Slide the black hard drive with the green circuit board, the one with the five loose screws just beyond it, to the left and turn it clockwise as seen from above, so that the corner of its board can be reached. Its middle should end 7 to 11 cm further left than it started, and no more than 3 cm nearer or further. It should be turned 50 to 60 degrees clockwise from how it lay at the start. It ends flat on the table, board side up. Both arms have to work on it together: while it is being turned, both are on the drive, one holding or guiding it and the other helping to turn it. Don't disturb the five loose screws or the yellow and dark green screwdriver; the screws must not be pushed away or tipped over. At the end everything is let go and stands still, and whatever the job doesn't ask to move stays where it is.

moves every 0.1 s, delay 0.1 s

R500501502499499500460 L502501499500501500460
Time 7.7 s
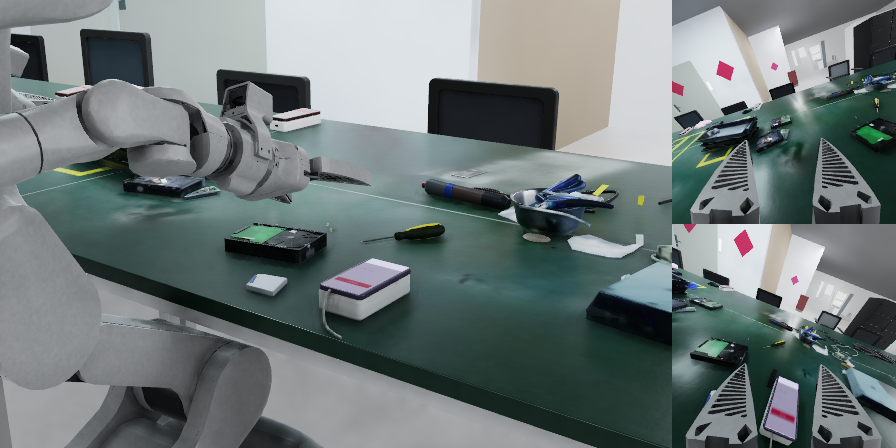C518 R497578531551540576585467460118e389539409 L390569606552531580576527440119e268513514

R500501504499498500460 L505501498499501501460
R502501509497495499460 L510503496498502502460
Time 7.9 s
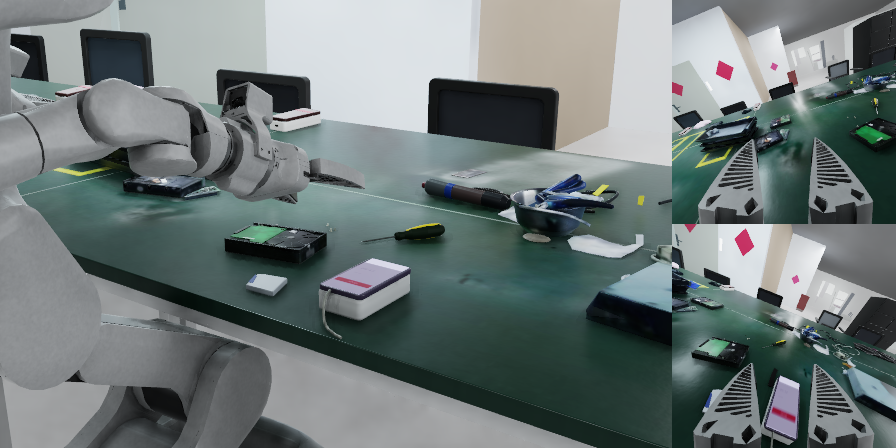C518 R497579531550541576586467461087e390540409 L391569605552531579575527440087e268514514

R502502513496493499460 L515503494498503503460e503515506
R502502519494490498468 L521505492497505504460e505520513
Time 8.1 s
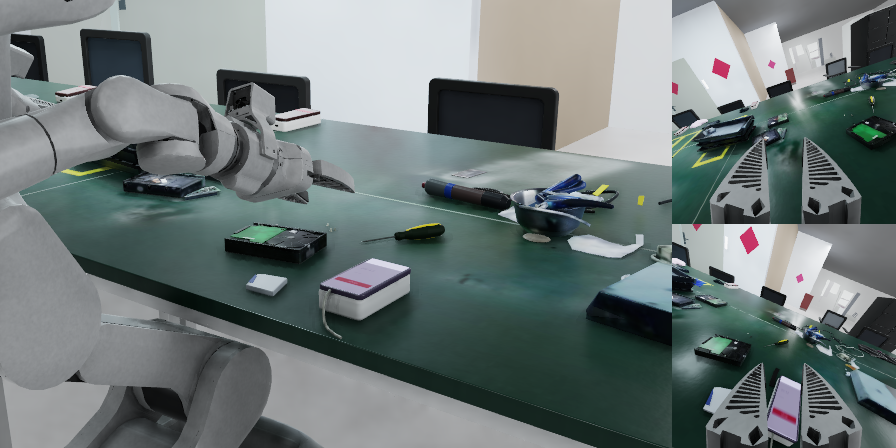C518 R497580533547543577587466466054e393544410 L393570604553534578574527438053e268515516

R503503522493488498491 L526506490495506504460
R504502526492486498500 L530506490495507505474
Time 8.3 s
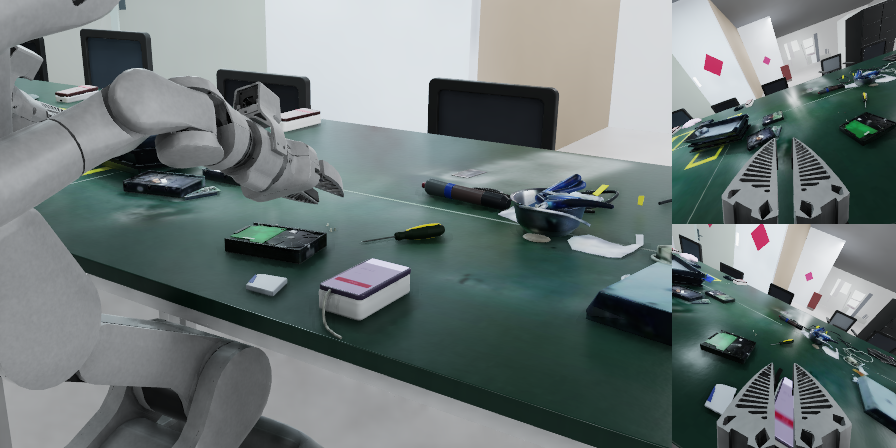C518 R497582536541547578590464475032e402551410 L397573602555538574571527434015e269520519

R504504528491484497500 L533505490496508505500
R506504529491484496500 L533504492497508505500e522528549
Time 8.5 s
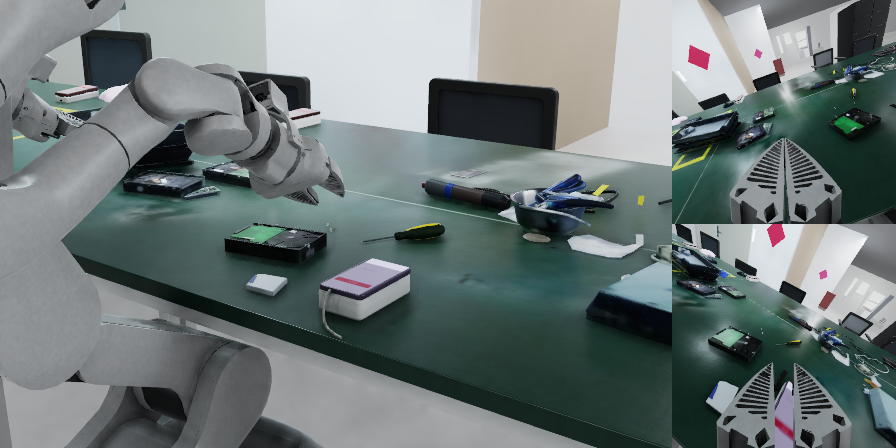C518 R497583541533552579592462487032e415560412 L403576598557545569566526429000e272525525

R507504528491484497500 L532504493496507505500e527528552
R507504527491485497500 L531504496497508506500
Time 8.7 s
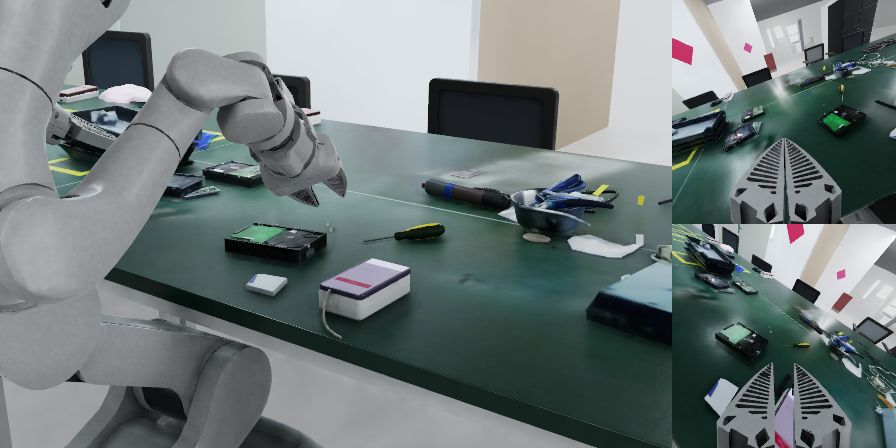C518 R497586546524557578592461500032e430566416 L410579594559551563561524424000e277531535

R506505527491485497500 L530501500499508505500
R505507526490484497500 L529502500498507505500
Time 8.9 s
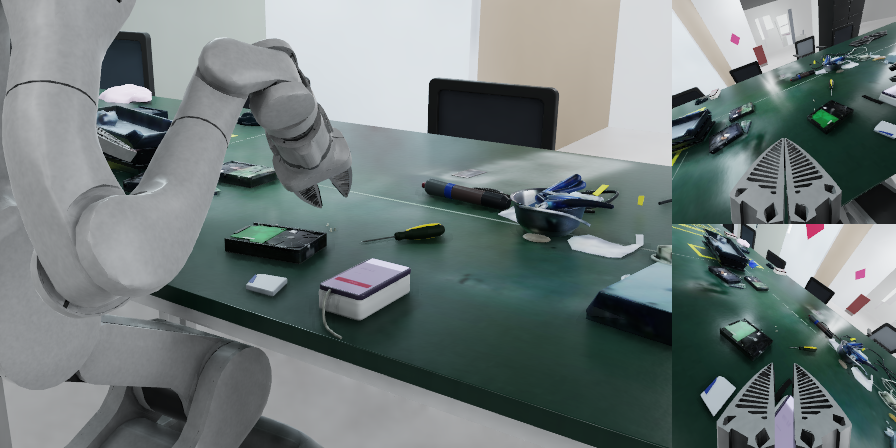C518 R497587551516562576591460513032e446569420 L416582591560556557555523420000e283537545

R507507524490484497500 L529504499497507505500
R507506524491485497500 L529501504498506504500e528466561
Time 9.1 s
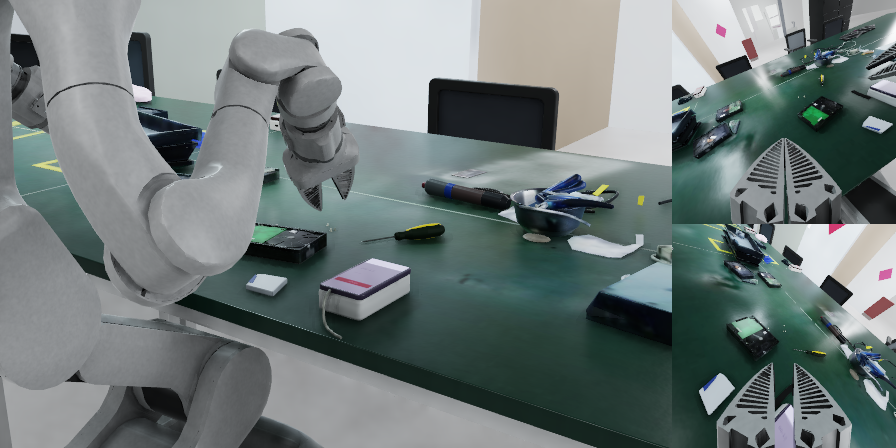C518 R497590556508568573588461527032e460568426 L422586588560562551549521416000e290538555

R507506524491484497500 L528505501497506505500e526439566
R508506523491484496500e560472526 L523505509499505506500e531448556
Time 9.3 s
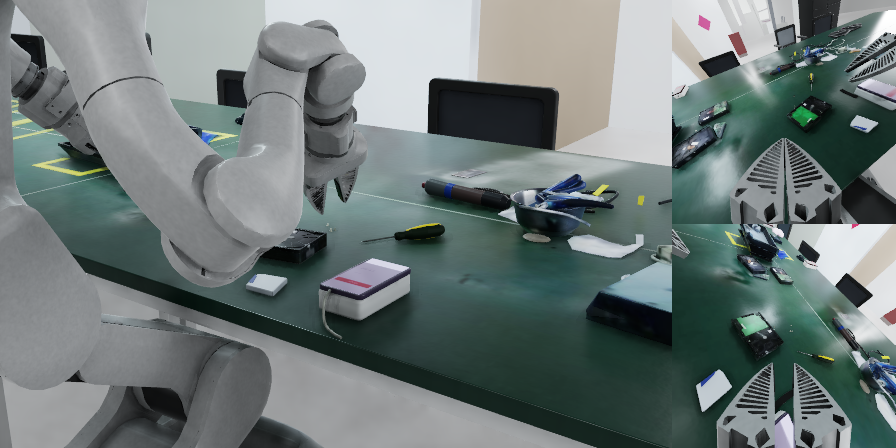C518 R497593560500573568584463539032e471565431 L428589584562566543543518411000e296532567

R510505523491485496500e558467527 L526502511500505506500
R513506521491485495500 L530500509499506505500
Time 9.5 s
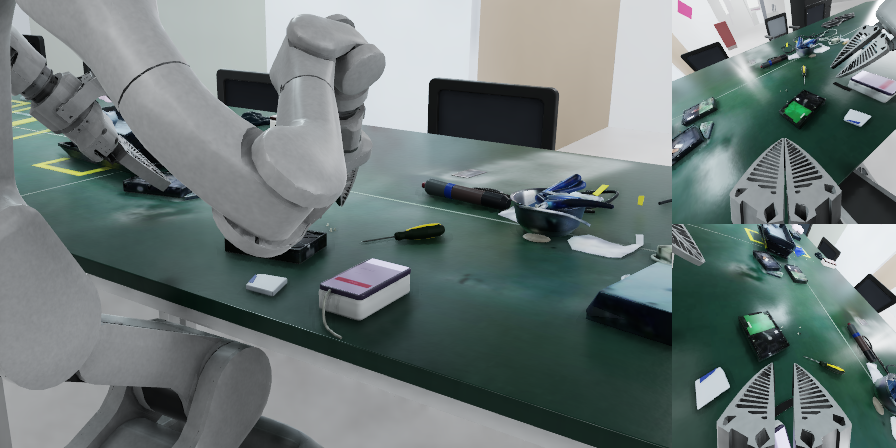C518 R496596565493578562578466552032e482561437 L431594582560571537537516409000e302523577

R513503523492485496500 L532499506498506504500
R512502524492485497500e537470539 L530503502497506504500e539494525
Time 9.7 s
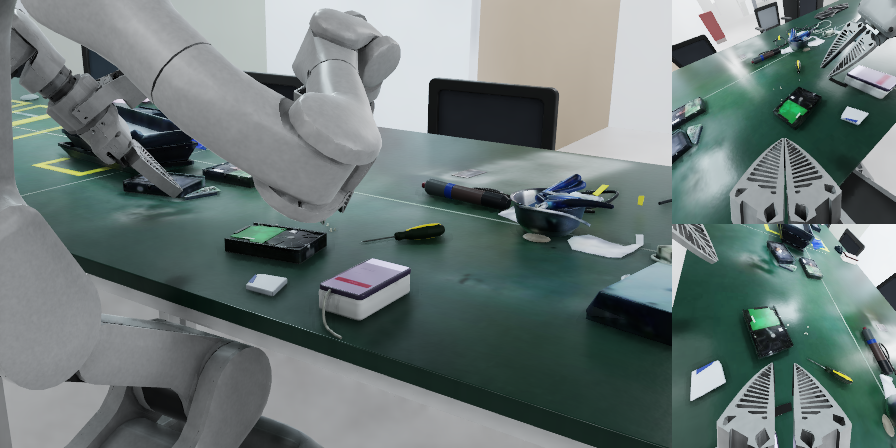C518 R496600568487583555571469563032e491555443 L436596582558575532532515407000e310521584

R512501525492485497500e533470542 L528507498496507504500e537498520
R519497525493486495500 L528510496496507504500
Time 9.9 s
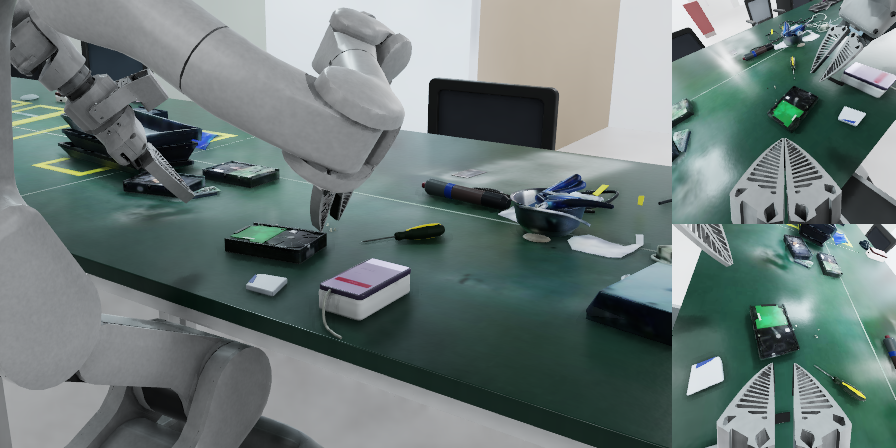C518 R495604571481587546563475574032e497551451 L441599581557578527528513405000e317521589

R515497526494485496500 L525515492495507505500
R508500526494485498500 L523517489494508506500
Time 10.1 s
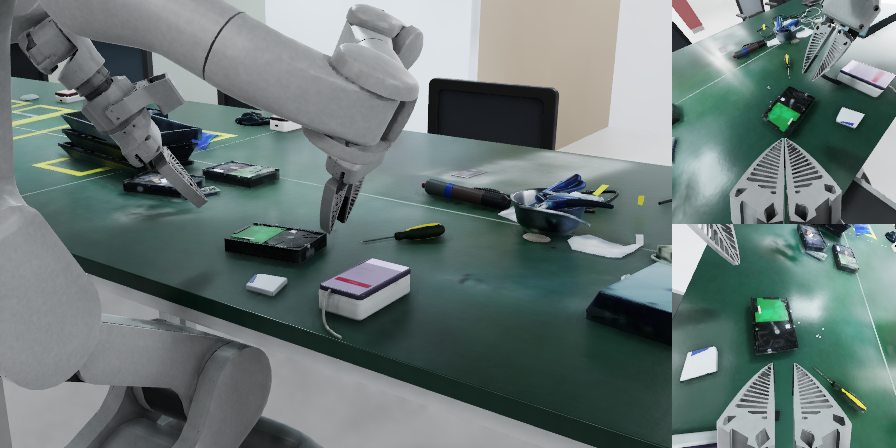C518 R497606574479590538554478581032e501547460 L446602581555581522523511403000e324522591

R505501524494487498500e515472544 L520516491494507505500e531494511
R508494521497491498500e513474531 L515510494496505503500e521489509
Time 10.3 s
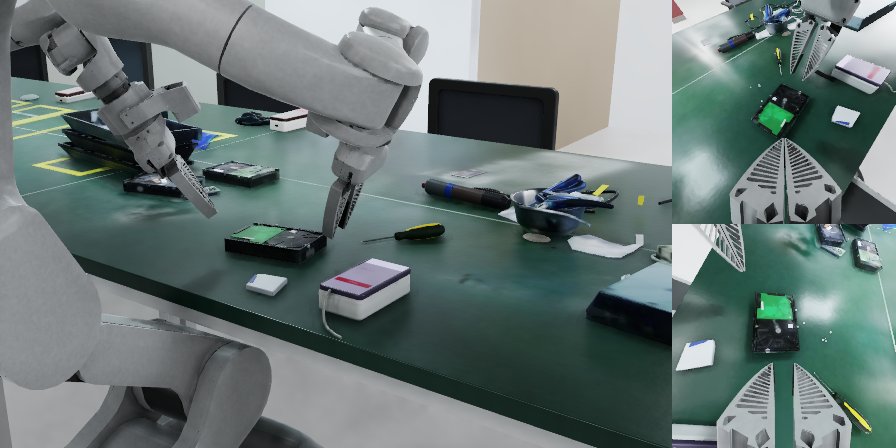C518 R497610576475593529544484588032e503544469 L450606578552584515517507402000e330522593

R511490521499493498500 L514504501498503502500
R505498515497493499500 L512506499498503502500
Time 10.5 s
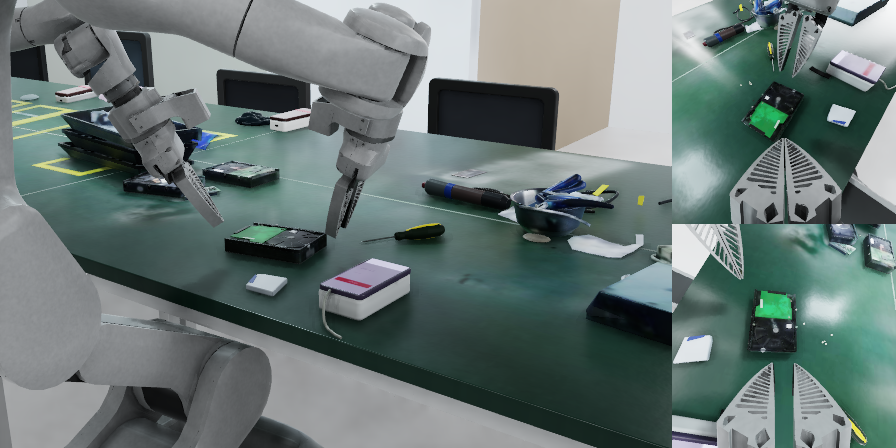C518 R498610580475594525539486591032e505539475 L453608577551586511514504401000e335521595

R502499512497493499500 L509508497498504502500
R503495512499494499500 L507507497498503502500e512491504
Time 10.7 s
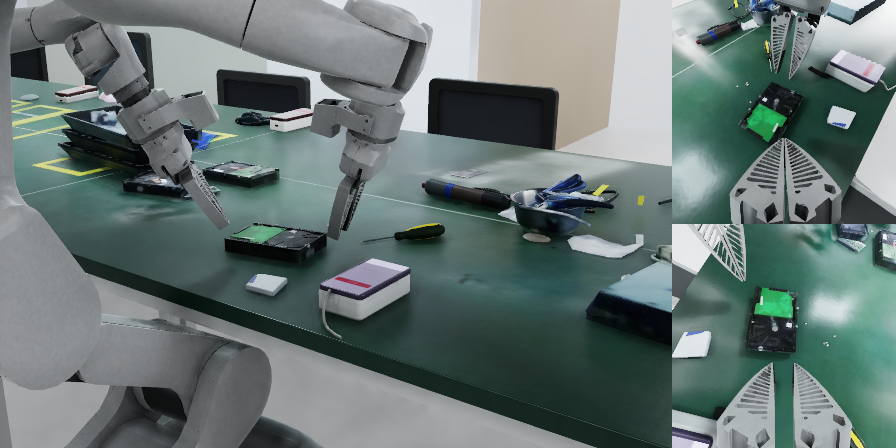C518 R499612581474594520534489593032e505537480 L455610576550586508512503401000e338520595

R501496510499496499500 L506506497498502502500e512489505
R500498507499497499500 L508499502
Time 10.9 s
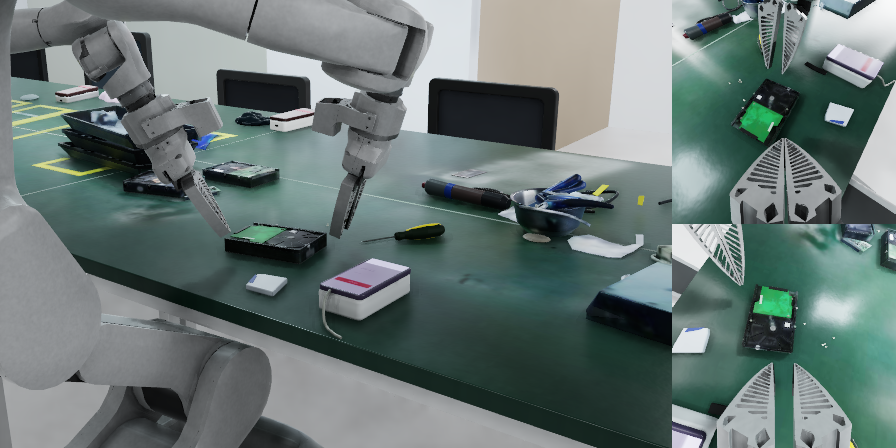C518 R499612582474595518531490595032e506534483 L455612575548588505509501400000e340519596

R500498506499497500500 L505500501500501500500
R500499504499497500500e503486510 L504503499499502501500
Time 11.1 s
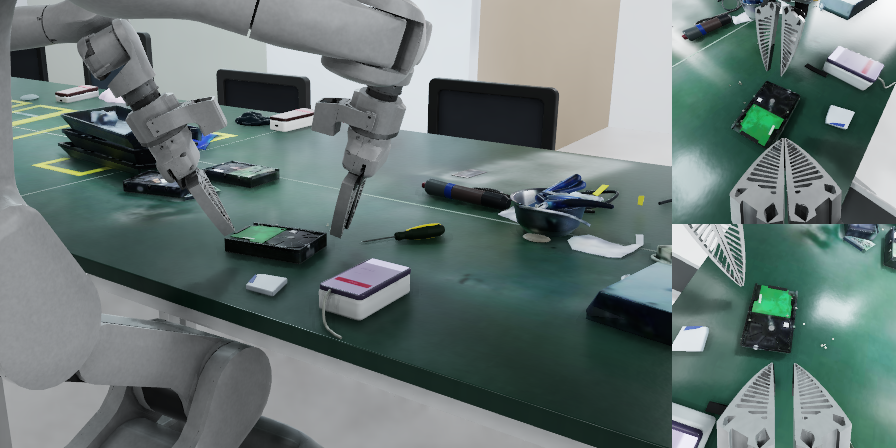C518 R499612583474595517529491595032e506533485 L457612575548588505509501400000e341518597

R500498505499497500500e503485510 L503505499
R504495509500497499500 L503505499499501501500e507492503
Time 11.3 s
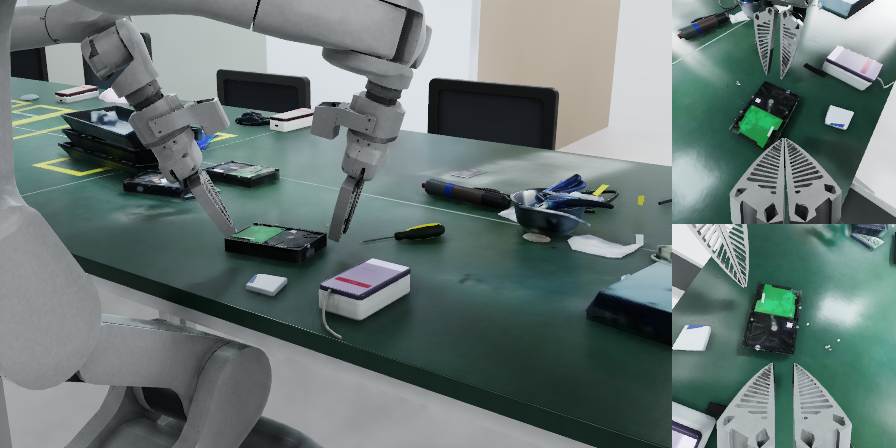C518 R499614583473595514527493596032e506531487 L457612575547588504508500400000e343518597

R502497508 L503504498e507490503
R499499504 L506497504
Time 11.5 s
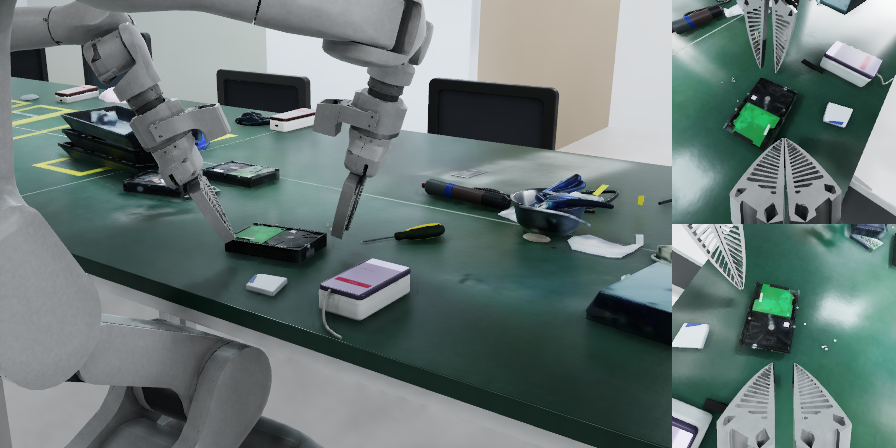C518 R499613584474595514526493596032e506529489 L457614574546589502507499400000e344517597

Re501493504 L503498502
Re502493503
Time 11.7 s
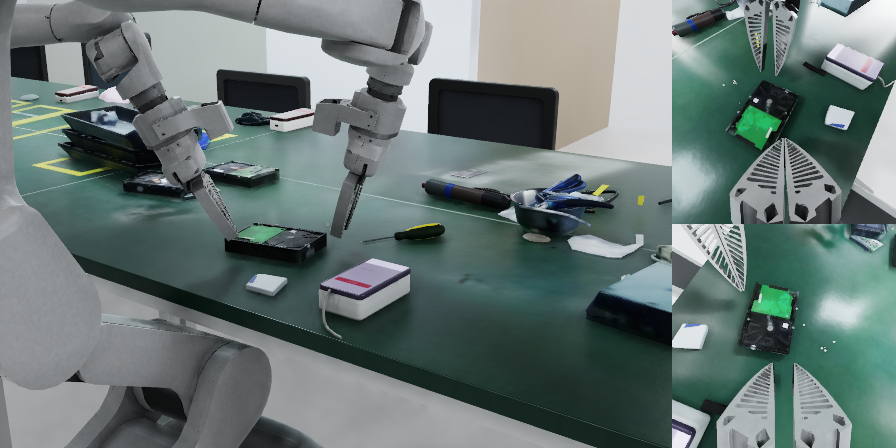C518 R499613585474596513525493597032e506529490 L458614575547588503507499400000e344516597

R503495504
R502498501
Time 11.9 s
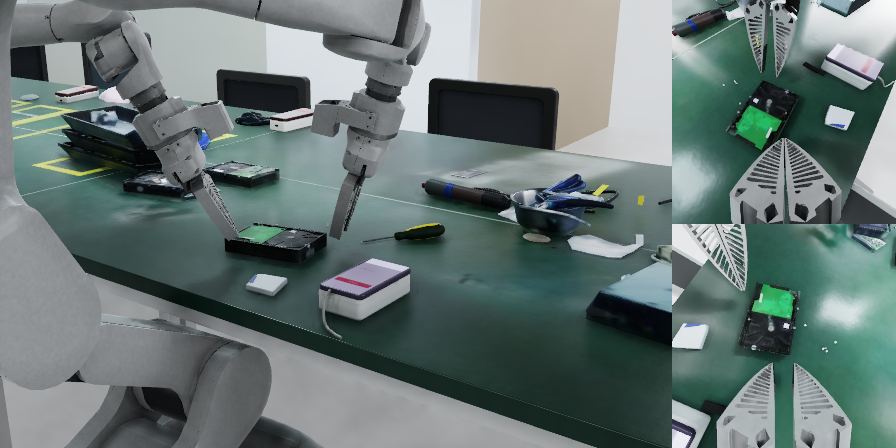C518 R499613585474596514525493597032e506528490 L458614575547588503507499400000e344515597

hold
hold
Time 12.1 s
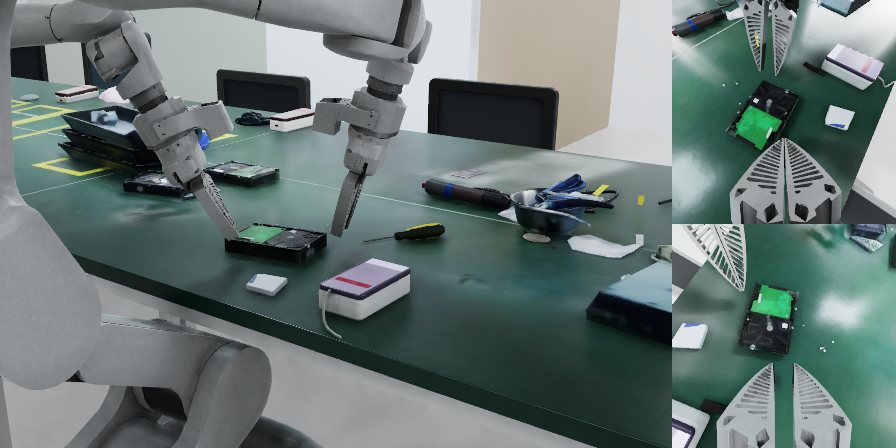C518 R499613585474596514525493597032e506528490 L458614575547588503507499400000e344515597

hold
hold
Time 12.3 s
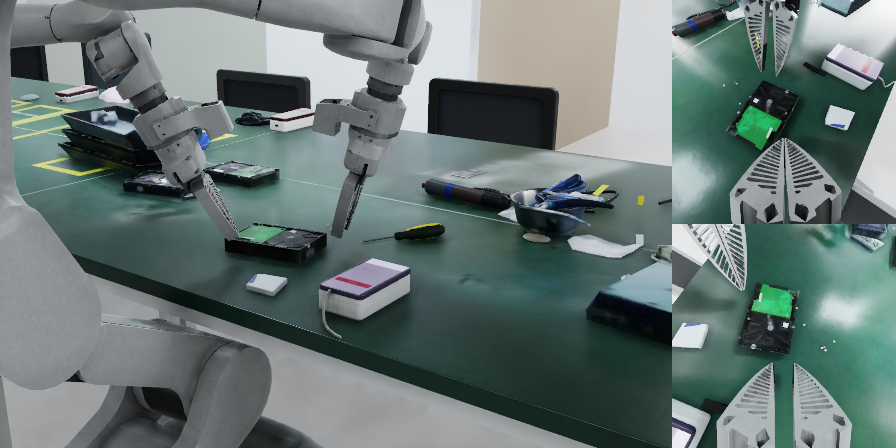C518 R499613585474596514525493597032e506528490 L458614575547588503507499400000e344515597

hold
hold
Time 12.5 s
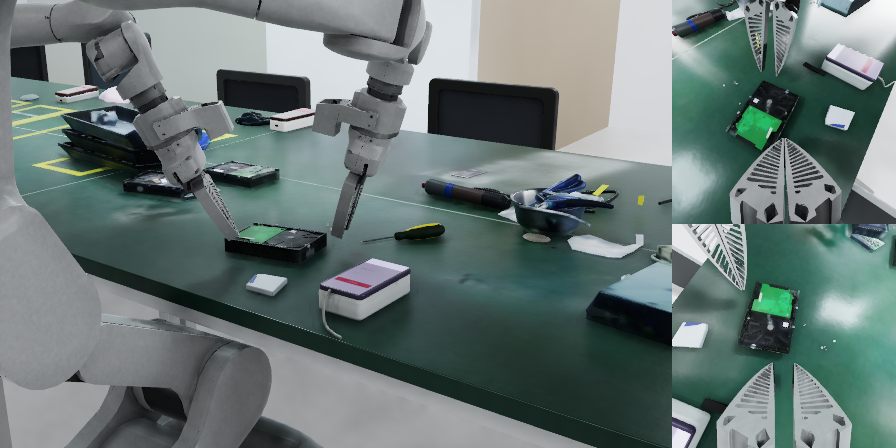C518 R499613585474596514525493597032e507528490 L458614575547588503507499400000e344516597

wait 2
R499504500 L501506499
R498509500 L503512499
R496511500 L502513497
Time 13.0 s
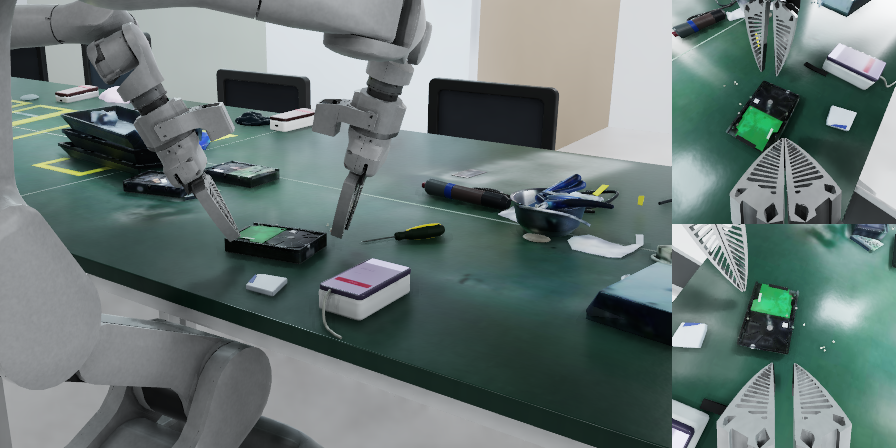C518 R499613585474596514525492597032e506528490 L459615575547588503507500400000e345516597

R495513499e501494504 L501511497
R495511498e502491503 L499509499
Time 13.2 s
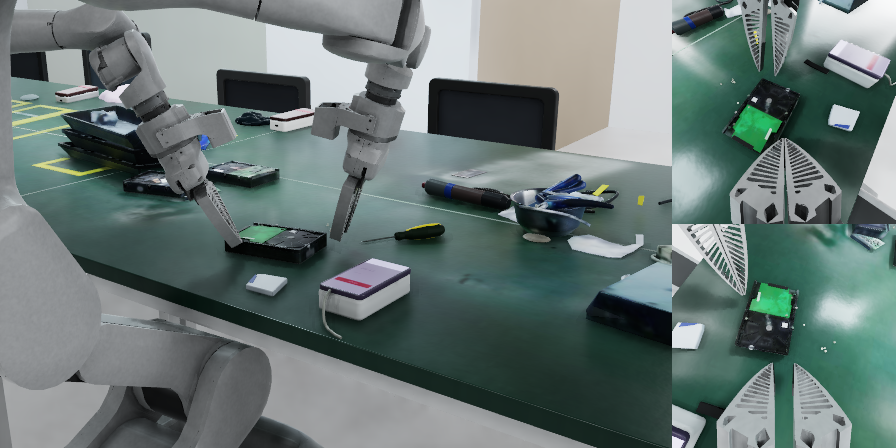C518 R498616585474596513525493597032e506528490 L459617575547588503507500400000e345517597

R500499505 L498507500
R497499504 L497505502
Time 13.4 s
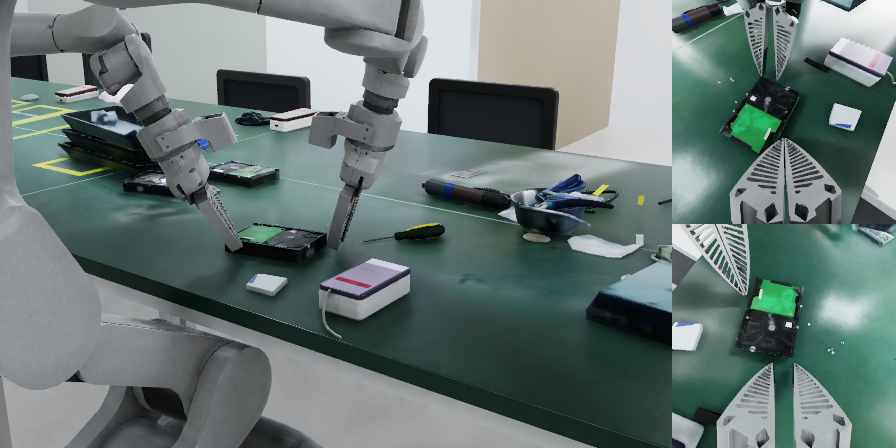C518 R498618585474596513525493597032e507527490 L459619575547588503507500400000e345518597

R495502501 L497504503
R494502501e502491504 L496503505
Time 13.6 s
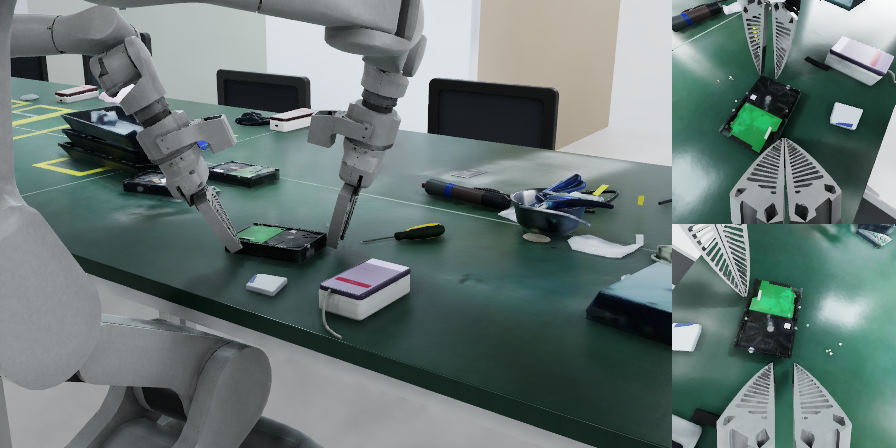C518 R497618585474596514525493597032e507526490 L459619575547588503507500400000e345518597

R493502500e503489504 L496502505e498494501
R496494507 L493501505e496493501
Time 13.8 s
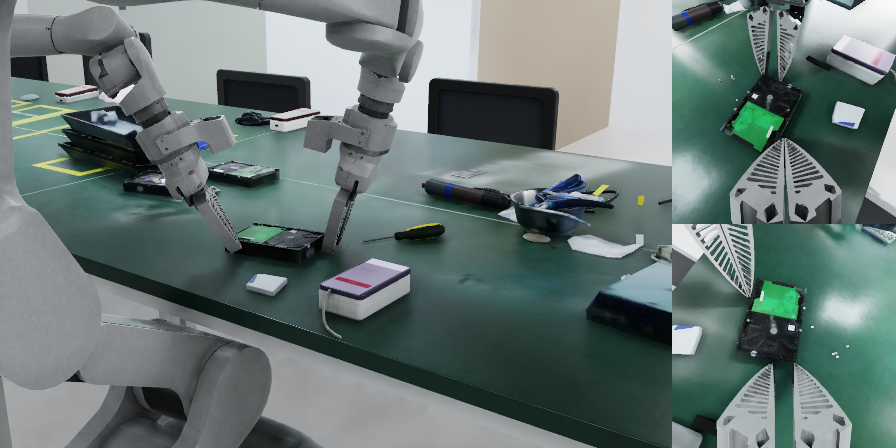C518 R495619584473595513525494597032e507525490 L458620576547588502507499400000e344518597

R500500500 L500500500
R500500500 L500500500
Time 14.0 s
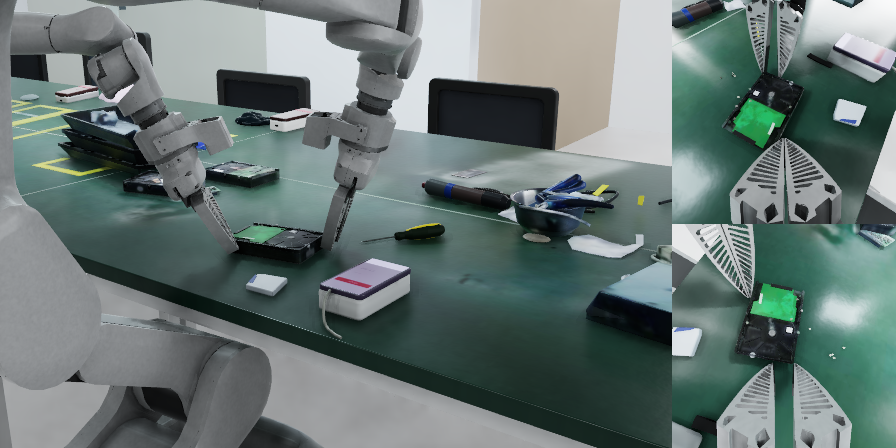C518 R495618585473595513525493597032e507525490 L458620577547588503507499400000e344517597

hold
hold
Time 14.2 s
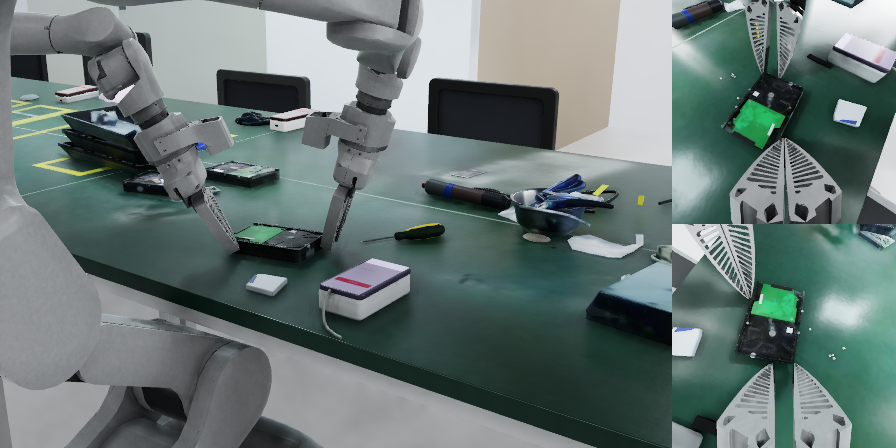C518 R495618585473595514524493597032e508525489 L458620576547588503507499400000e344517597

hold
hold
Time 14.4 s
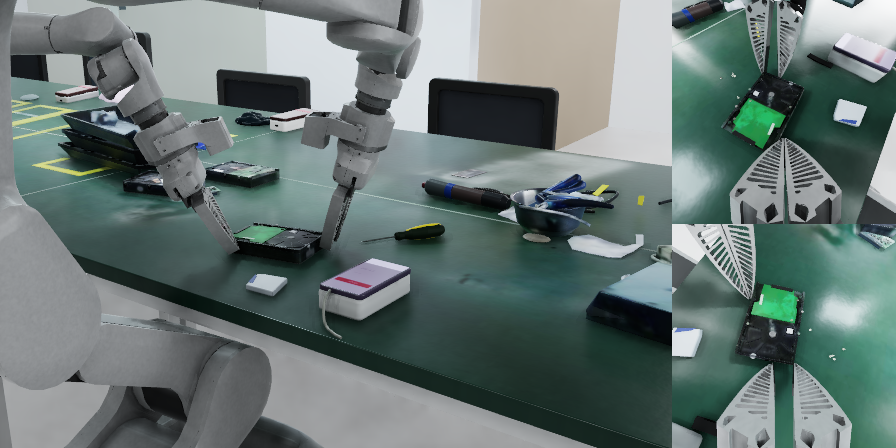C518 R495618585473595514524493597032e508525489 L458620577547588503507499400000e344517597

hold
hold
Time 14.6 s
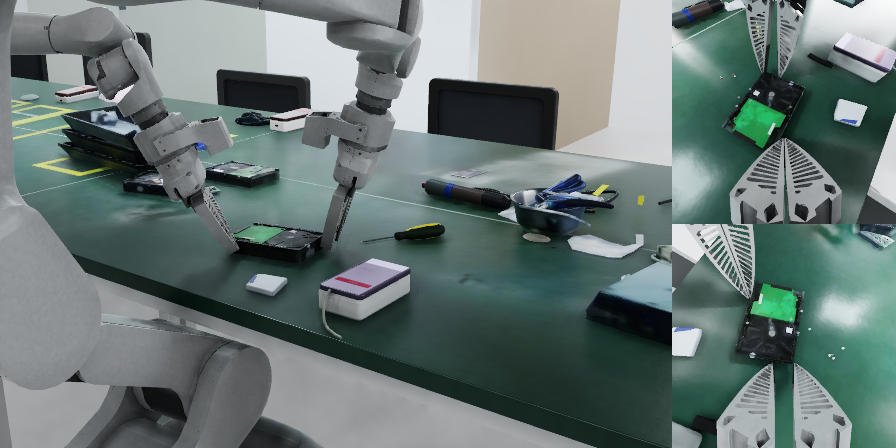C518 R495618585474596514525493597032e508525489 L458620577547588503507499400000e344517597

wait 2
R499502501 L501499500
R498503502499499501500 L502499500500501500500
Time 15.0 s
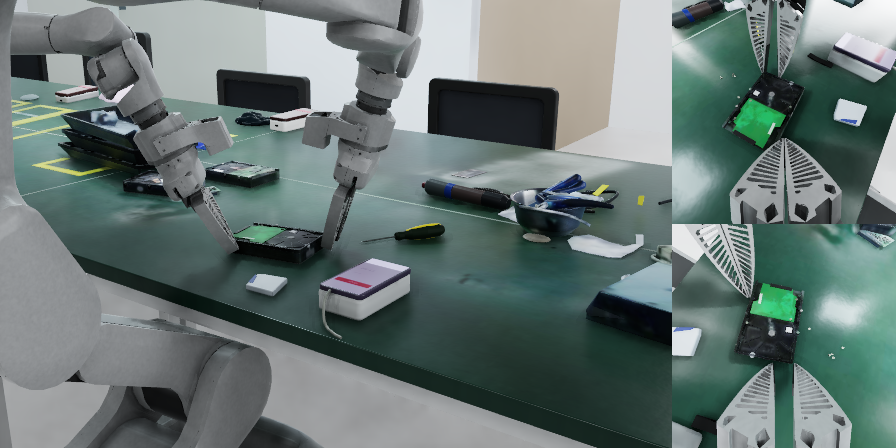C518 R495618585474596514525493597032e507525490 L457620577547588503507499400000e344517597

R495502504 L498499504
R489500504e500492507 L494500511
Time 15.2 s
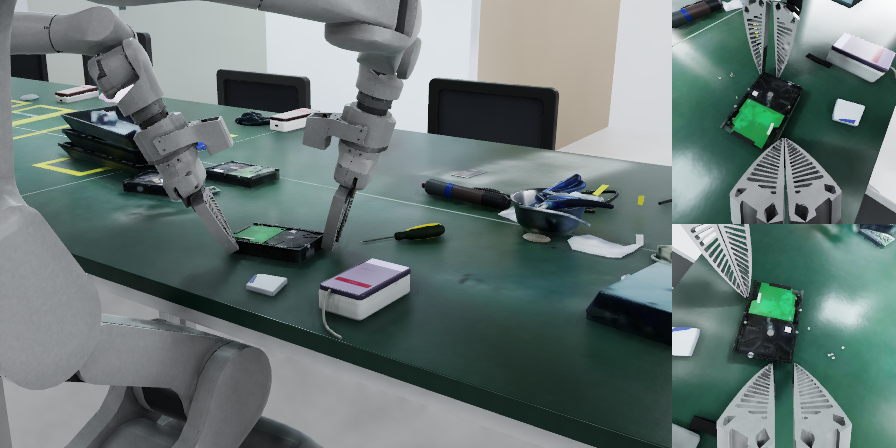C518 R495619586474596513525493597032e507525491 L457620576547588502506499400000e344517597

R487500504e501490506 L490500512
R486496509 L488500511
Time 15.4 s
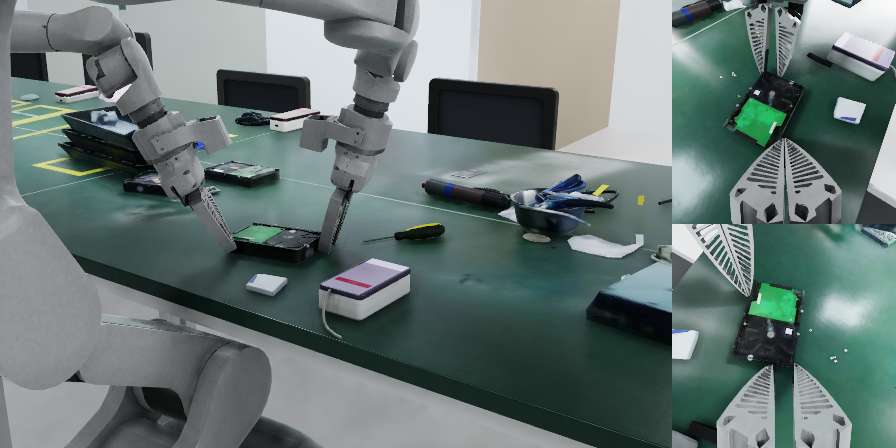C518 R493620586474596512525494597032e507525492 L456620578547588501506499400000e342516597

R483496509 L487500510
R485497507 L487500509
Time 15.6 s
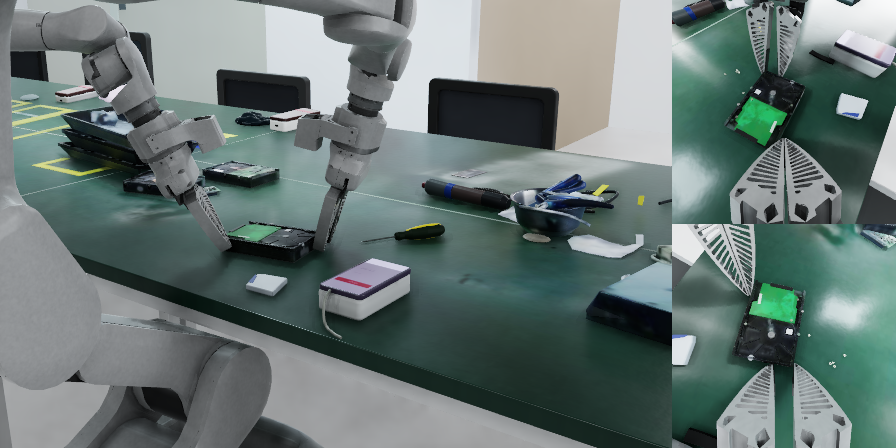C518 R491620587474596513524494597032e507524493 L454620580547588502506499400000e339515597

R486497507 L487500508
R485498507 L487501508
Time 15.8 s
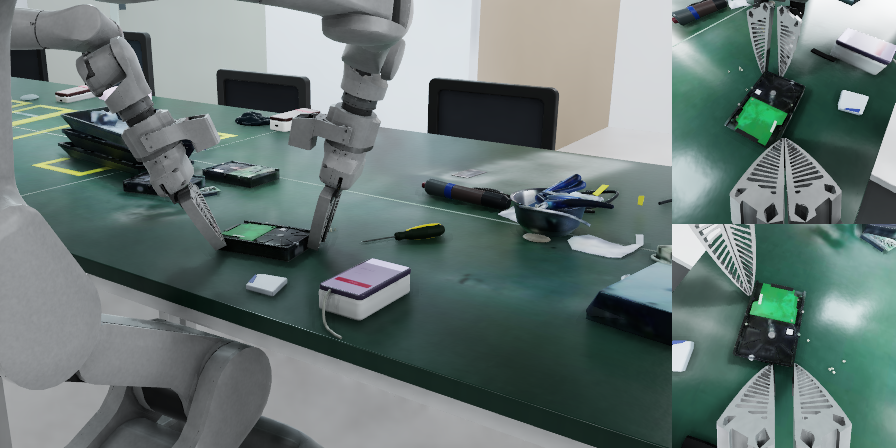C518 R489619588474596513524494597032e506524494 L451620581547588502506499400000e337514597

R485498507e500491507 L487501508
R484497507e500490508 L487500508
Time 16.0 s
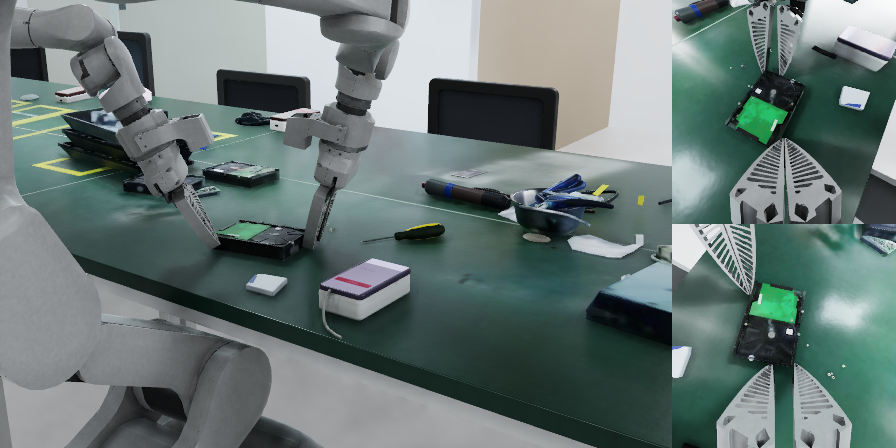C518 R487620589474596513525494597032e506523495 L448620582547588502506499400000e334513597

R484495509 L488500508
R484497508 L488500508
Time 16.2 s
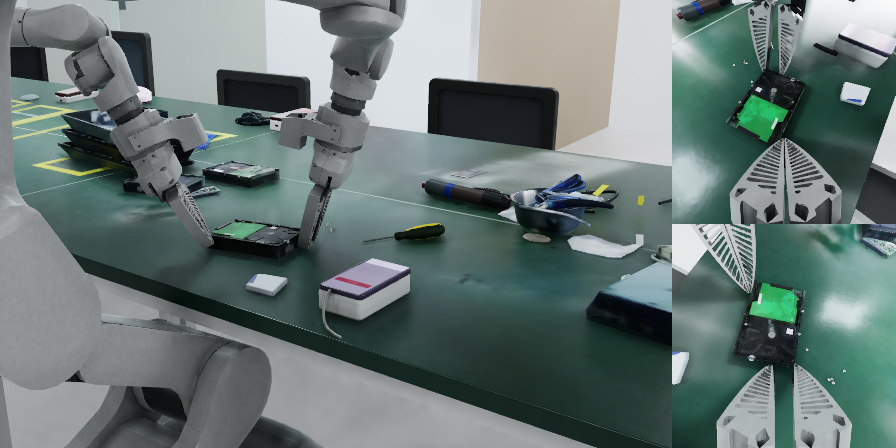C518 R484619591474596513525494597032e506522496 L446620583546589502506499400000e331513596

R486498506 L488500508
R485498505 L488500509
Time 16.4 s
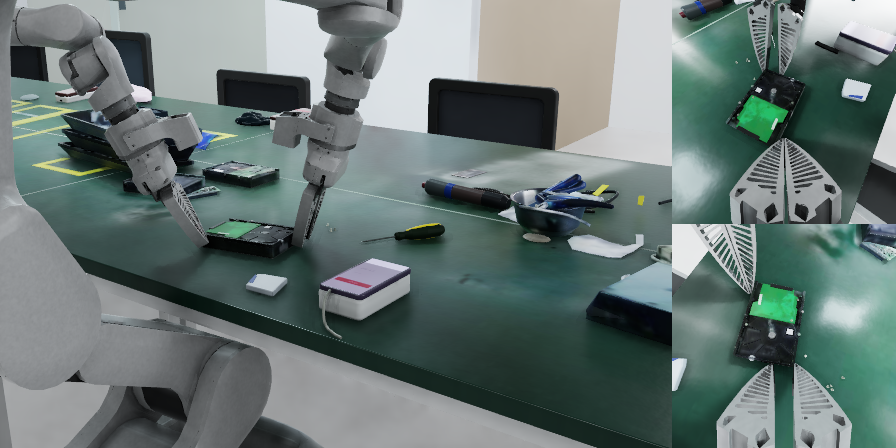C518 R482619592474596513524494597032e505522497 L443620585547589502506499400000e329512596

R486498504 L489500510
R486497503e500492505 L490500510
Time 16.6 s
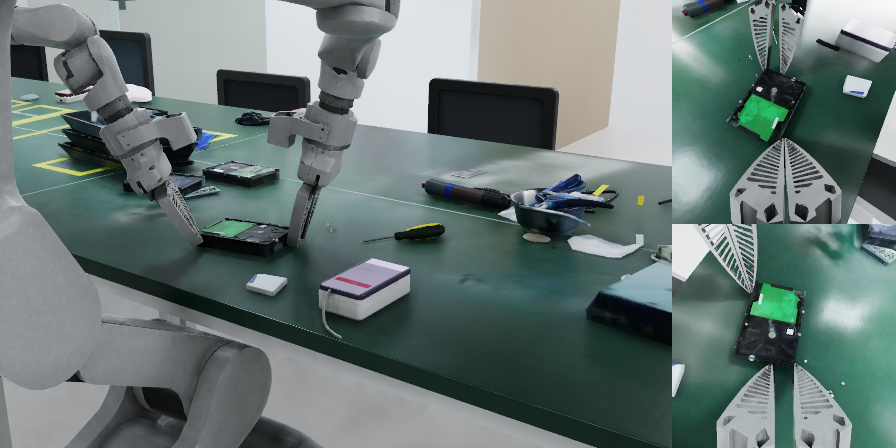C518 R480619592474596513524494597032e505522498 L441620586546589502506499400000e326511595

R500500500500500500500 L500500500
R500500500 L500500500
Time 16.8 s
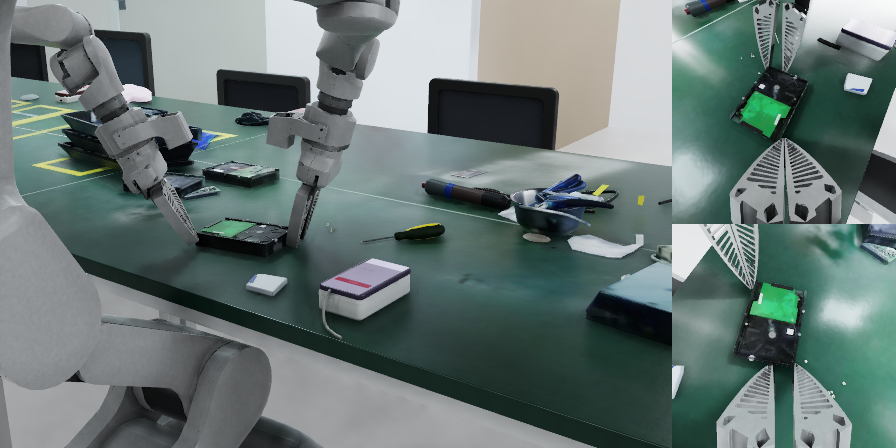C518 R480619593474596513525494597032e505521498 L439620587547588502506499400000e325510594

R502503497
R503501498
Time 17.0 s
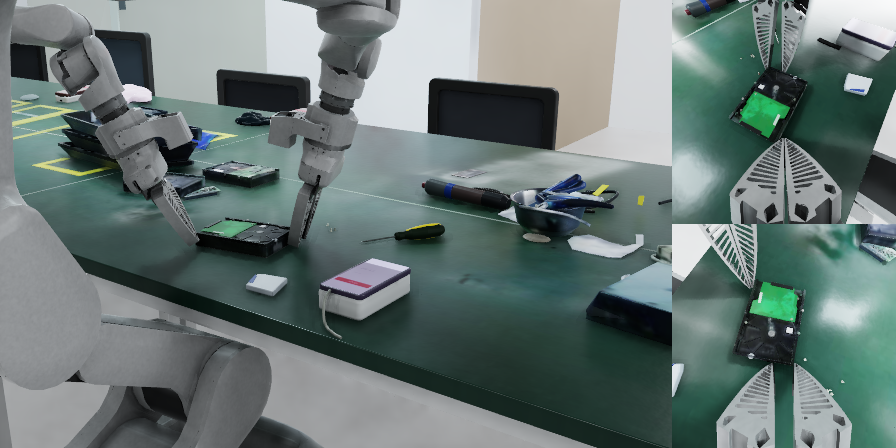C518 R481620593474596513525494597032e505522498 L439620587547588502506499400000e325510594

R502501499
hold
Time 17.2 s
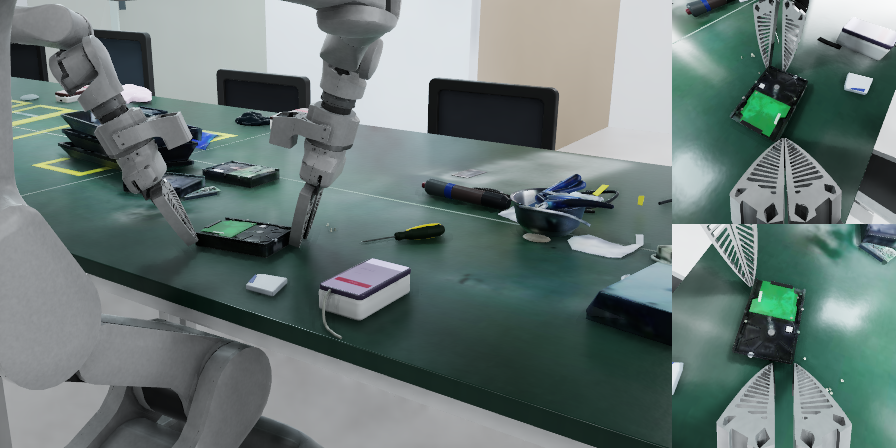C518 R481620593474596513525493597032e505522498 L439620587546589502506499400000e325510594

hold
hold
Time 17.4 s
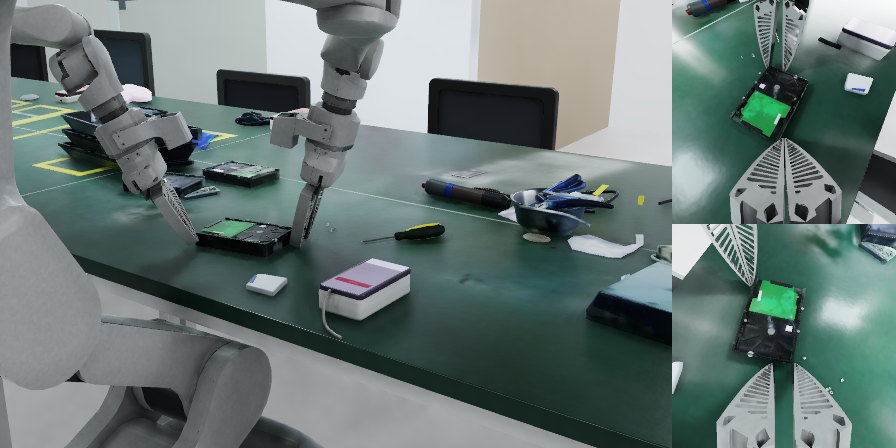C518 R481620593474596513525493597032e505522498 L439620587547588502506499400000e324510594

hold
R499500499 L500488497
R499499499 L499476494
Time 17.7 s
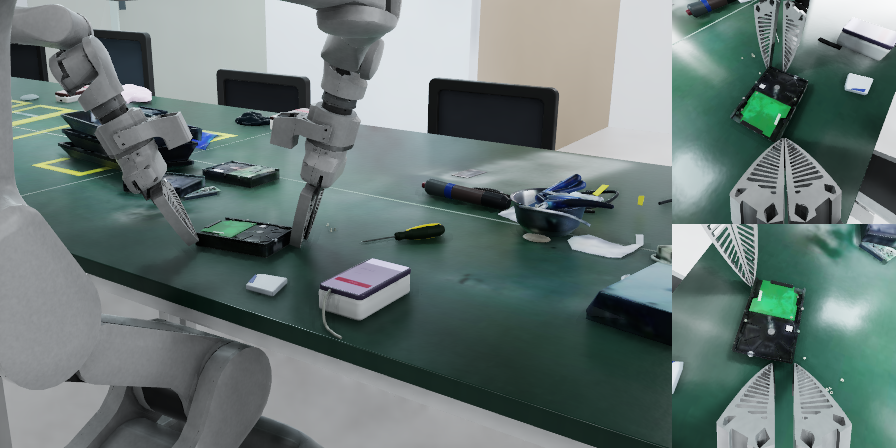C518 R481620593474596513525494597032e505522498 L439619587547588502506499400000e324510594

L499477495
L500483496
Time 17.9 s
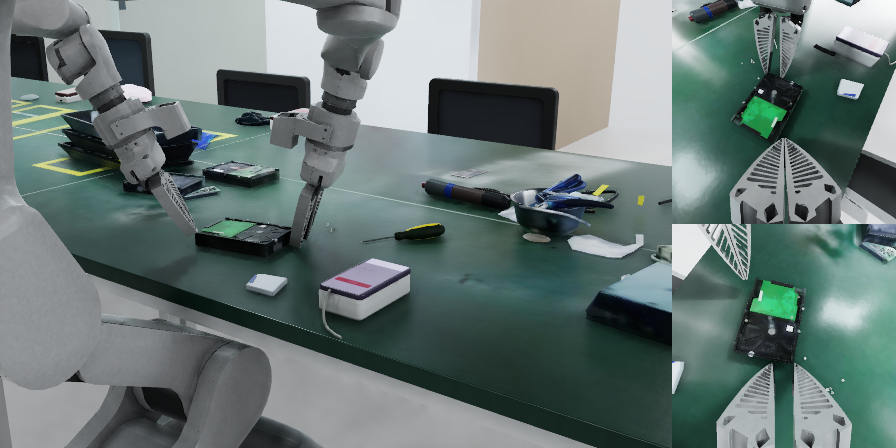C518 R481620592474596513525494597032e505522498 L439615585547588502506499400000e324508594

L502490495
R500498500e502491502 L503494495
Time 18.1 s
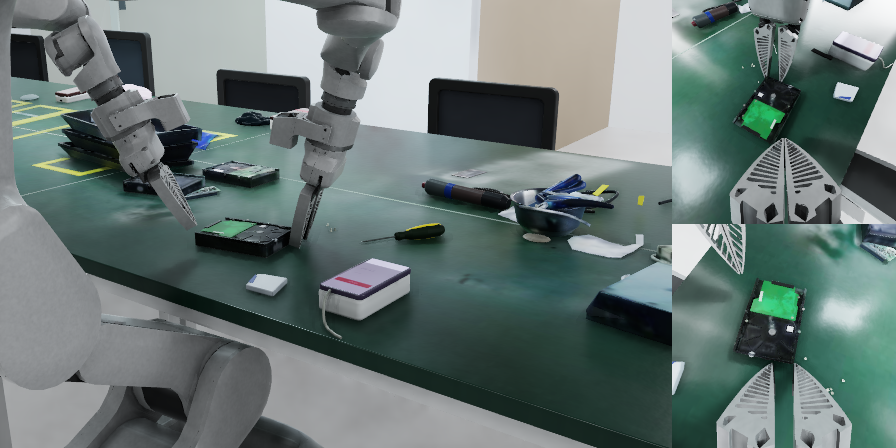C518 R481620592474596513525494597032e505521498 L439612584547588502506499400000e324507595

Re502490502 L504500495
R500497501 L504504496499501501500
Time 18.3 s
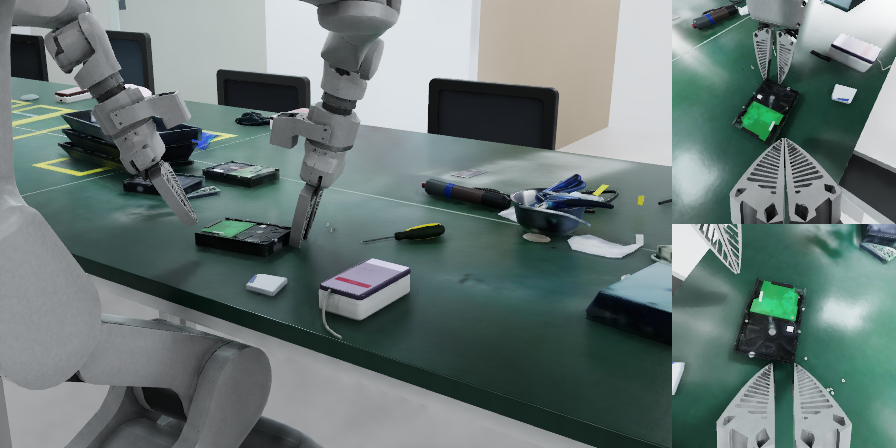C518 R481620592474596513525494597032e505520498 L440611583547588502506499400000e325507595

R499498502 L503509496
R499497502 L502513497
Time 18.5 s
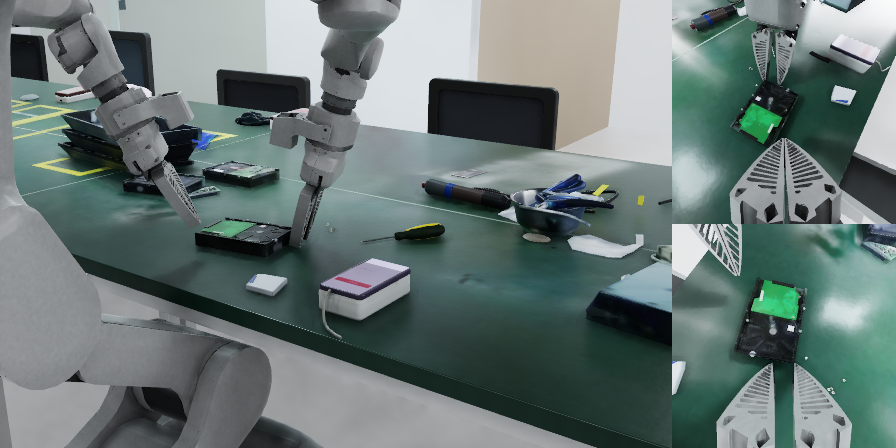C518 R481620592474596513525494597032e506520498 L441611583547588502506499400000e326507595

R499497502 L502515498
R500497502 L503515499
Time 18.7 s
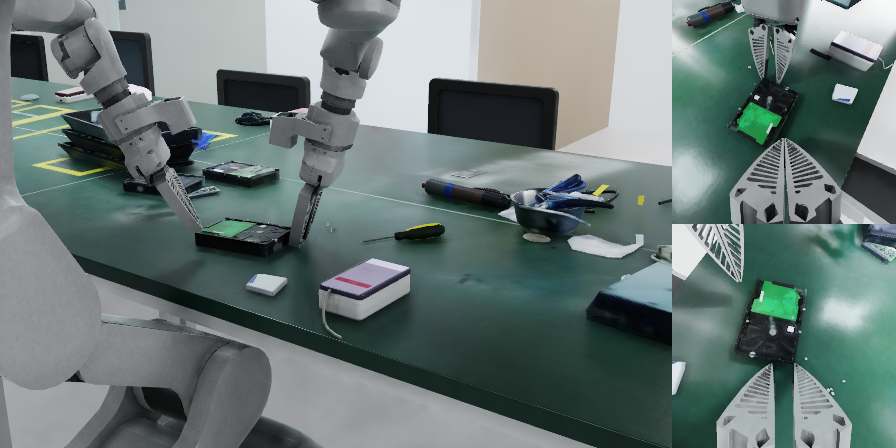C518 R481619592474596513524494597032e505519498 L442614583547588502506499400000e327509595

R500498501 L503515500
Re501493502 L503514501
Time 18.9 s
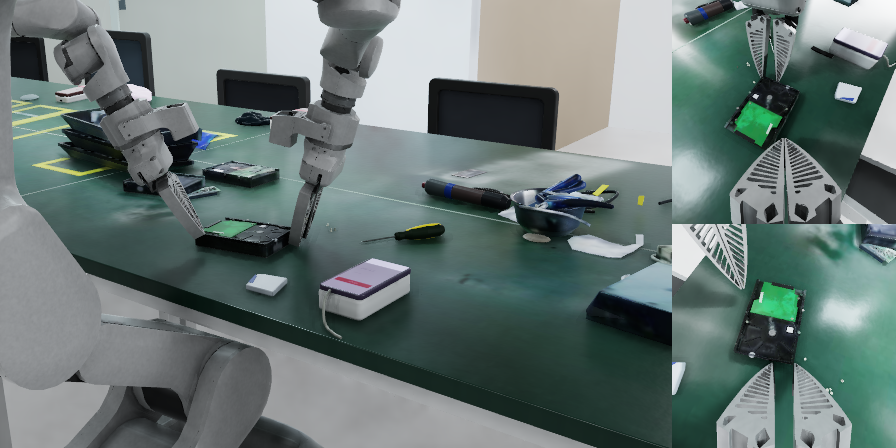C518 R481619592474596513524494597032e506519498 L443616583547588502506499400000e328510596

R499499500e501492502 L503511503
R500495504 L502508505
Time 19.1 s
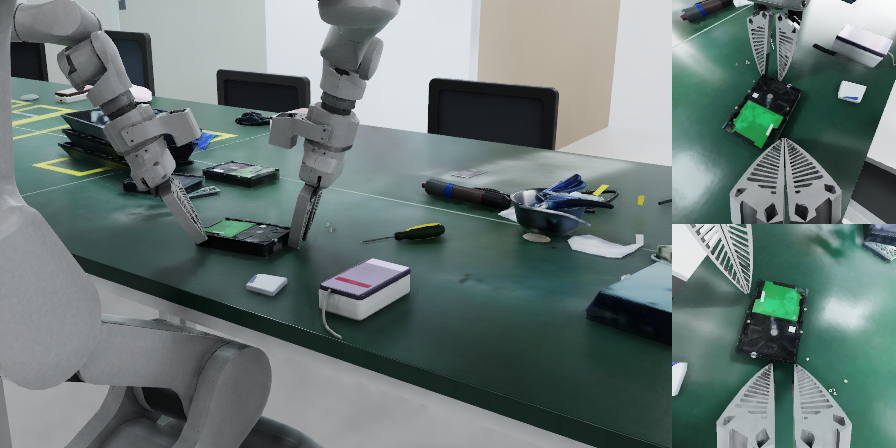C518 R481619592474596512525494597032e506518498 L444619584547588502506499400000e329511596

R498499499 L499505509
R496499496 L497503512
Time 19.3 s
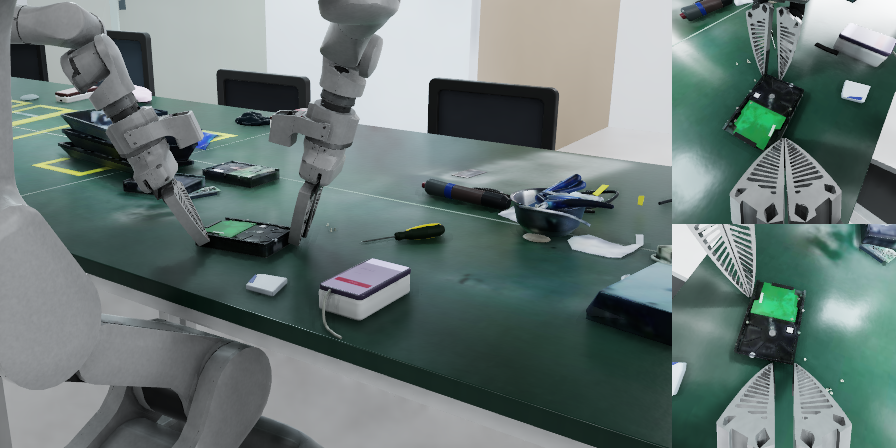C518 R480619592474596513524494597032e506518498 L444620585547588501505498400000e329511596

R497500495 L494502515
R495500493 L492502518
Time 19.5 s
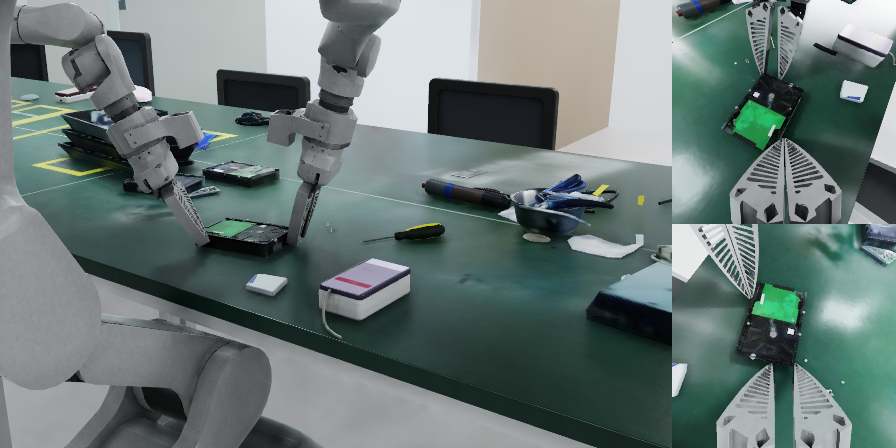C518 R480619592474596513525493597032e506517498 L444620585547588499504497400000e329511596

R494500492 L492502519
R500500500 L500500500500500500500
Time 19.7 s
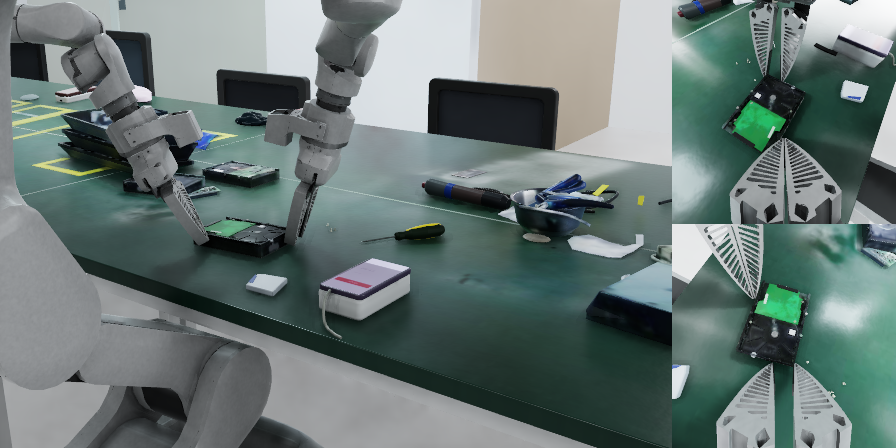C518 R479618591474596513524493597032e507517497 L443619585547588499504496400000e329511596

R500500500 L500500500
L499500498
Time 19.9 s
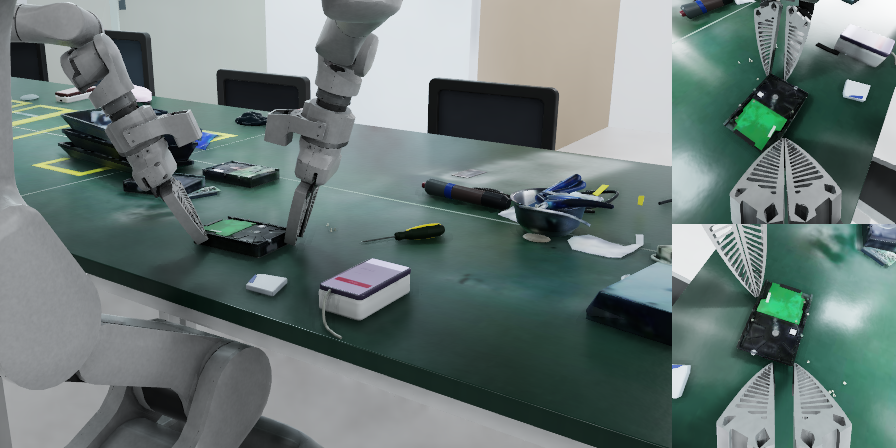C518 R479618591474596513524493597032e507517497 L443619586547588499505497400000e328510596

R498501498
hold
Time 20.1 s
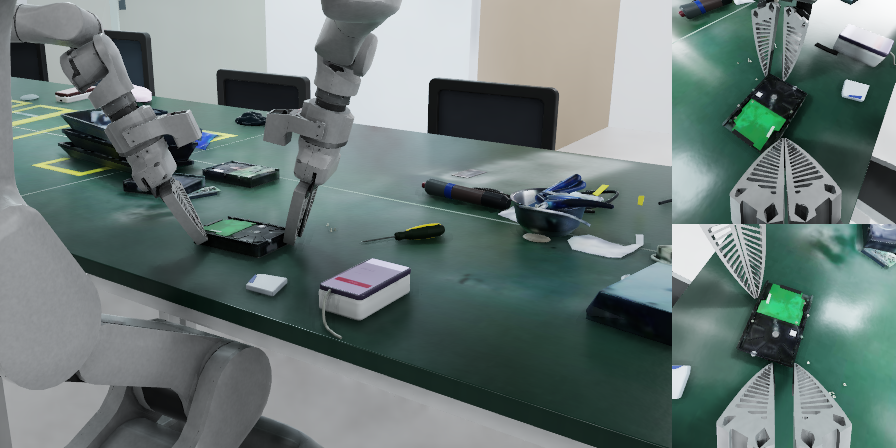C518 R479618591474596513524494597032e507517497 L443619586547588499504497400000e328511596

hold
hold
hold
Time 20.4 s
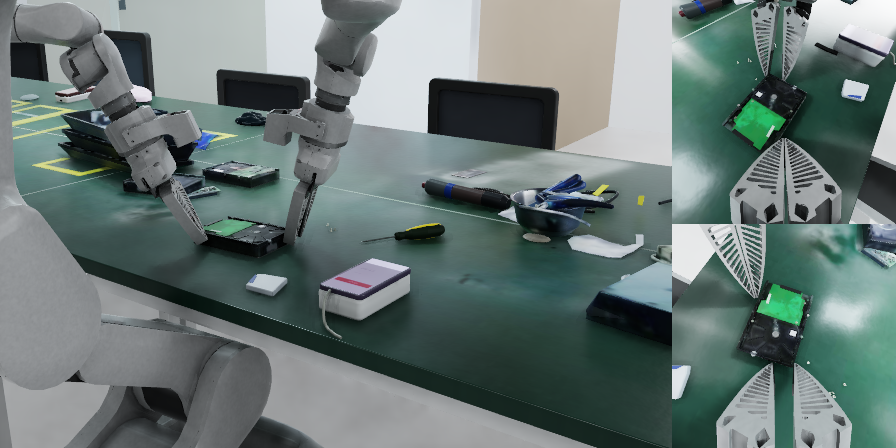C518 R479618591474596513524494597032e507517497 L443619586547588499504497400000e328511595

hold
hold
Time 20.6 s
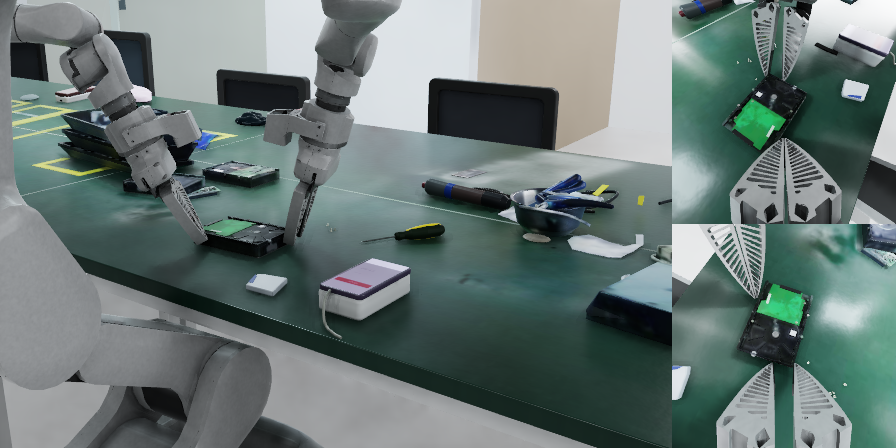C518 R479618591474596513524494597032e507517497 L443619586547588499504497400000e328511595

hold
hold
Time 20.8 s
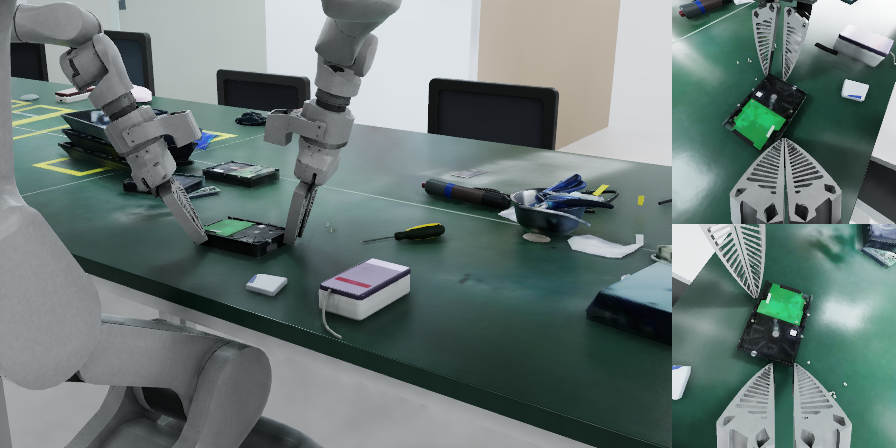C518 R479618591474596513525494597032e507517497 L443619586547588499504497400000e328511595

R500500500501499500500 L497501503501499500500
R501501501 L495503505503498501500
R499501499 L495503510
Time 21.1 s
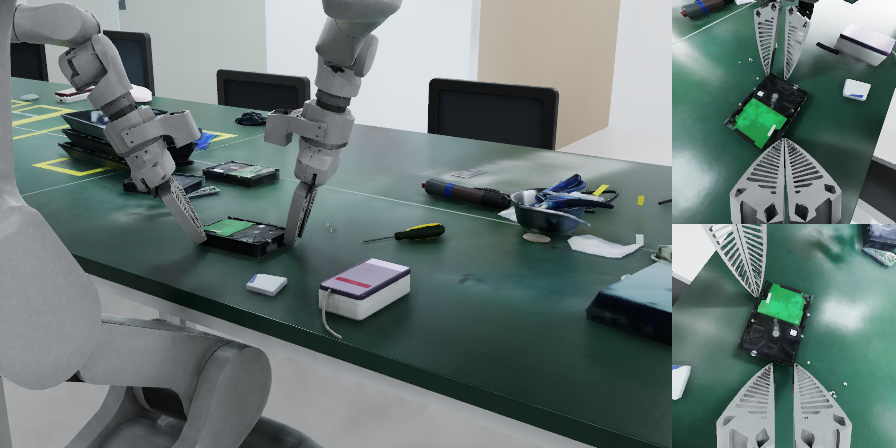C518 R479618591474596513524493597032e507517497 L442620587547588501505498400000e327511595

R497501496 L497502513
R496501494 L495502517
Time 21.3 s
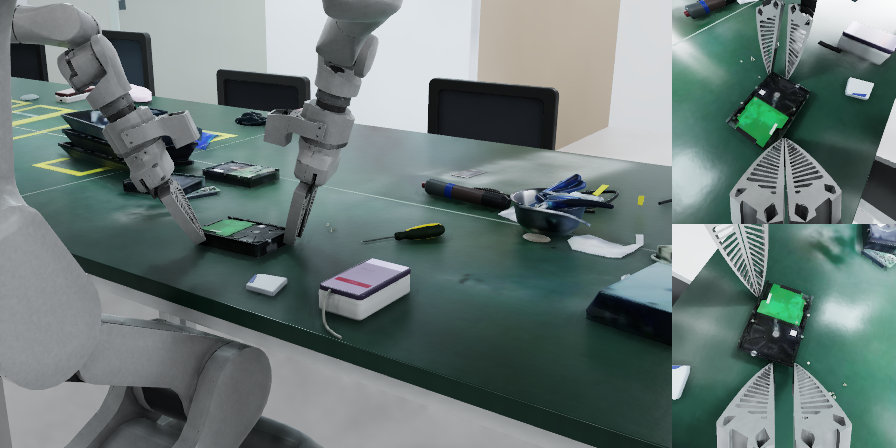C518 R479618591474596514524493597033e507516497 L442620587547588501506498400000e327511595

R494501492 L494501520
R492501492 L494501521
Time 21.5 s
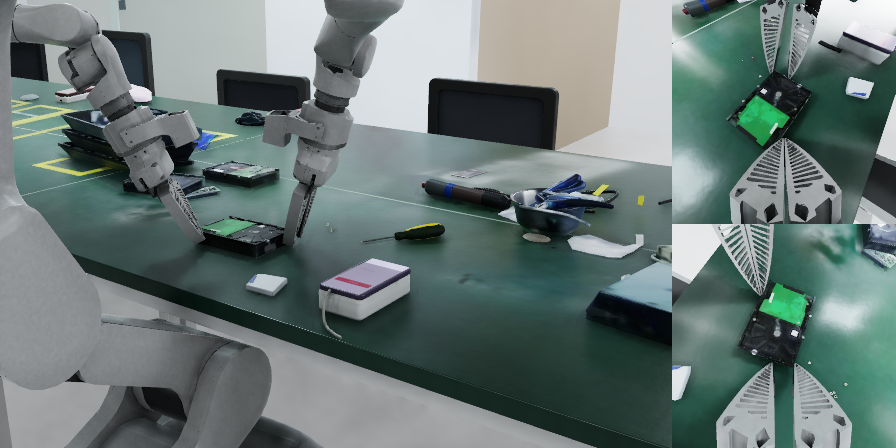C518 R478618590474596514524492597033e508516496 L441620589547589500505497400000e327510595

R492501493 L495501519
R500500500 L500500500500500500500
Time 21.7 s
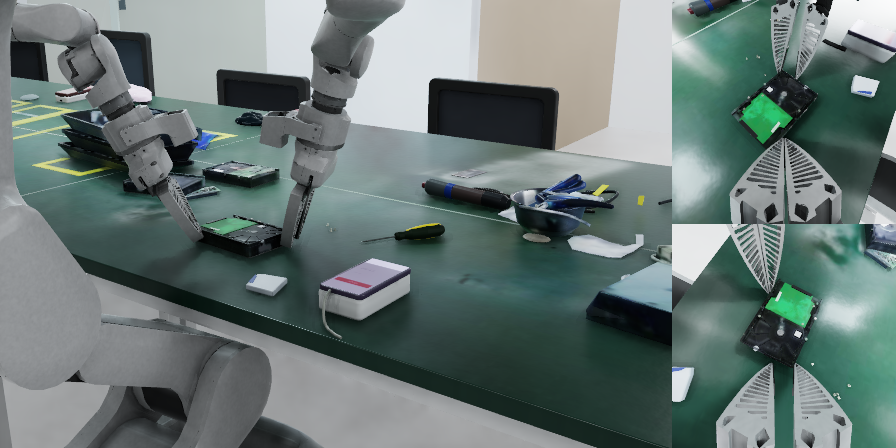C518 R477619589474596514524492597033e508516495 L440620591546589500505498400000e326509595

R500500500 L500500500
hold
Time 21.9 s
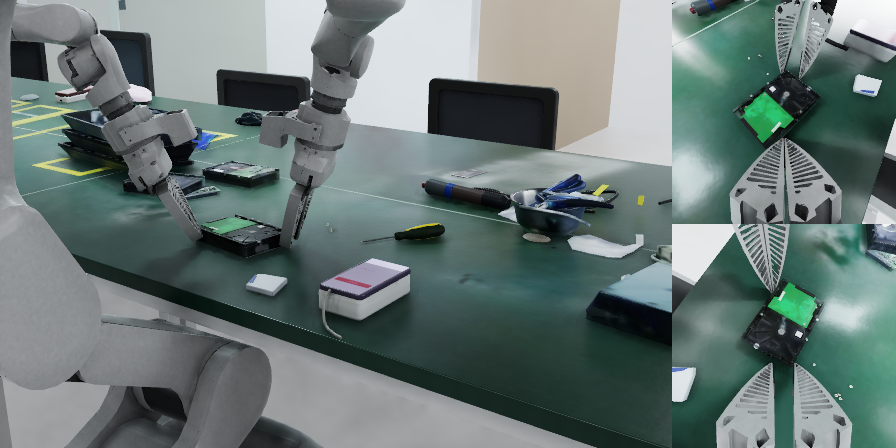C518 R477618589474596513524493597033e508516495 L440620592546589501506498400000e326509595

R498500499
R500501500
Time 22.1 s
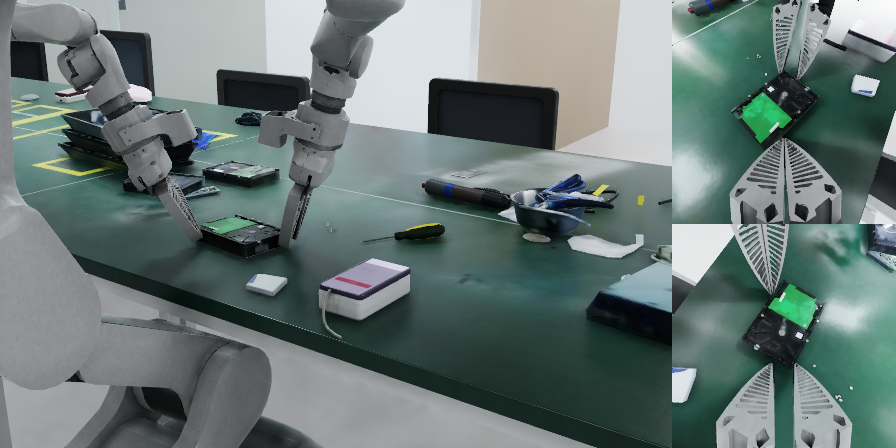C518 R477618589474596513523493597033e508516495 L440620592546589501506498400000e326509595

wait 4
R499501502 L497500503
R499501504500501500500 L494501506502499500500
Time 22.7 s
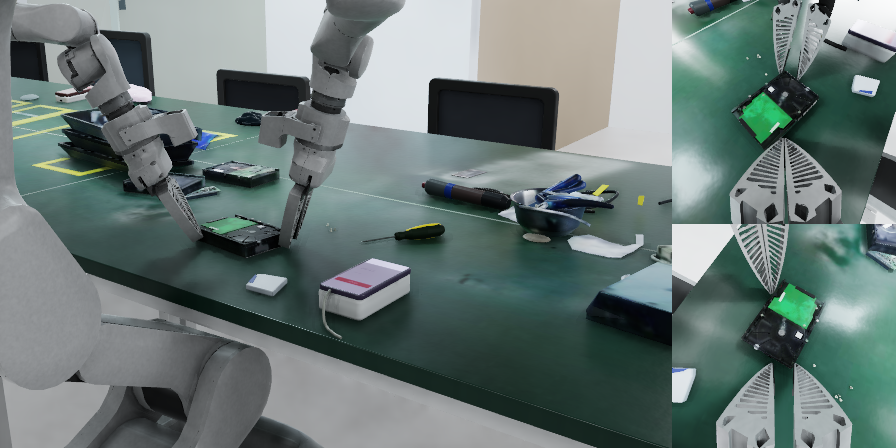C518 R477618589474596514524493597033e508516495 L440620592546589501506498400000e325509595

R496501501 L496501510
R494500497 L499501512
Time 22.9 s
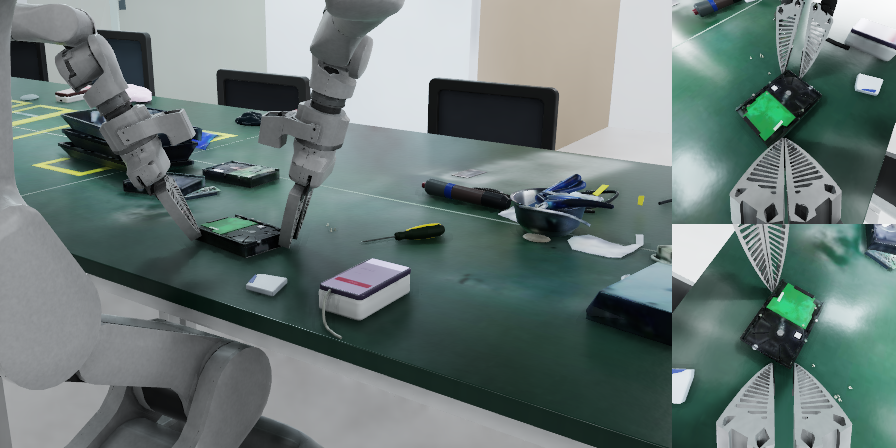C518 R477619589474596514524493597033e508516495 L439620593546589502506499400000e325509595

R494500494 L499500514
R495500492 L498500515
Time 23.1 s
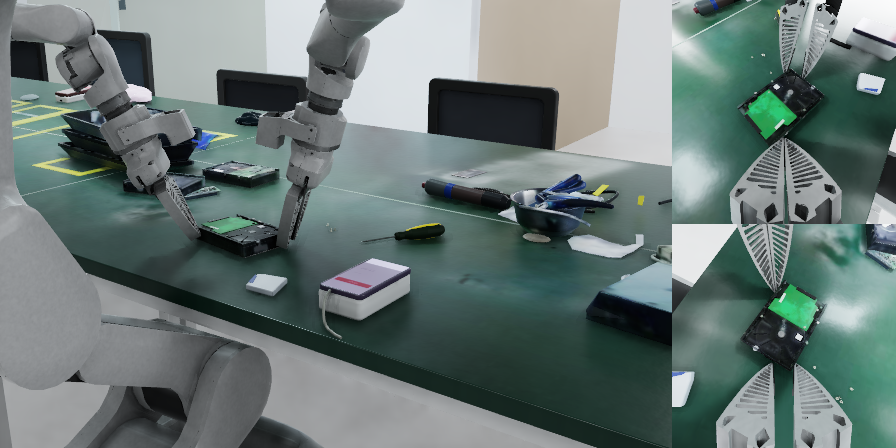C518 R476619589474596514525492597033e508516495 L439620595546589502506499400000e324509595

R494500491 L498500514
R494499491 L499500515
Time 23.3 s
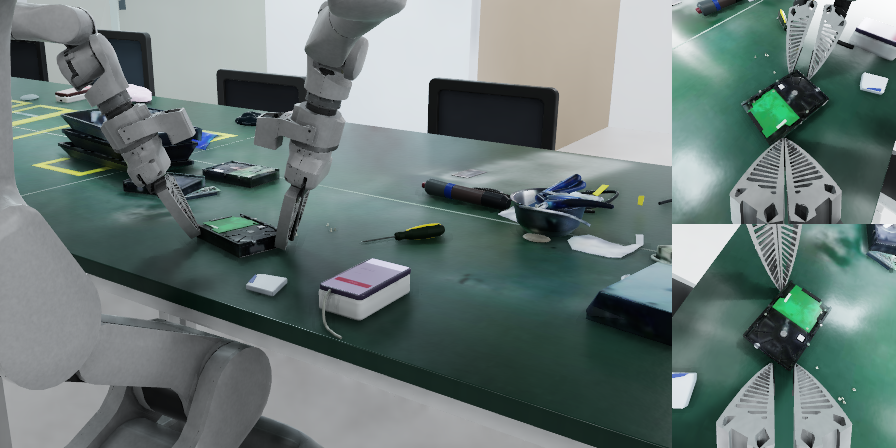C518 R475619587474596514525492597033e509516494 L438620598546589502506499400000e324508595

R495499492 L500499514
R494499493 L500500514
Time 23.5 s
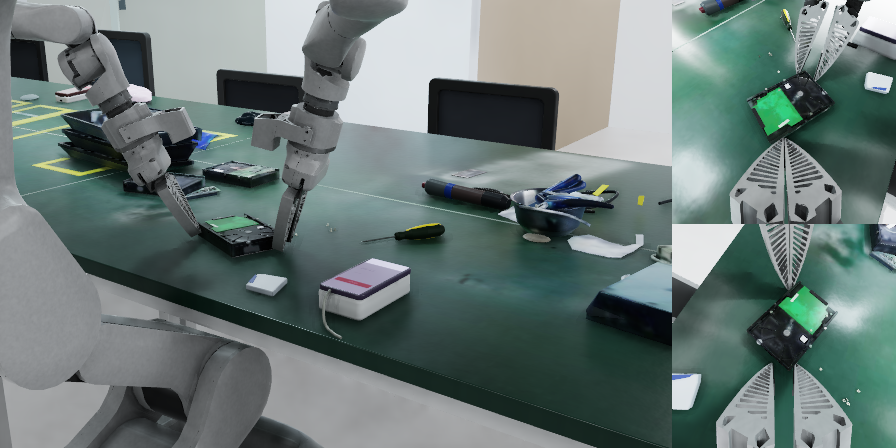C518 R474619586474596514525492597033e509516493 L438620600546589502506499400000e324508595

R493499493 L501500514
R493499492 L501500514
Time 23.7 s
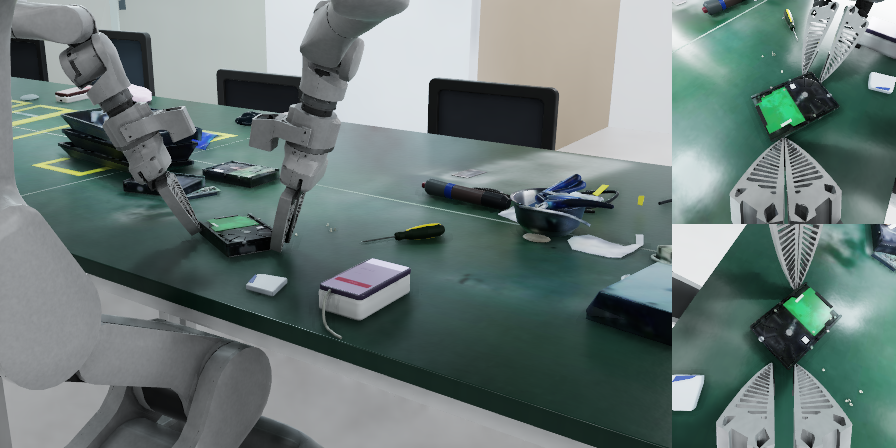C518 R473619585474596514525493597033e510516492 L438620603546589502506499400000e324507595

R494499494 L503499510
R495499495 L503499509
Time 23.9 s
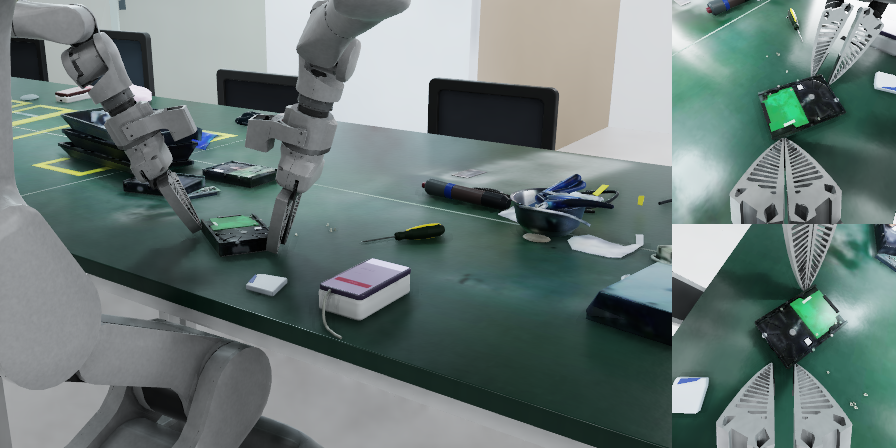C518 R472619583474596514525493597033e510515491 L438620605546589502507499400000e325507595

R495499495 L503500508
R496499497 L502500504
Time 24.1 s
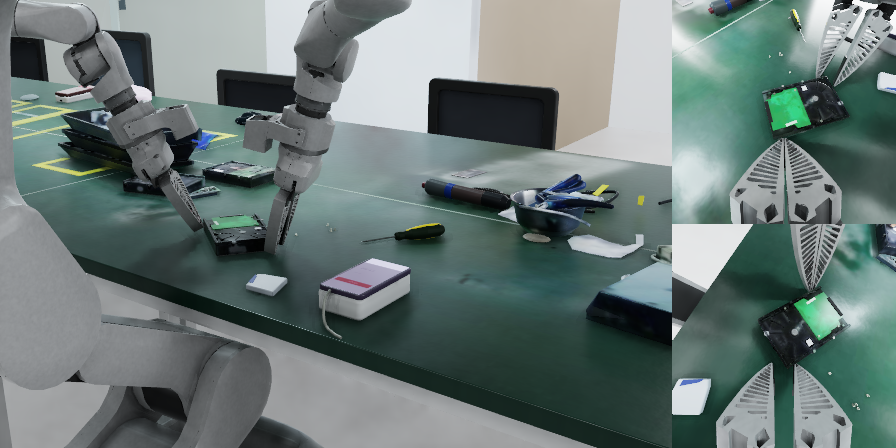C518 R471619582474596514525493597033e510515490 L438620607546589502507499400000e325507595

R496499497 L502500503
R495499497 L503500504
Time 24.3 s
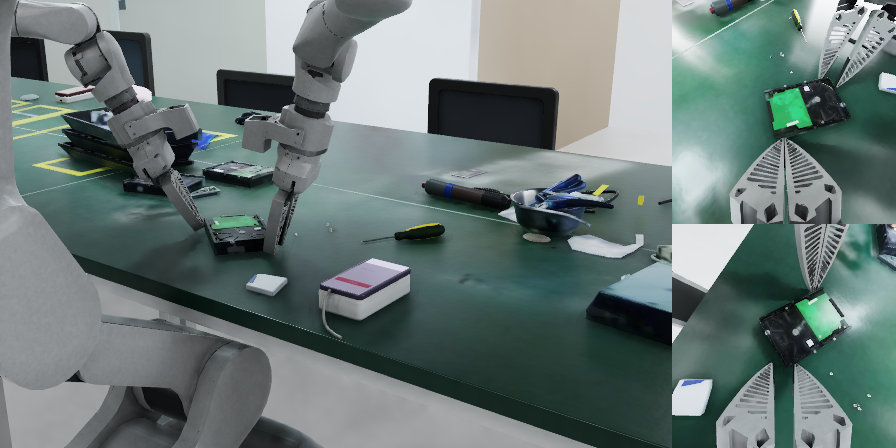C518 R471619582474596514525492597033e510515490 L438620608546589502507499400000e326507595

R495499496 L503500505
R494500496 L503500505
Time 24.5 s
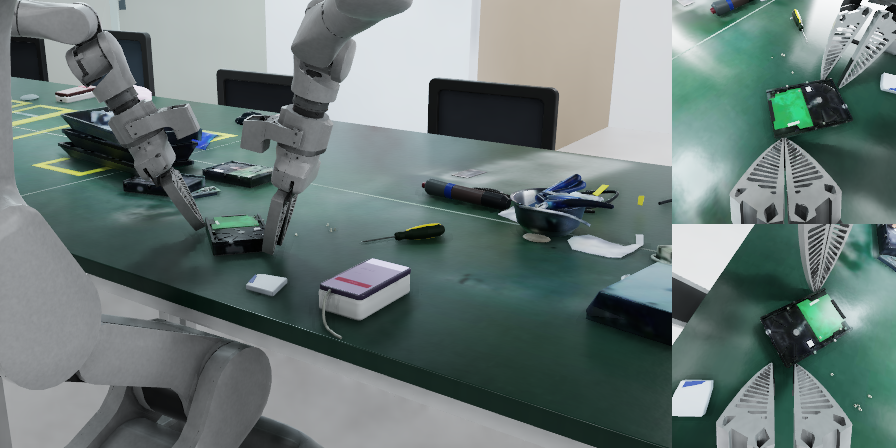C518 R470619581474596514525492597033e510515490 L439620609546589503507499400000e326507595

R496500497 L503500503
R497499498 L502499502
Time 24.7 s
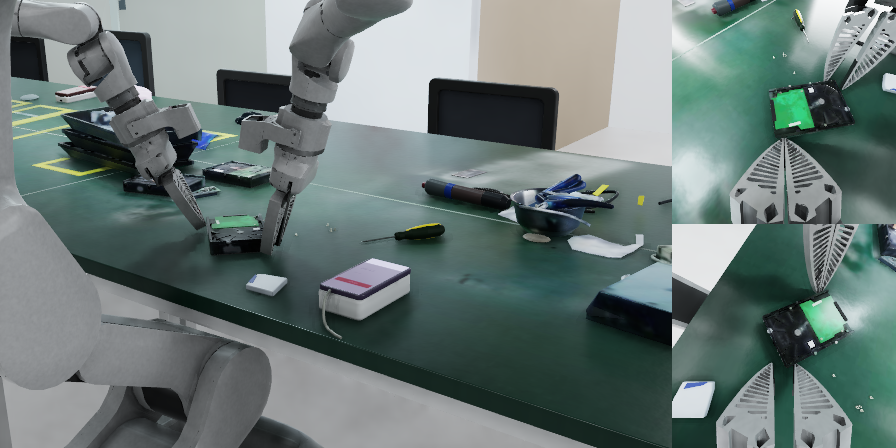C518 R470619581474596514525492597033e511515489 L439620610546589503507499400000e326507595

R497499498
R498499499
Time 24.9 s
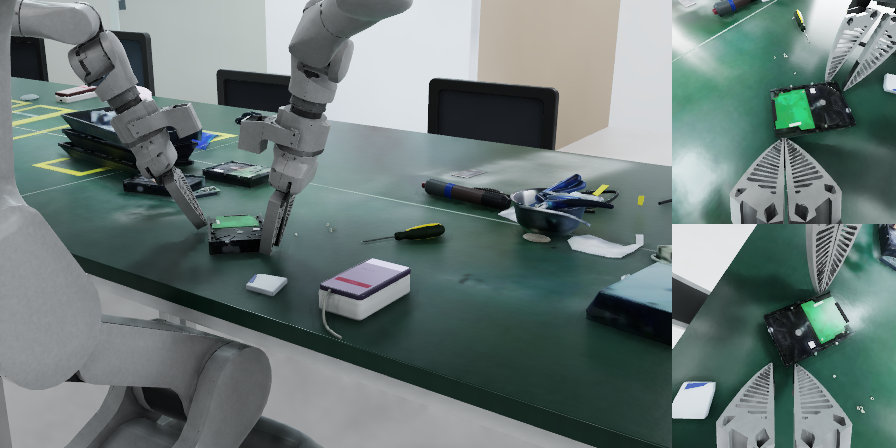C518 R469619581474596514525493597033e511515489 L439620610546589503507500400000e326507596

R498500499
hold
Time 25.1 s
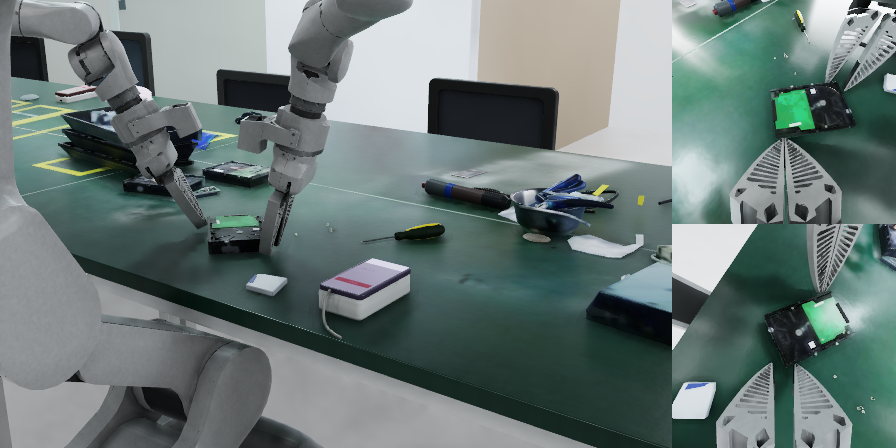C518 R469619581474596514525493597033e511515489 L439620610546589503507500400000e326507596

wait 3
R511495496500500500540 L488496497500501500540
R523491494500500500540 L476492495500501500540
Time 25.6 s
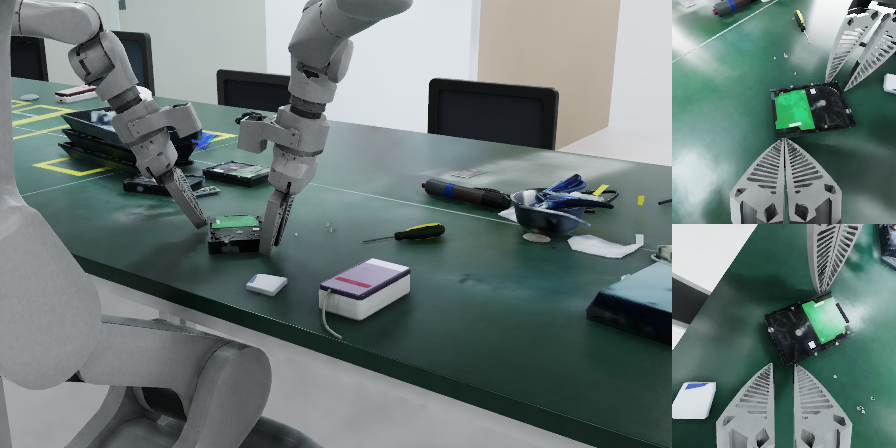C518 R469619580474596514525493597042e511515489 L439620610546589502506500400006e325506595

R528481496500500499529 L471483497500499500540
R527473497500500499511 L474475499500499500540
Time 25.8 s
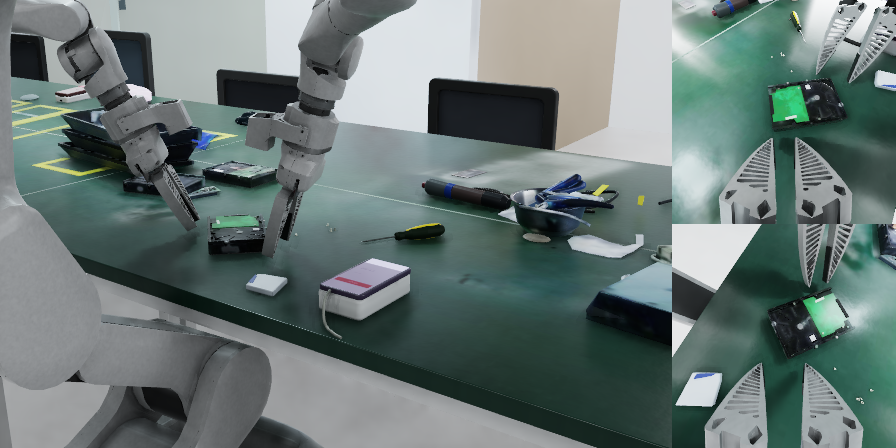C518 R473616578473596513525494597072e512513487 L434618608547588502505499400040e321504594

R520465500501500499505 L482467501500500500535
R515461502 L489463500500500501518
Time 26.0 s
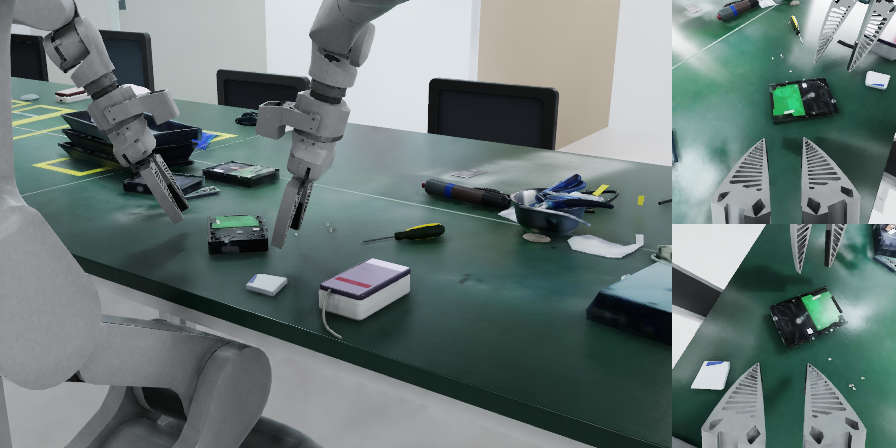C518 R478611577474596512524494597078e513511485 L430612608547588502506499400069e316501592

R507466503 L495468501500499501505
R504473503 L497475503
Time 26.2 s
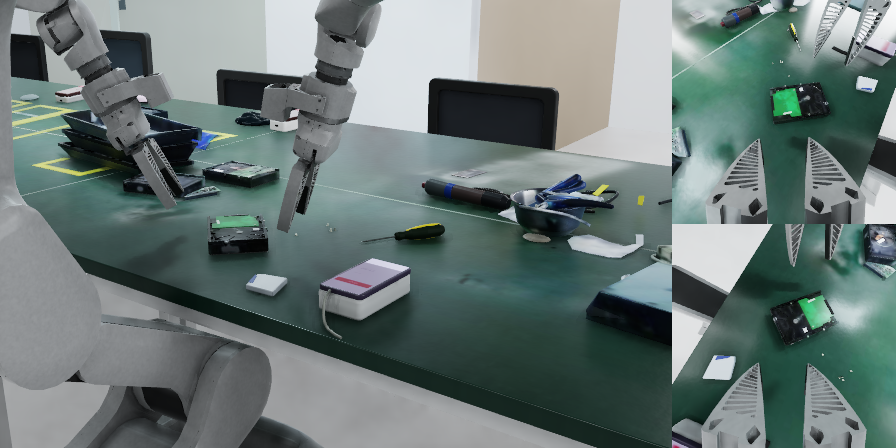C518 R479604577474596513524494597078e514508483 L428605607547589501506499400079e314498591

R503485503 L498487502
R503493503 L499495501
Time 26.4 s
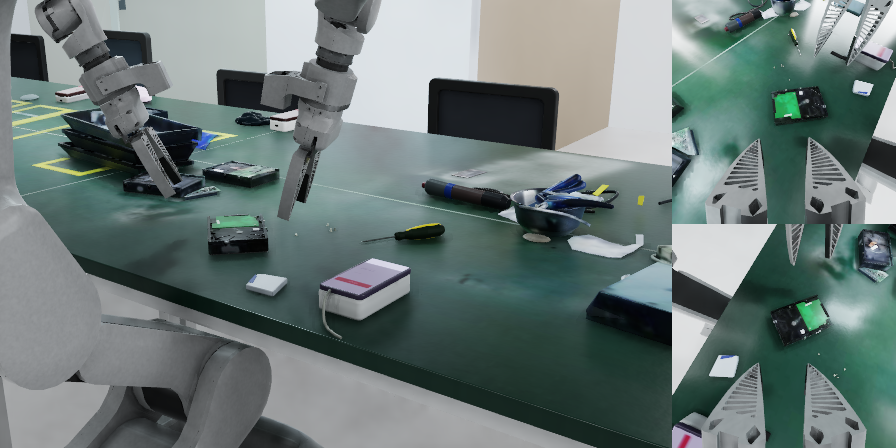C518 R480600577474596513524494597078e514506483 L428601608546589502506499400079e314496590

R502498502
R502498502
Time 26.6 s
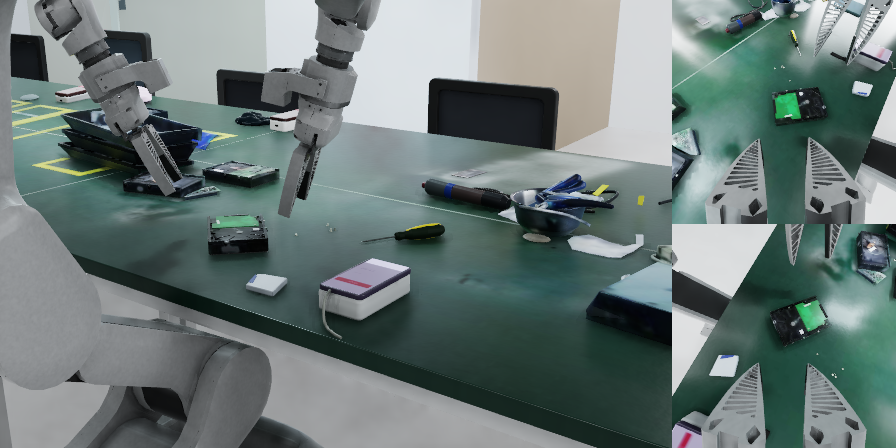C518 R480599577474596513524493597078e514506483 L428600608546589502506499400079e314496590

R502498501
R502498501
R502498501
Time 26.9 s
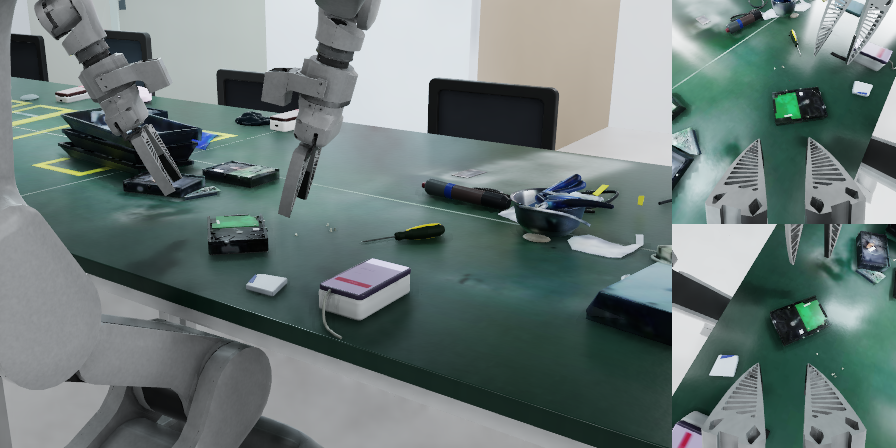C518 R480599577474596513524493597078e514506483 L428600608546589502506499400079e314496590

R501499501
hold
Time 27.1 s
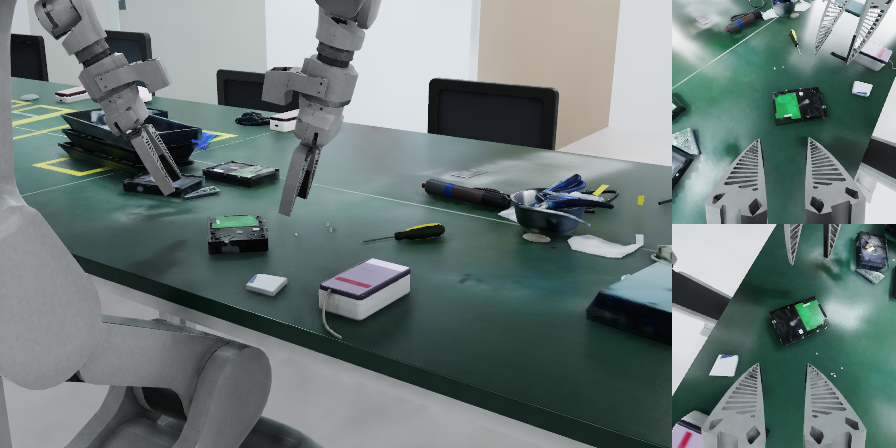C518 R480599577474596513524493597078e514505483 L428600608546589502506499400079e314496590

hold
hold
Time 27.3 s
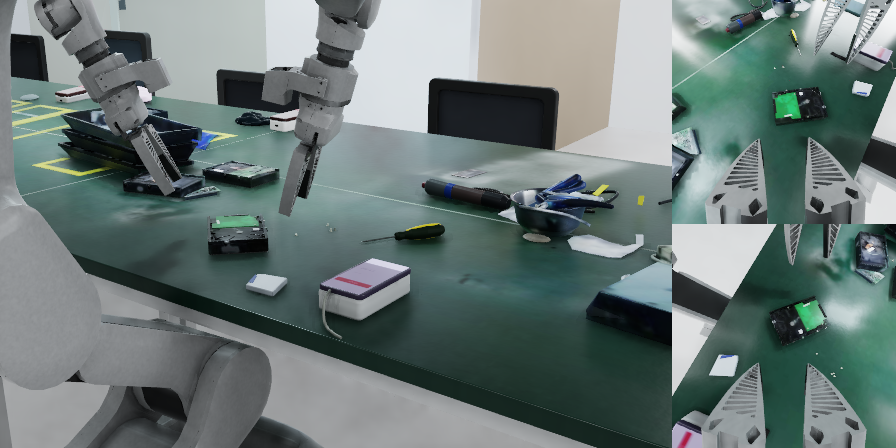C518 R480599578474596513524493597078e514505483 L428600608546589502506499400079e314496590

hold
hold
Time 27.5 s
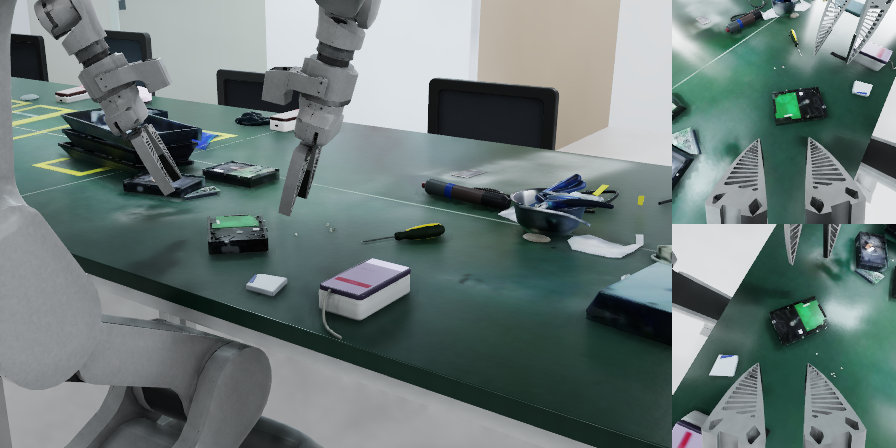C518 R480599578474596513524493597078e514505483 L428600608546589502506499400079e314496590

hold
hold
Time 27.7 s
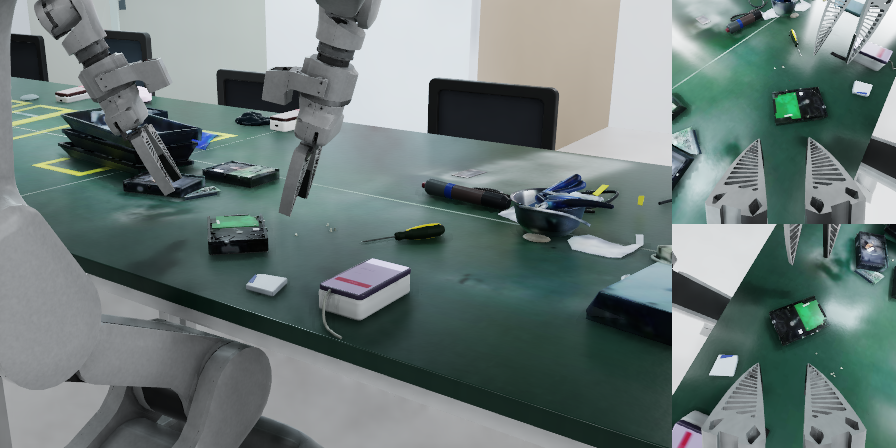C518 R480599578474596513525493597078e514505483 L428600608546589502506499400079e314496590

hold
hold
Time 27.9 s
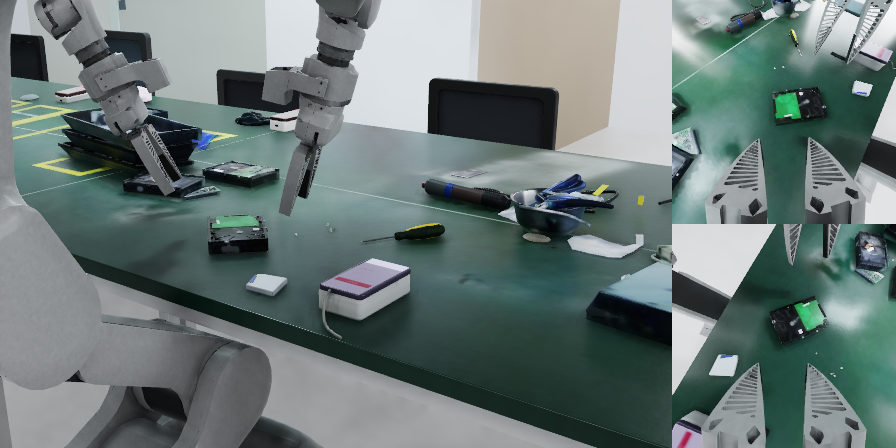C518 R480599578474596513525493597078e514505483 L428600608546589502506499400079e314496590

hold
hold
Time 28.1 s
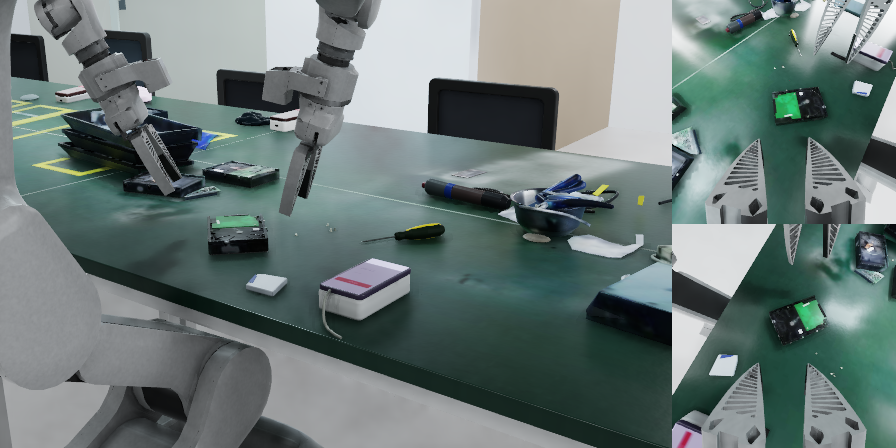C518 R480599578474596513525493597078e514505483 L428600608546589502506499400079e314496590

done
